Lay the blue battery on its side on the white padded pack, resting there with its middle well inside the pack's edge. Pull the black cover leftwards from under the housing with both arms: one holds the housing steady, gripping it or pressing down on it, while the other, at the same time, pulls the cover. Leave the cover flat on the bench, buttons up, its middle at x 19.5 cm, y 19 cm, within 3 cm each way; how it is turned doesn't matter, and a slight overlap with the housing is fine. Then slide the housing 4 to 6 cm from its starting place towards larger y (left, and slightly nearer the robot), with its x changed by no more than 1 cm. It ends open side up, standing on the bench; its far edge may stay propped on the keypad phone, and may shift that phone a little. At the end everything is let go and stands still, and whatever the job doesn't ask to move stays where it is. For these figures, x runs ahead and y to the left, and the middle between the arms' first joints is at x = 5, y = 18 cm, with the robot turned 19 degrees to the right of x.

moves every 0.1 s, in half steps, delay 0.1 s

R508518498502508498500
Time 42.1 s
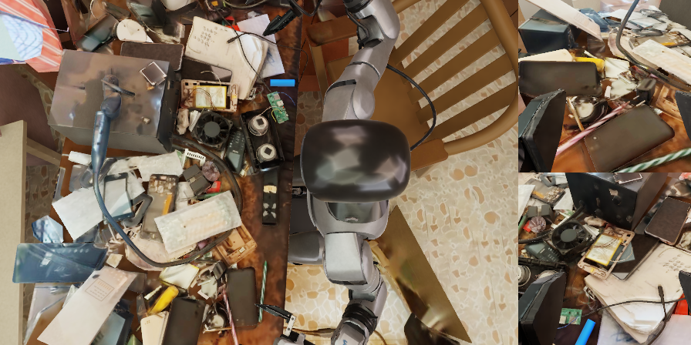C577 R494672375427557462457504590080e558665365 L491696219411527538538496592080e557705234

R516536494502514496500
R526558487504520492490
R530568483506524490490
R526560483504520490495e543522467
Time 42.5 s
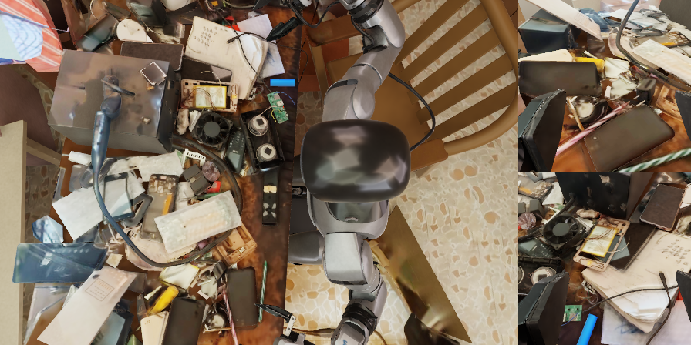C577 R498679375424559471467504594074e563670362 L491696219411527538538496592080e557705234

R526560481504520490493e541522465
R528564479504522490494
R524558481504518494500
R526560481504518492493
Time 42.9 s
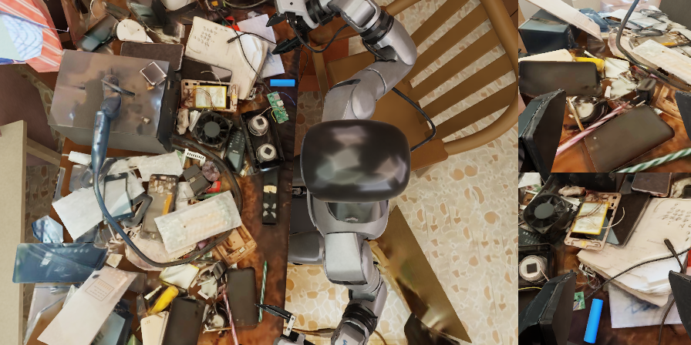C577 R503690373424563484483504598065e570676355 L491696219411527538538496592080e557705234

R530568483506522490493
R530562485506520490500
R528564485506514490500
R530564487504510492500
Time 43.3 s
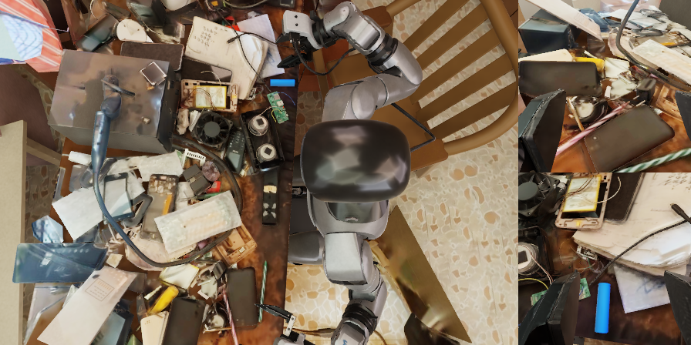C577 R508701371425566495496504600059e575681346 L491696219411527538538496592080e557705234

R528562487504508494500
R516540490506502496500
R514532490
R514530490
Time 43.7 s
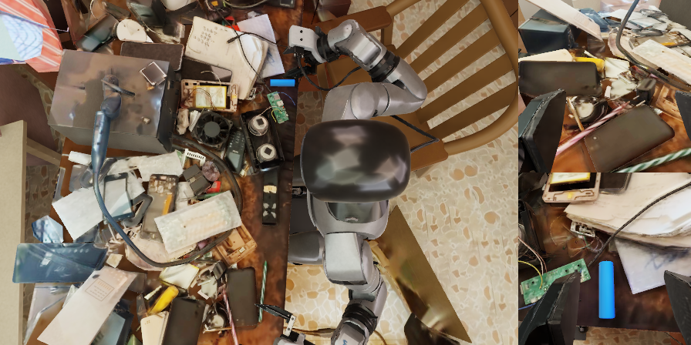C577 R512710369427568500502503600059e577684339 L491696219411527538538496592080e557705234

R516530490
R514526492
R512522492
R510518494
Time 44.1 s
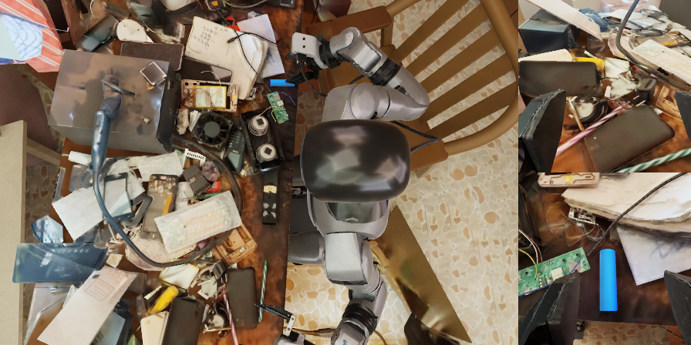C577 R514715368427568501502501600059e579685334 L491696219411527538538496592080e557705234

R510516494e508490492
R510514494e508488494
R508514492
R504510492
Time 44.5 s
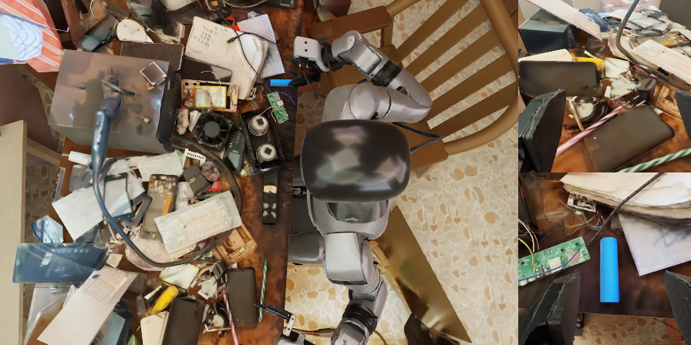C577 R515718368427569500501501600059e579684333 L491696219411527538538496592080e557705234

R506510494
R506506496
R504504496
R504502496
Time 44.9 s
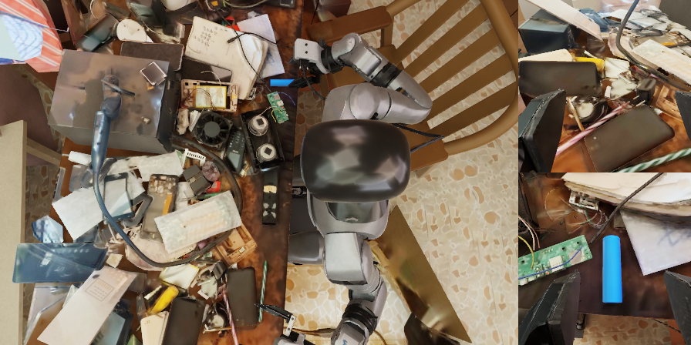C577 R515719368427568500501501600059e579685332 L491696219411527538538496592080e557705234

R504502496
R504500496
R504500496
R502500496
R500500496
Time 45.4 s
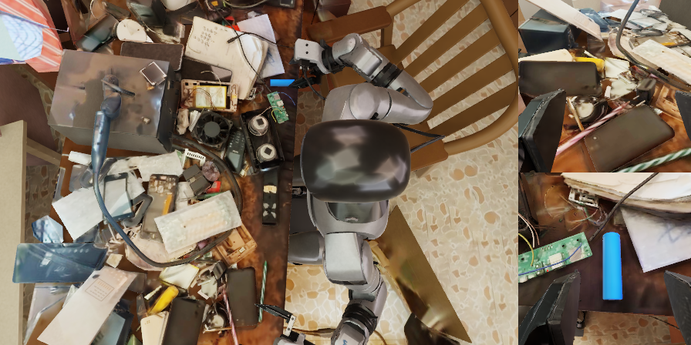C577 R516719368427569500501501600059e580684332 L491696219411527538538496592080e557705234

hold
hold
hold
hold
R488518498500500500482
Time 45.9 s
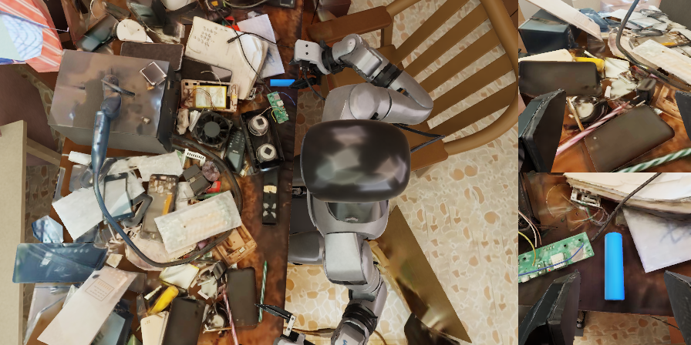C577 R516719367427569500501501600059e579685332 L491696219411527538538496592080e557705234

R478538499500502500482
R474548501500502500486
R480550502498502498495
R490536502
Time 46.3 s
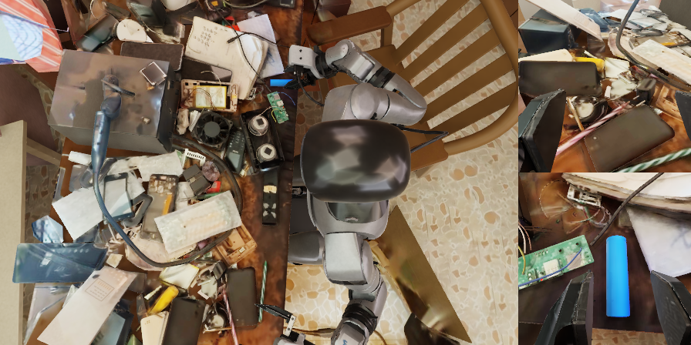C577 R512726367427568500501501600038e577688333 L491696219411527538538496592080e557705234

R496524500
R498510500500500500462
R498506500500500502462
R498502502500500502477
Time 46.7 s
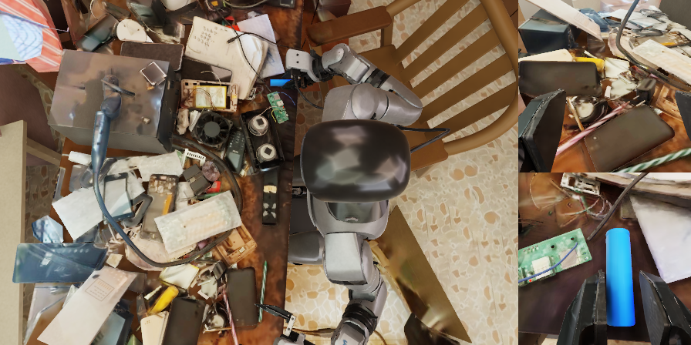C577 R512728367428569500501501600021e576689333 L491696219411527538538496592080e557705234

R498502500500500500483
R498502500500500500483
R498502500500500500483
R498468500
R500434500
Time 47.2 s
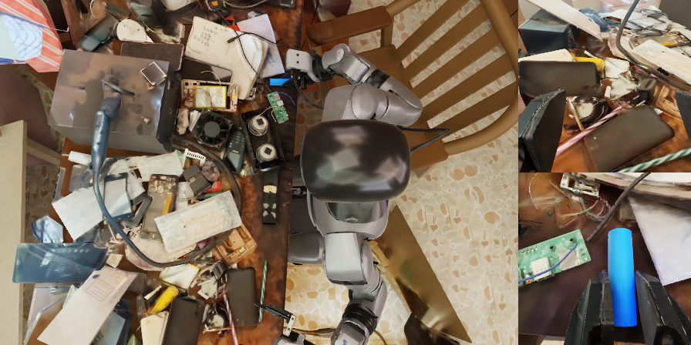C577 R512728367427569500501501600018e576689333 L491696219411527538538496592080e557705234

R498404498
R494396496
R496430496
R498466496
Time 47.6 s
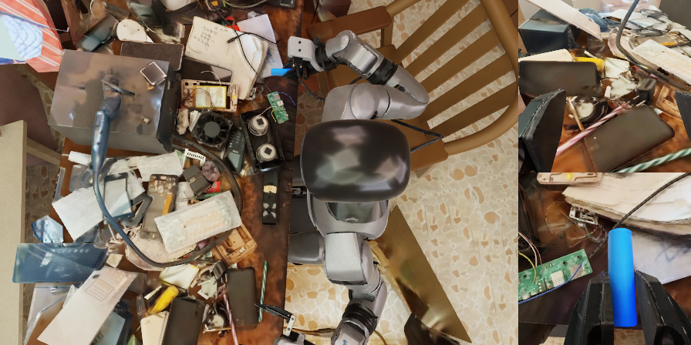C577 R512713367428569501501500600018e578685336 L491696219411527538538496592080e557705234

R500490498
R500494500
R500496500
R500496498
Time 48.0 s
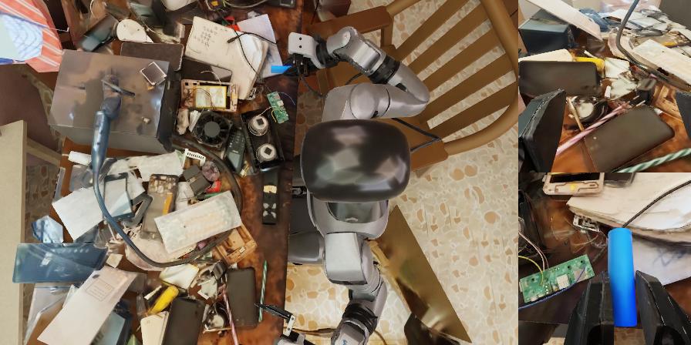C577 R512712367427569501502500600018e578684337 L491696219411527538538496592080e557705234

hold
hold
hold
hold
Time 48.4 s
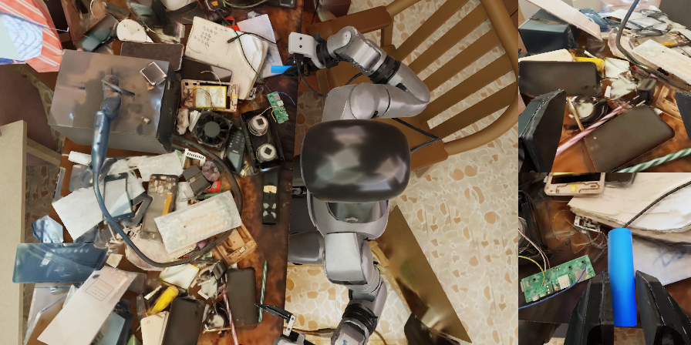C577 R512712367427569501502501600018e578684338 L491696219411527538538496592080e557705234

hold
R482496484500492500490
R465494467500484500490
R449494451498478498490
R445496441496476498490
R447496441496476498490
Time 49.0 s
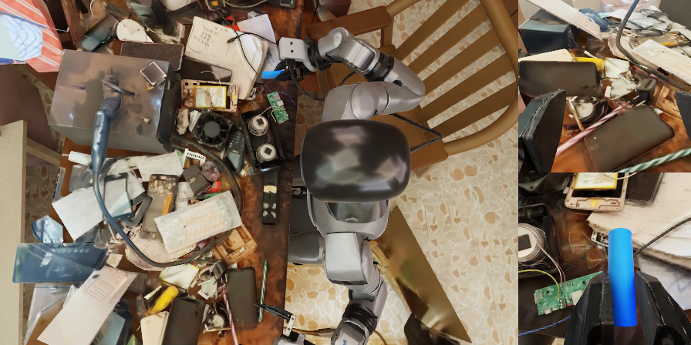C577 R505710362427568493491500600018e575685342 L491696219411527538538496592080e557705234

R449498441498476498490e461504549
R447498439498474496490e451504555
R449498439496474496490
R450500437496476496490
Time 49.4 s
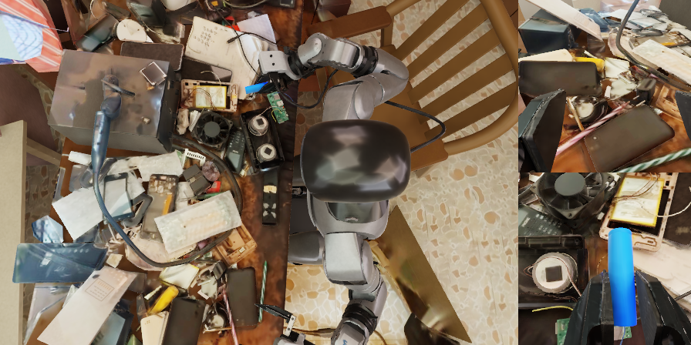C577 R493707350429568480472499596018e565687352 L491696219411527538538496592080e557705234

R452502437498478496490
R454504437498478496490e425504540
R458506437498478494490e425496534
R458506433496476492490
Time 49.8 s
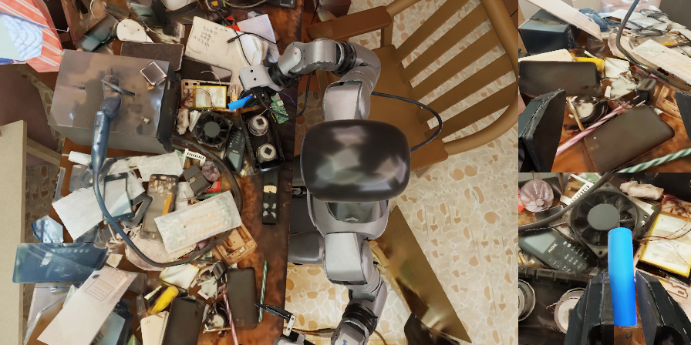C577 R484707340433568470459499591018e551689359 L491696219411527538538496592080e557705234

R456502433496478496490
R464510433500478492490
R468512431500480492490e420496506
R470512429500480492490e426488506
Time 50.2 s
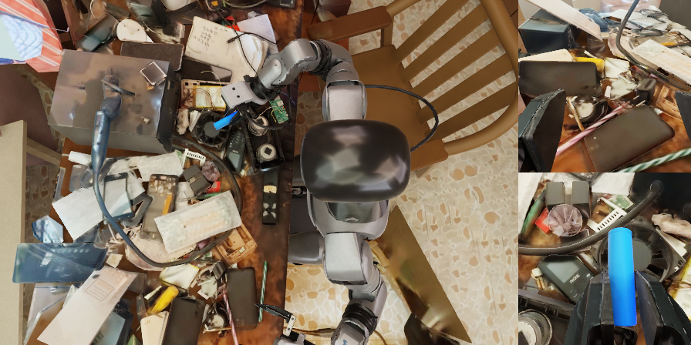C577 R477705329437567462448499585018e538690361 L491696219411527538538496592080e557705234

R474512425498482492490
R470506419498482496490
R476508423500482496490
R484514422502484496490e438488485
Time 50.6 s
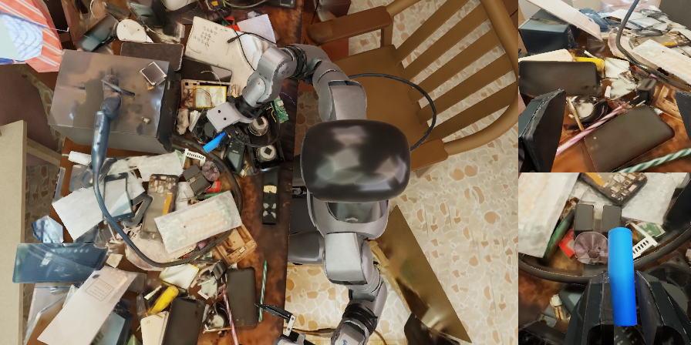C577 R471706315442568454438501579018e525689360 L491696219411527538538496592080e557705234

R486514420502486496490e442486483
R486510420500488498490
R486510416500490498490
R488510418502490498490
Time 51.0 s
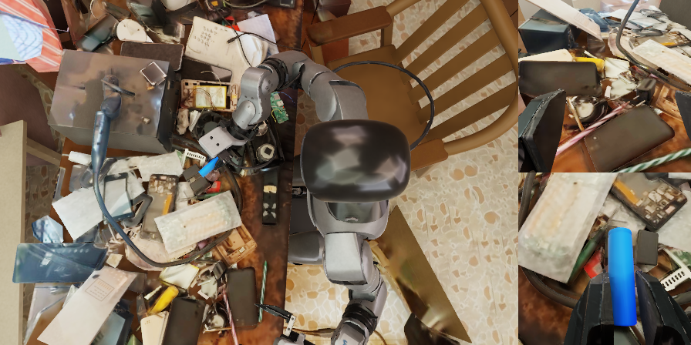C577 R468708300448569449431501573018e513689355 L491696219411527538538496592080e557705234

R488508420502490500490e445498455
R488512422502490500490e451496455
R486512422502490502490
R482510426502492504490
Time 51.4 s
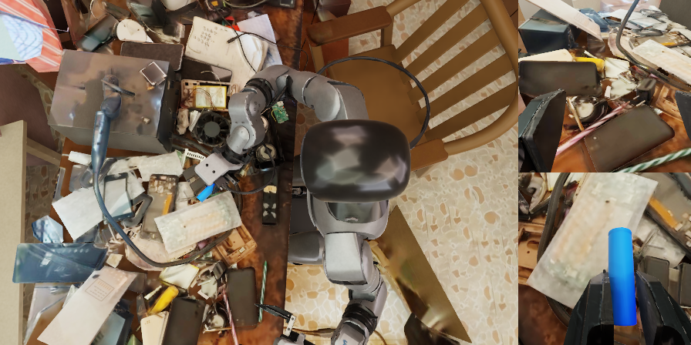C577 R468710287453569446427503568018e506690348 L491696219411527538538496592080e557705234

R481506454504496506490
R479510468504498506490
R479514472504498506490
R479512468502498506490
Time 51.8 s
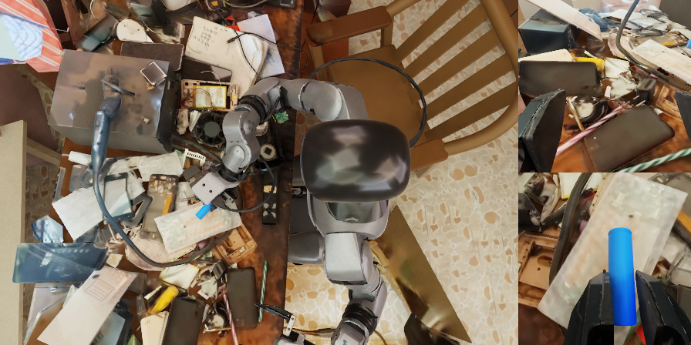C577 R467713279455570445425504566018e503691341 L491696219411527538538496592080e557705234

R479508474502498508490
R481504478502498508490
R484500480502498508490
R486498480502498508490
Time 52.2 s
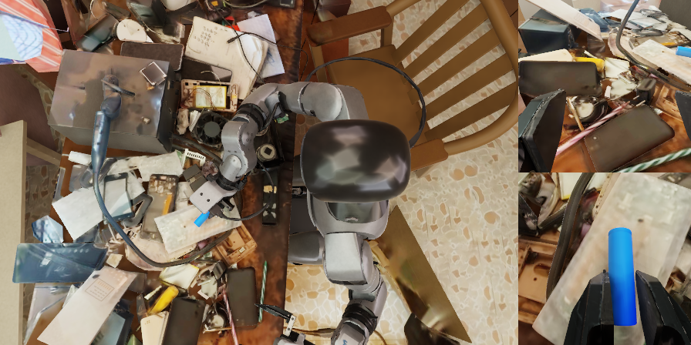C577 R465717276455570445425503566018e502692338 L491696219411527538538496592080e557705234

R486496482500498508490
R486494484500498508490
R486494484500498506490
R488494484502498506490
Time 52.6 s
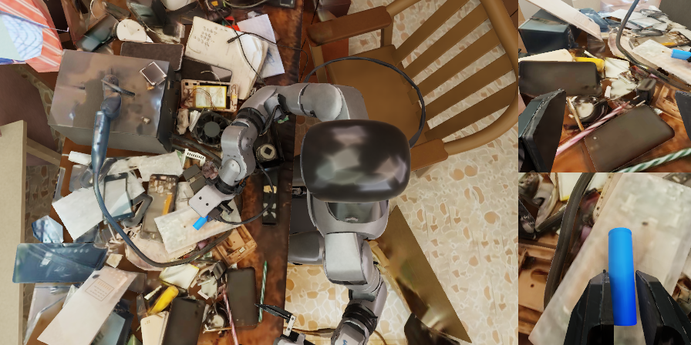C577 R464719274455571446425503566018e502693337 L491696219411527538538496592080e557705234

R488490486500496508490
R490488488500496508490
R490486490500498508490
R490486494502498508490
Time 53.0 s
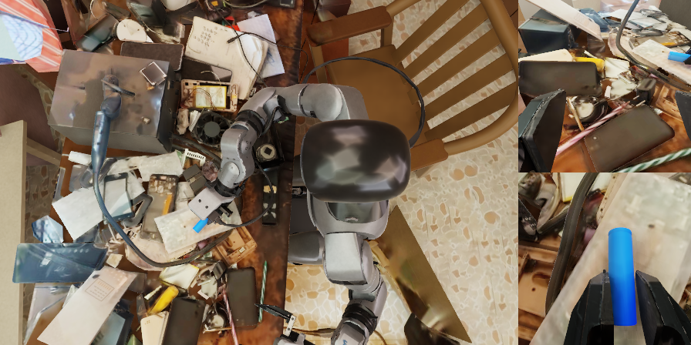C577 R464719273455570445425504566018e501693336 L491696219411527538538496592080e557705234

R490486492502498508490
R492486492502498508490
R492490496
R496494498
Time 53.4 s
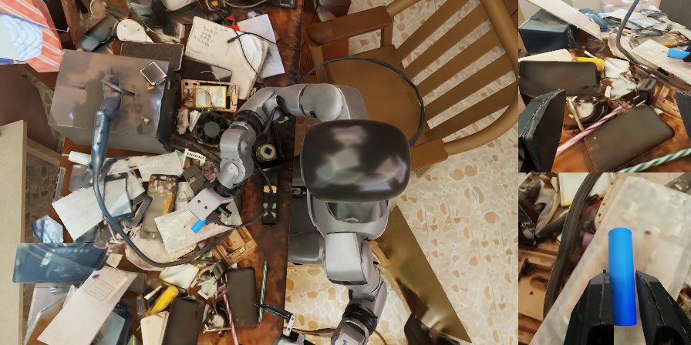C577 R463718272454570445424502565018e501692336 L491696219411527538538496592080e557705234

R498496498
hold
hold
hold
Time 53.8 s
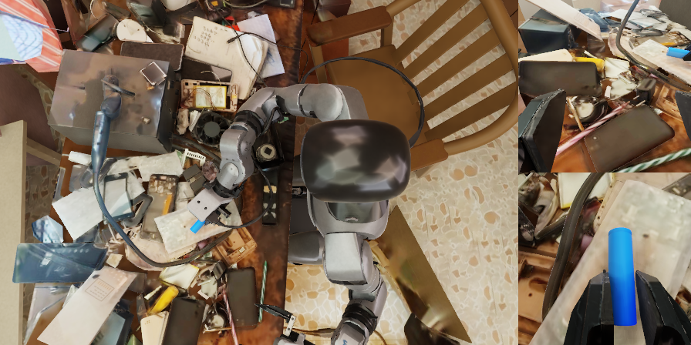C577 R463718272453569445424500565018e501692335 L491696219411527538538496592080e557705234

R498504502
R498508506
R498510506
R498508504
R498510504
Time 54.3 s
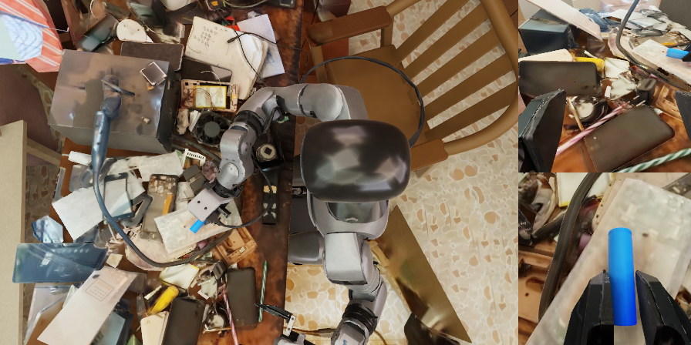C577 R463719272453569445424500565018e501692336 L491696219411527538538496592080e557705234

R500512504
R500514504
R500514504
R500514502
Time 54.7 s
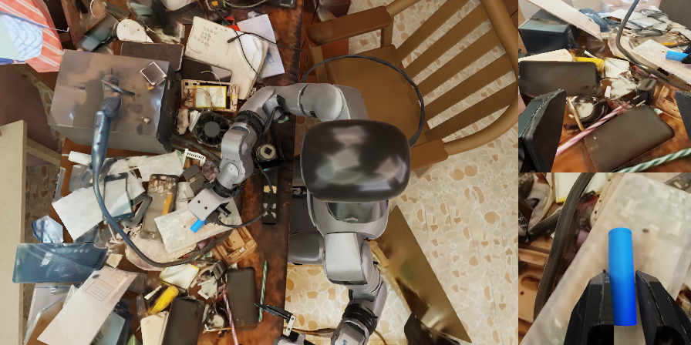C577 R462720273453569445424500565018e501693336 L491696219411527538538496592080e557705234

R500516504
R500500500500500500490
R500500500
hold
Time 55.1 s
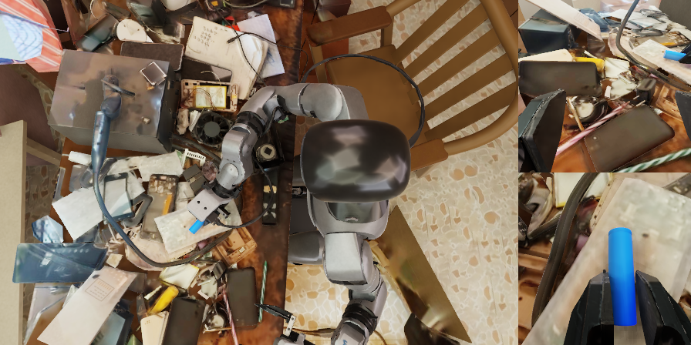C577 R462720272452568444424499565018e501693336 L491696219411527538538496592080e557705234

hold
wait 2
R502502500498500498521 L502504512498508498500
R502502500498500500521 L505510522494516496500
R502500500498500500516 L507514532492522496500
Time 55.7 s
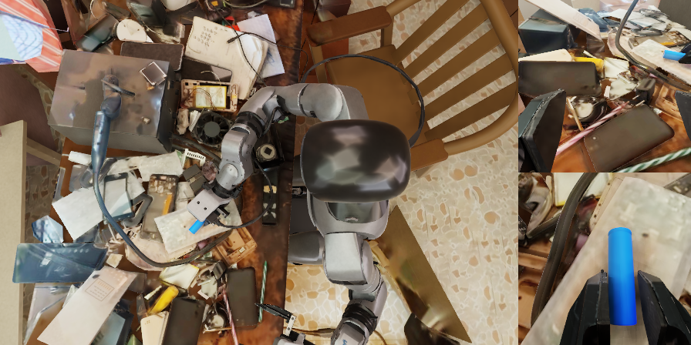C577 R462720272452568445424500565035e501693336 L492697221413528540541497591080e558704234

L507514532490524496500e528478491
L507514532492524494500e532474487
L505510530496520496500
R500488502 L501506530496518500495
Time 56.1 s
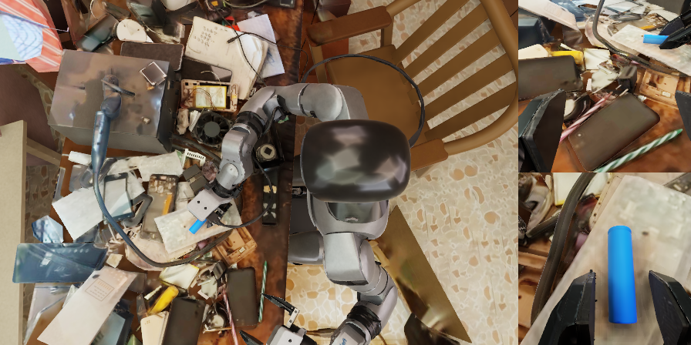C577 R462720272452568444424500565037e501693336 L493699226420533549552499585080e561702232

R502476504 L503508528494518498495
R504468506 L507510530492520496500e522474485
R504464506 L507512530492520496500e526468481
R504476504 L505506522496516500500
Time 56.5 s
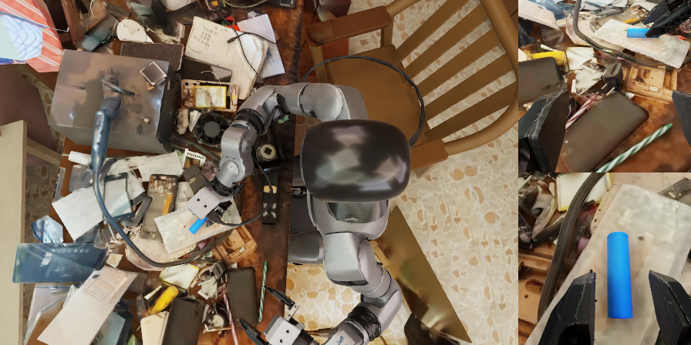C577 R462716273452568444424500565037e501692337 L494702231427538557562501578076e563699231

R506478510502496500500 L500502516498512502500
R508478516502492500500 L502504514496510500500
R510472520502490502500 L504506518496512498500
R512472518502488502500 L504508518494512496500e512478484
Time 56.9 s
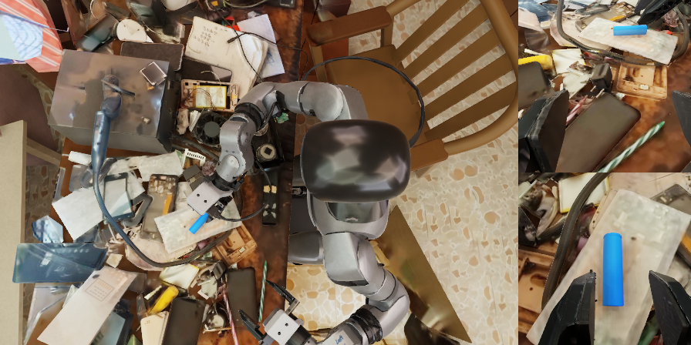C577 R463713275453568444423499564037e500690338 L494702234430538561567503574076e565697229

R514472516502488502500 L504508518494514496500e512472482
R514472516502488500500 L504506520496514498500
R512478514500490500500 L500502516498510500500
R512486518502488500500 L502506516498510498500
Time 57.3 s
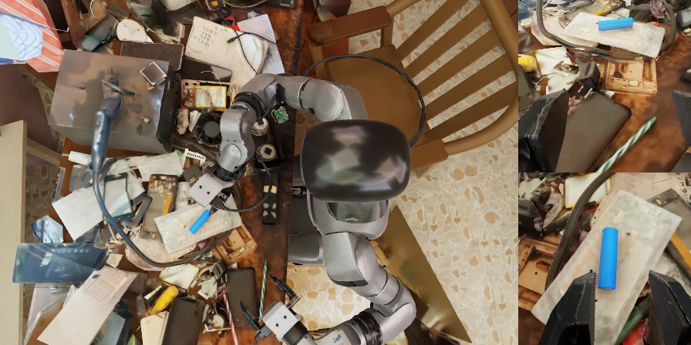C577 R465709279455568442419497559037e500687342 L495704237437541566573503568076e566694227

R515494522502484502500 L504508518494514498500
R515498528504482504500 L507510522494516498500e502482484
R511498530504484504500 L507508524492518498500e502478480
R511496526502486504500 L505508524494516498500
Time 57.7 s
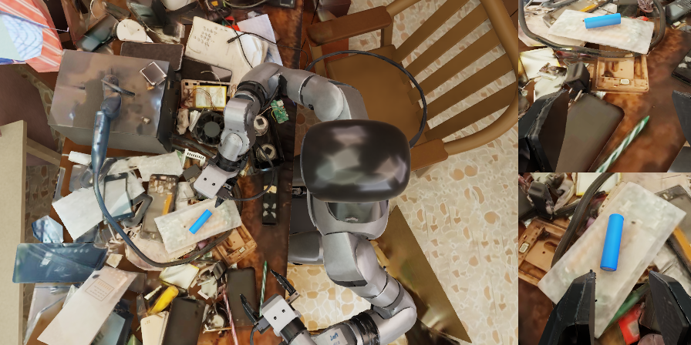C577 R468708284462569439413496549037e502684348 L496706241444545570579504561076e565692225

R511496526502484504500 L503506524496516498494
R511498528502484506500 L505508524494516498494
R509498530502482506500 L505508524494516498500
R513502528502482504500 L505508524494518498500
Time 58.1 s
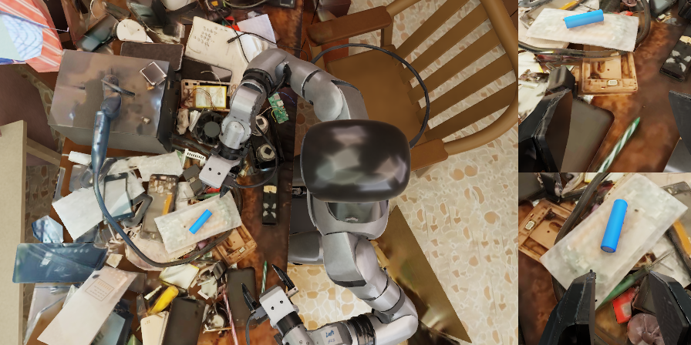C577 R470707288466569436409494542037e505681354 L497707244451547573584504554070e565690222

R509500524502484504500 L505508522494516498500e494484480
R511500524502484504494 L507508522494516498500e494482480
R511500528502484504494 L507508524494516498500
R511502530504484504500 L503506526496516500500
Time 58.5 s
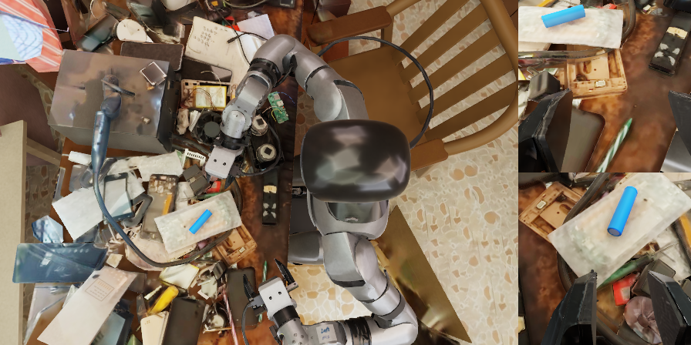C577 R473707293472570434406492532034e509677359 L498709248460551576589504545070e563688219

R511502530504482506500 L503508524494518498500
R509502526504484506500 L505508522494516498500
R509502528502484504500 L505508522494514496500
R509500528502484504500 L505510522494514498500
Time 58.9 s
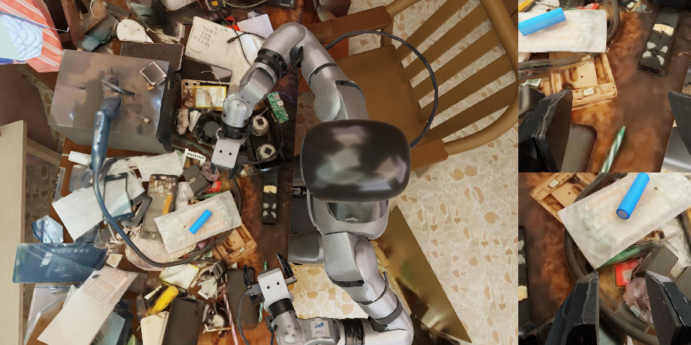C577 R475708297477570433403489521032e514673363 L499710252468554578593503536070e560688217

R507502534504484504500 L505510522494516498500
R507502536504484506500 L505510524494516498500e478488481
R505502532504486506500 L505508522494516496500e478486481
R505502532504486506500 L505510526494516496494
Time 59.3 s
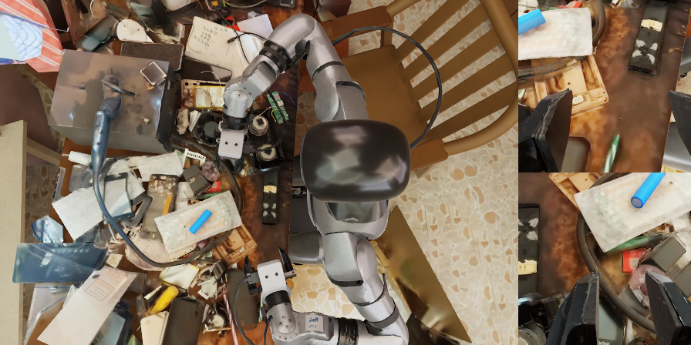C577 R478708302484571431401488510032e519670366 L500712256477558578597503526070e557687215

R505498532504486506500 L505510530496514498494
R505500538504484506500 L507512530494516498500
R505498536504484506500 L507514530494516496500
R503500534504486506500 L505512526494514496500
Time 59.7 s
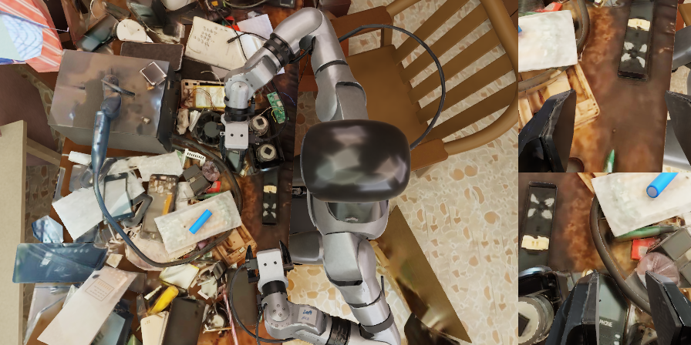C577 R481708307490572431401486499032e522668367 L501714261486560578599502516065e553686212

R503500532504488504495 L505512528496512498500
R503502530504490504495 L507514528496510498500
R503502530504492504500 L507514530496510498500e472494491
R503504530504492504500 L507514530496508498500e470494491
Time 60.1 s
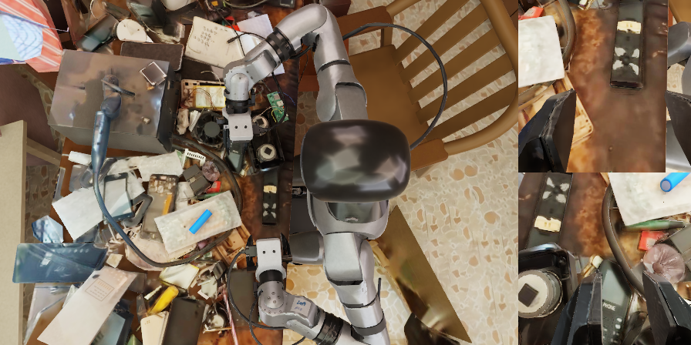C577 R483709311495573431402484490027e524666368 L502716266493563578600500508065e548686210

R503504530504492504500 L507514532496508498500
R503504530504492504500 L507512534498508498500
R503502530504492504500 L507512530498510498500
R501502524502494504500 L506510520498506498500
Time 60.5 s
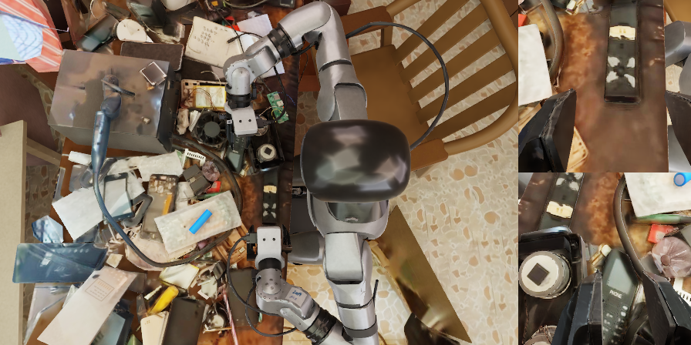C577 R485709315499573432403483482027e526665368 L503718272499564577600499502065e542687209

R501506522 L504510518
R503512522504500502500 L502510518
R503514524 L500508520
R503512522504500502500 L502508518e482500498
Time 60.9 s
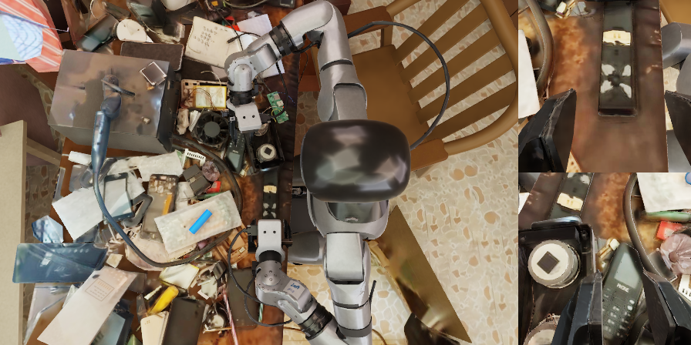C577 R487711317501573432404482479027e527664369 L504720275501564577600497501065e539688210

R503512522 L502506518498502502500e482500498
R500512520 L502506516
R500510520502502502500 L502502518
R498510518 L502504514
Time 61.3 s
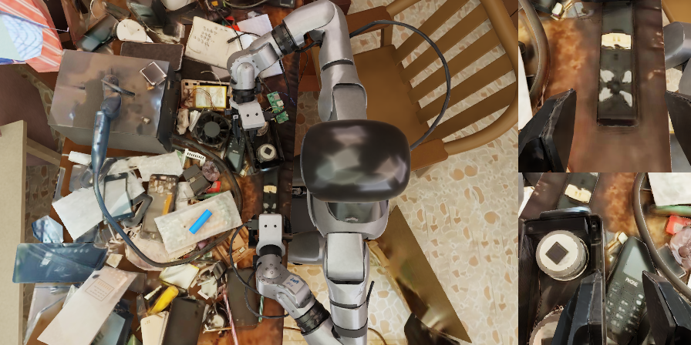C577 R488712319502574432404482478027e528664369 L504721278501565576600498501065e537689210

R498510518502502500500 L500502512
R498510516504502500500 L498502512
R502510516 L498502512
R504512516 L498502512
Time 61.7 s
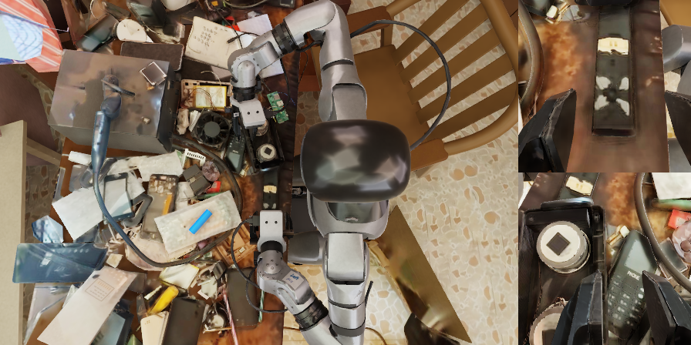C577 R489713320501574433405481477027e529664369 L505722280502565576600497500065e536690211

R502512518502502500500 L500502510e486498500
R500510518 L498502512e484498498
R502510516 L500502512
R502512516502502500500 L502500514
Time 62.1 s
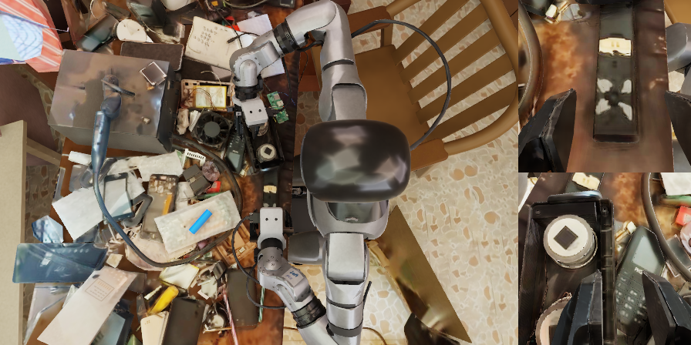C577 R490715322502574433405480476027e530665369 L505723281501566575600498501065e534690211

R502512518e506508500 L502502512
R500510516 L500500512
R496506512 L498500508
R492500510 L496498504
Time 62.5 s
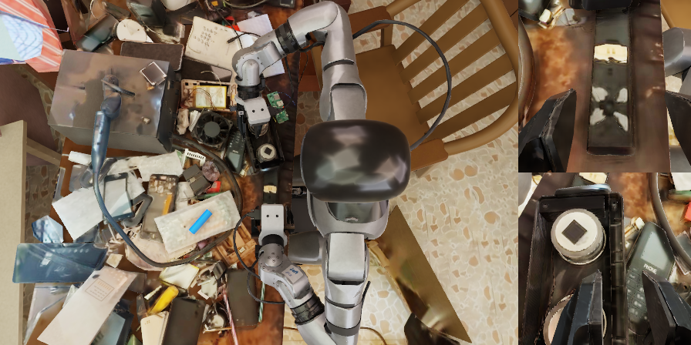C577 R491716323503574433405481475027e531666369 L506724283502565576600497500065e533692212

R496502510 L496498502
R496502508 L496496502
R496502508 L496496502
R496502508 L496496502
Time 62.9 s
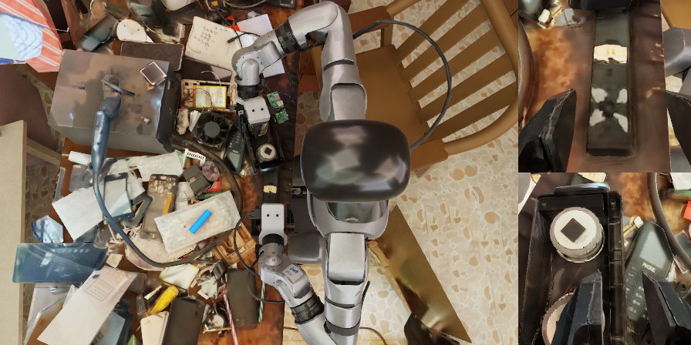C577 R491716323502574433405480475027e531666369 L506724283501565576600497500065e533692212

R496502506
R498500504
hold
hold
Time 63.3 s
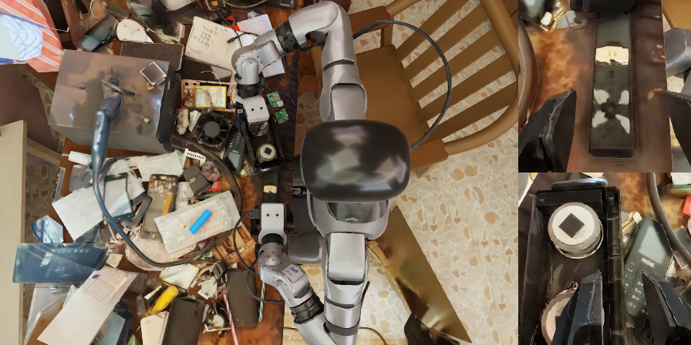C577 R490716324501575433405481476027e531666369 L505724283501565576600498500065e533692212

hold
hold
R498504496 L500502502
R498506496 L498504506500502500500
R496508494 L500508508
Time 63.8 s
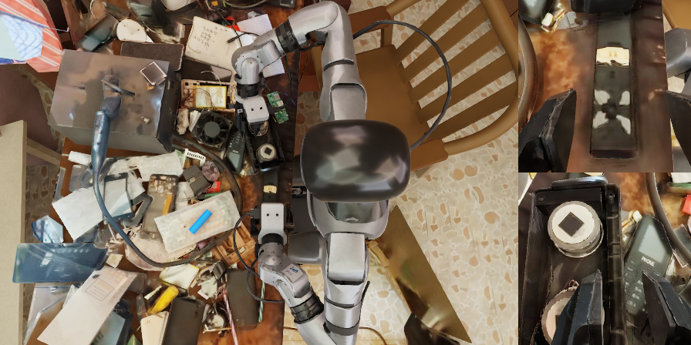C577 R490716324501574433405481477027e531666369 L505723284501565576600499500065e532692212

R498512498 L500510506
R496514498 L502512504
R498514498 L498510504
R498514498 L498510504
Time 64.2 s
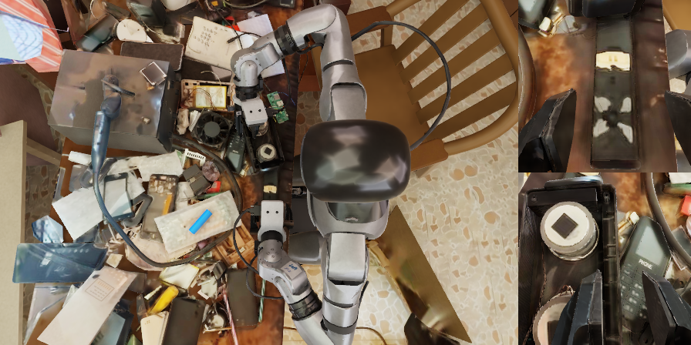C577 R489718323501574433405480477027e530668369 L505724285502565576600499499065e531693213

R500514498 L498510504
R500514498 L500512504
R500514498 L500512504
R498514496 L500512504e490498500
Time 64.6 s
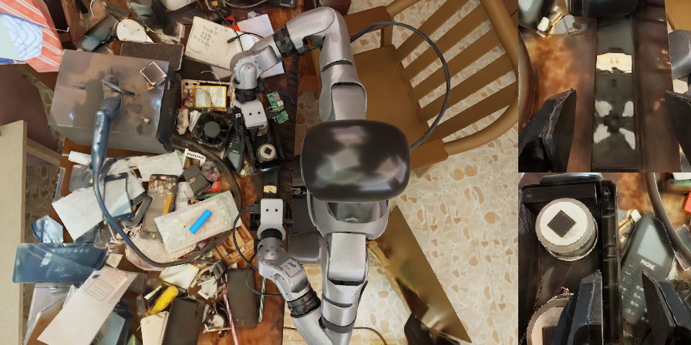C577 R489720322501574433405481477027e530669368 L505725286502565576600499499065e531694214

R498512496 L498510504e488496498
R498512496 L502512504
R498514498 L504510504
R498514496 L502510502
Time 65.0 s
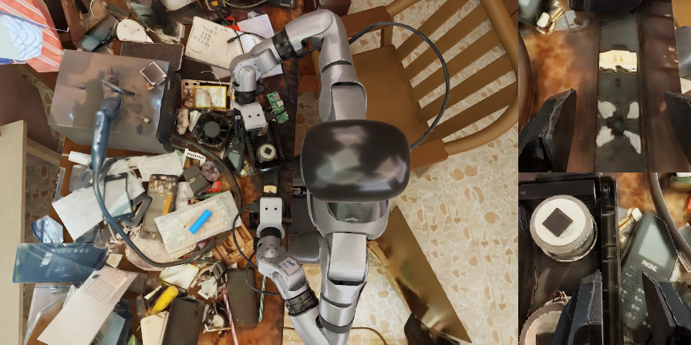C577 R489721322501574433405481477027e529671368 L504727287501565576600499499065e529694214

R500514498 L500510502
R500510498 L500510502
R500506500 L500512502
L500512500
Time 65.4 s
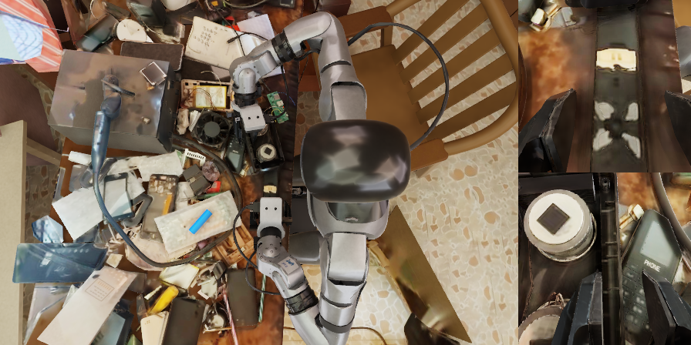C577 R488723321501574433405481477027e529672368 L505729287502565576600498499065e529695214

L502512500
L502512498
L502516498
L504518496
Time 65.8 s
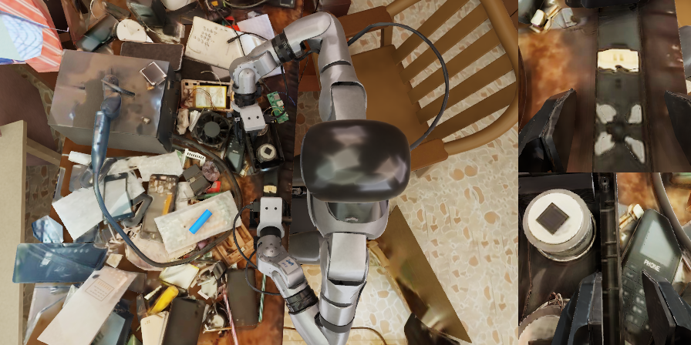C577 R488723321501574433405481477027e529673368 L504729288501564577600500498065e530695214

L504522494
R500500500 L500500500500500500500
L500500500
hold
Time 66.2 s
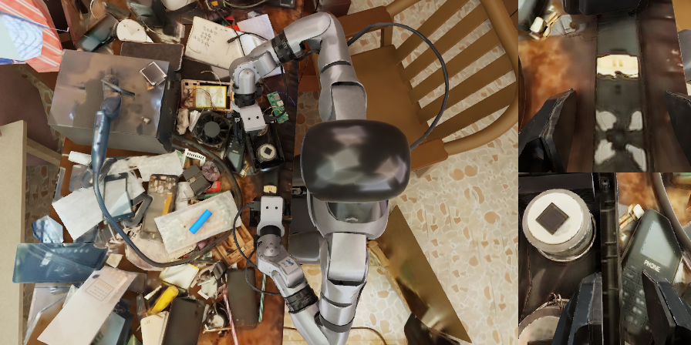C577 R488723321501574433405481477027e529673368 L504729289501562578600501497065e530695215

hold
hold
hold
R498500500500500500473 L502502498500500500460
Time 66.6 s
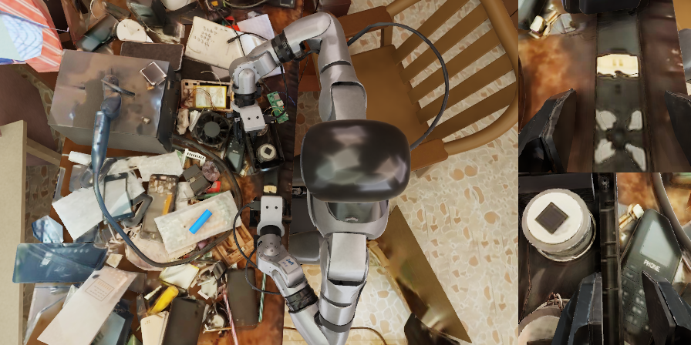C577 R488723321501574433405481477027e529673368 L504729289501563578600501498065e530695215

R498500500500500500473 L502502498500500500460
R498500498500500500486 L502500498500500500460
L500500498500500500464
L500500500500500500464
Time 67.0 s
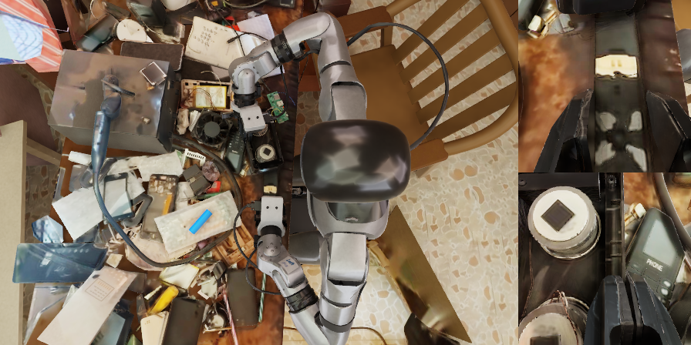C577 R488723321502575434405481476003e528673368 L505729289502563578600501498037e530695215

L500500500500500500464
hold
L500500490
L500500480
L497500470
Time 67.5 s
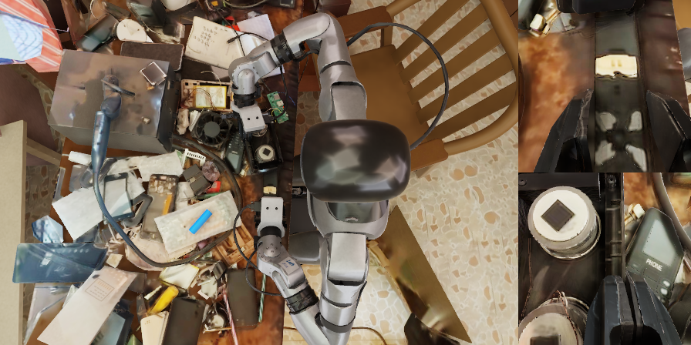C577 R488723321502575433405481476003e528673368 L505729288501563578600501498037e530695214

L497502468
L497502466
L497502476
L495502476
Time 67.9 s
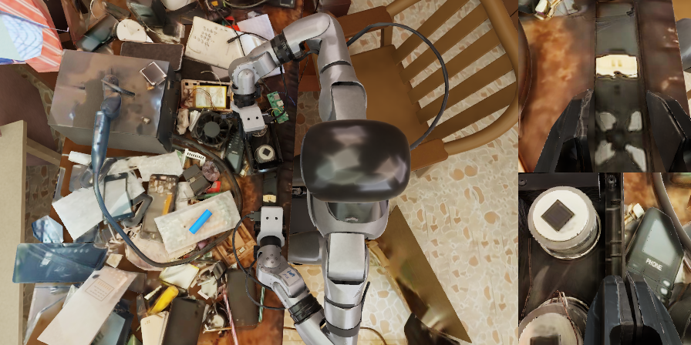C577 R488723321502575434405481476003e528673368 L504729282501563578600502498037e533690211

L495502472
L495502464
L495502474
L495502474
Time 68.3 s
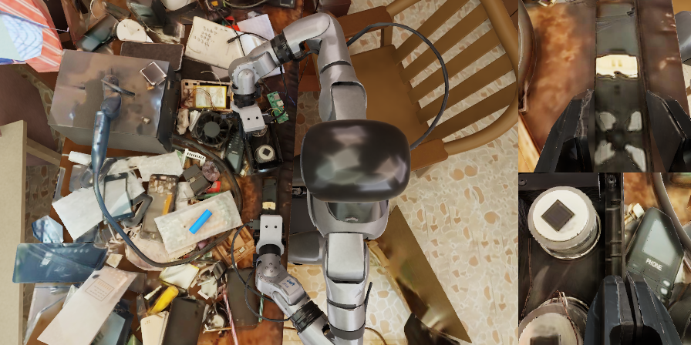C577 R488723321502575434405481476003e528673368 L504729278501563578600502497037e535687209

L495502470
L495502464
L495502474
L495502478
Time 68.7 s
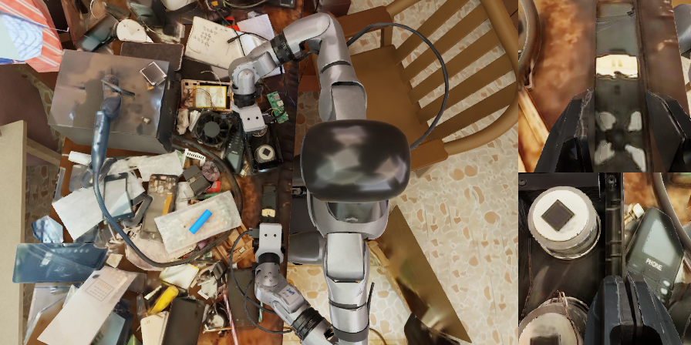C577 R488723321502575434405481476003e528673368 L504729273501563578600502497037e536684208

L495502478
L498502482
L498502490
L498502494
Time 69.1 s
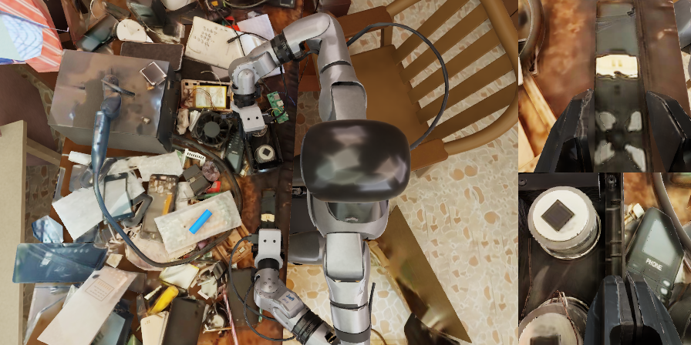C577 R488723321502575434405481476003e528673368 L503729271501563578600502497037e537682207

L498502496
L498502496500498500515
L500502496500498500515
L500502496500500500513
hold
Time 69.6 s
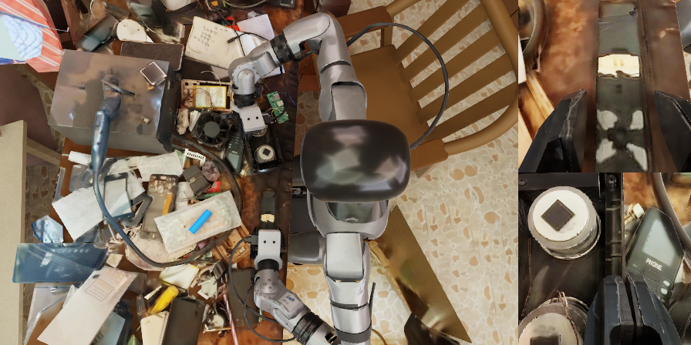C577 R488723321502575434405481476003e528673368 L503729270500562578600502498050e537682207

hold
hold
hold
L502472490
L502440482
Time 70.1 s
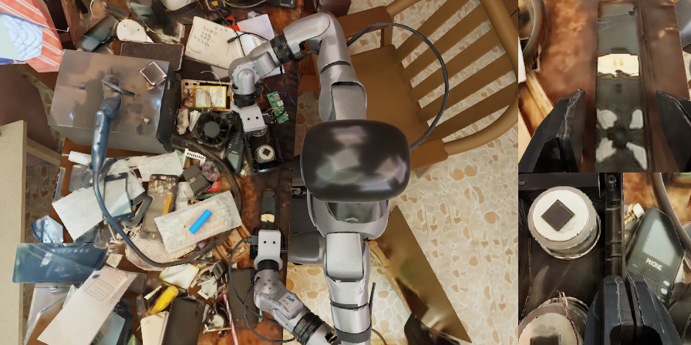C577 R488723321502575434405481476003e528673368 L503729270501563578600502498051e537680207

L498410484
L490394494508500506500
L486422504508500508500
L482450510508500512500e508492500
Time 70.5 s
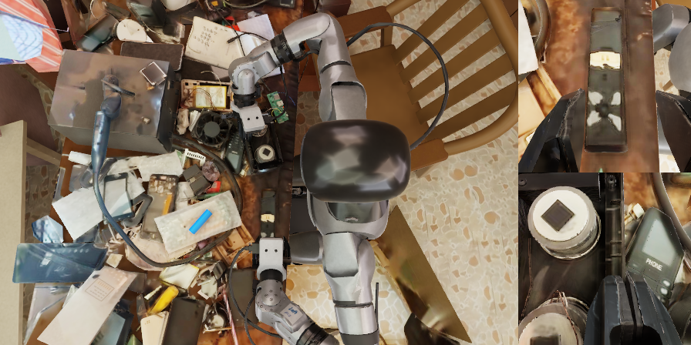C577 R488723321502575434405481476003e528673368 L505719264503566575600496499051e538668205

L482474512506502512500e506510500
L492488506504500506500
L498494504
L500496504
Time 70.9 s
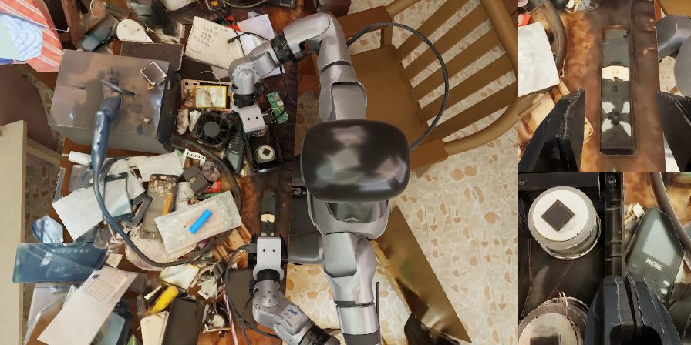C577 R488723321502575434405481476003e528673368 L503714265501564577600501499051e538667205

L498494504
L498496502
hold
hold
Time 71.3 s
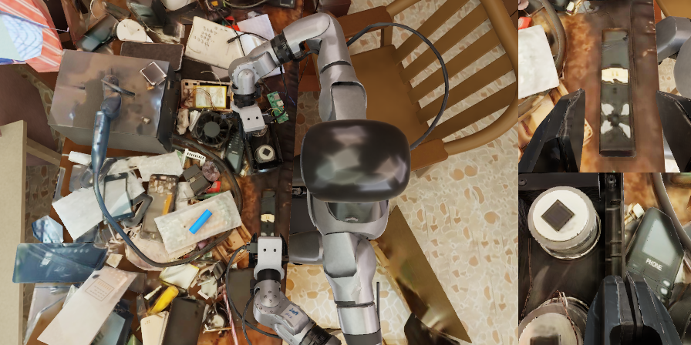C577 R488723321502575434405481476003e528673368 L503714266500563577600502499051e539668205

hold
hold
R504500490
R508500482
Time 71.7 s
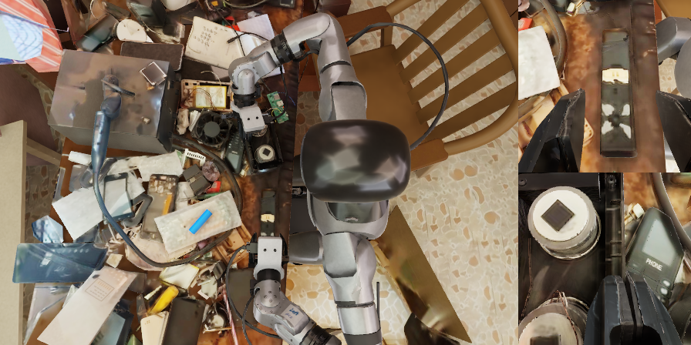C577 R488723321502575433405481476003e528673368 L503714266500563578600502499051e539668205

R513502470
R515504468
R517504470
R512504480
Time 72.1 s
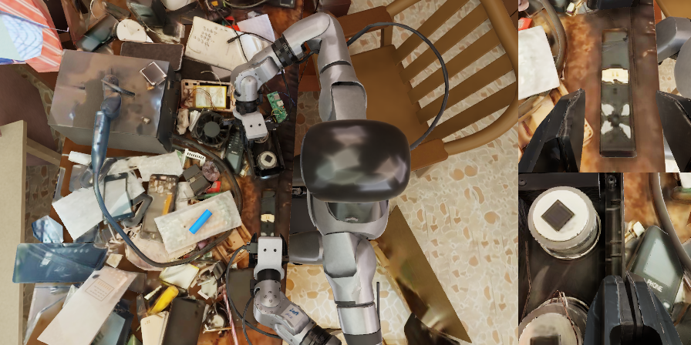C577 R490723316501575433405480476003e528673368 L503714266500563578600502499051e539668205

R510502482
R510504484
R510502482
R508502484
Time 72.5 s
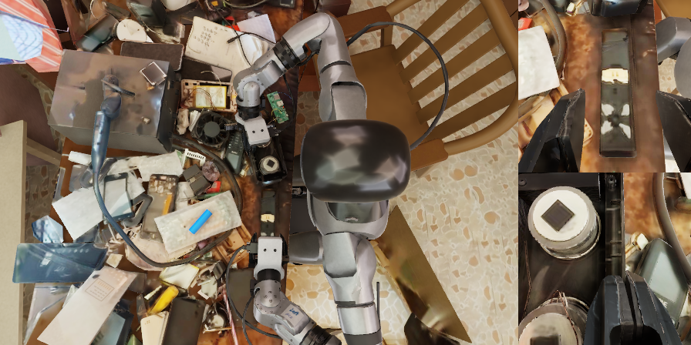C577 R491723314501575434405480476003e528673368 L503714266500563578600502499051e539668205

R508502484
R508504484
R508504484
R506502488
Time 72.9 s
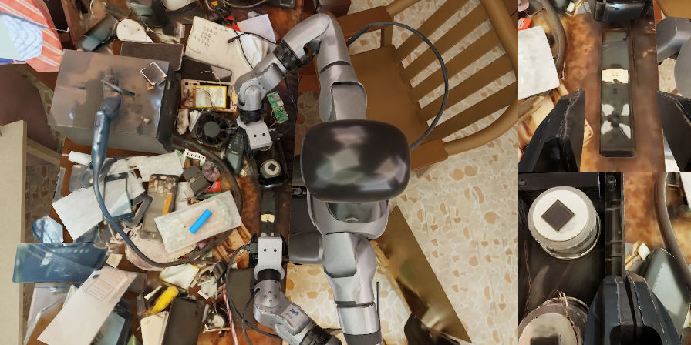C577 R492723311501575434405480477003e528673368 L503714266500563578600502499051e539668205

R506502492
R504502494
R504502496
R504502496
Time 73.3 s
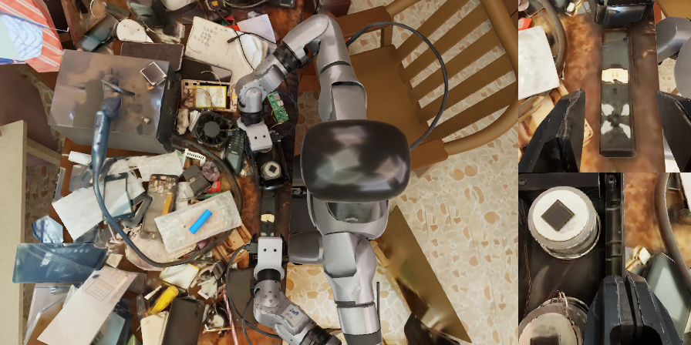C577 R492723310501575434405480477003e528674367 L503714266500563578600502499051e539668205

R504502496
R504502498
hold
hold
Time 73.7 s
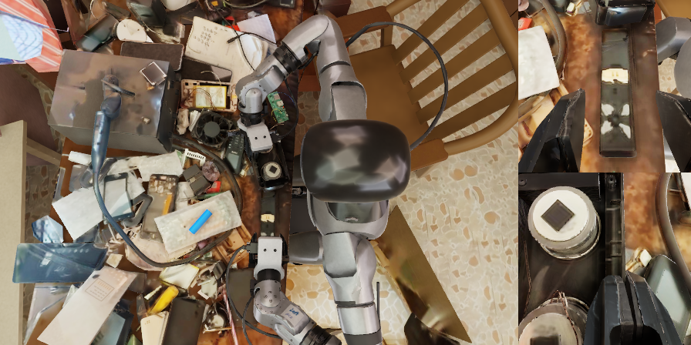C577 R492723310501575434405481476003e528674367 L503714266500563578600502499051e539668205

hold
R502500498500500500520
R500500498500500500520
R500502500500500500514
R498502504
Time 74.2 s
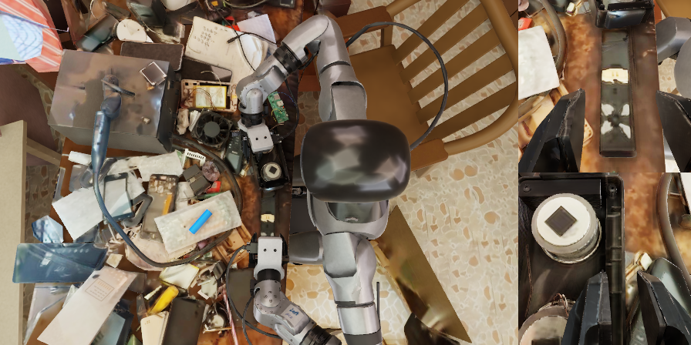C577 R493723309501574433405480476021e528674367 L503714266500563578600502499051e539668205

R498502504
hold
hold
R504466514
R509430526
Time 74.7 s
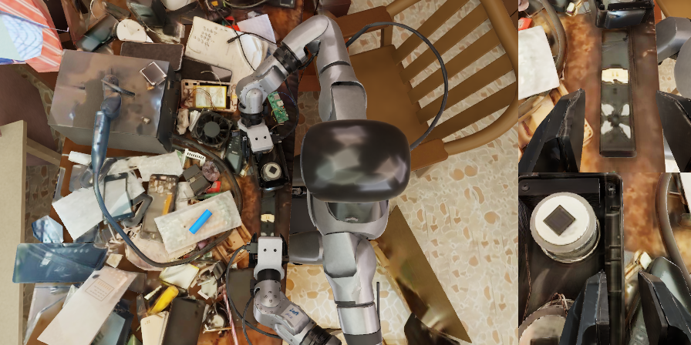C577 R492723310501575434405480476021e528672368 L503714266500563578600502499051e539668205

R513400528496500500523
R512392520492500500523
R506424506492498500513
R498456490490498502500
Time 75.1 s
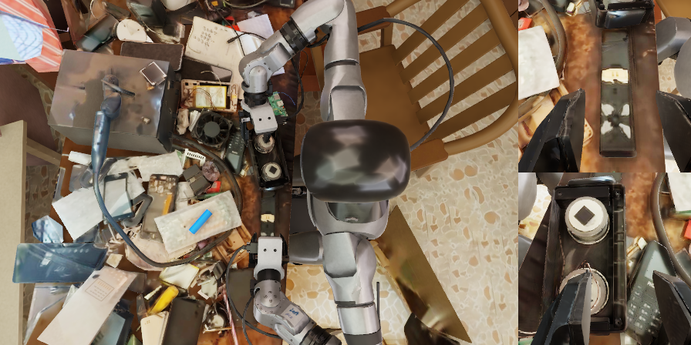C577 R495710318502577437404483476043e532657369 L503714266500563578600502499051e539668205

R496482486490500504500
R498492494
R498494496
R496494496
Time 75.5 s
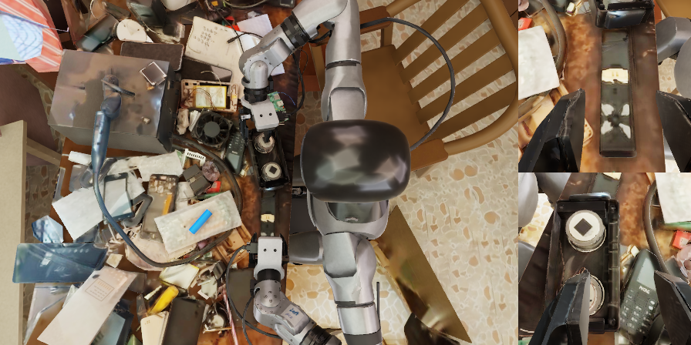C577 R495706317501575434405481476044e532653368 L503714266500563578600502499051e539668205

R498496498
hold
hold
hold
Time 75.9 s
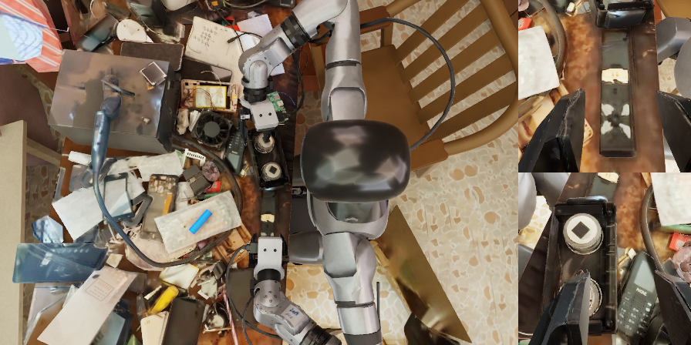C577 R495706316501574433405480477044e532653368 L503714266500563578600502499051e539668205

hold
hold
hold
hold
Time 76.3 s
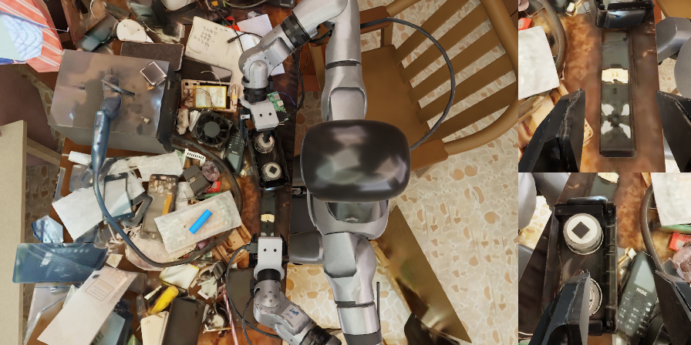C577 R495706316501574433405480477044e532653368 L503714266500563578600502499051e539668205

hold
hold
hold
hold
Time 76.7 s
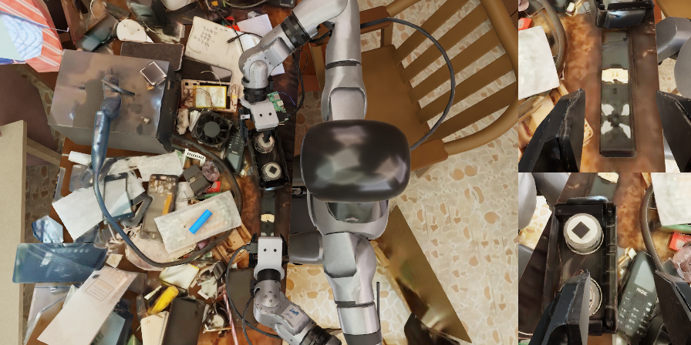C577 R495706316501574433405480477044e532653368 L503714266500563578600502499051e539668205

hold
hold
hold
hold
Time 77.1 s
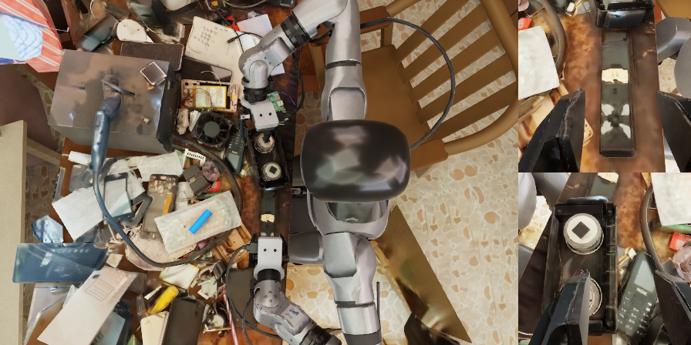C577 R495706316501574433405480477044e532653368 L503714266500563578600502499051e539668205

done
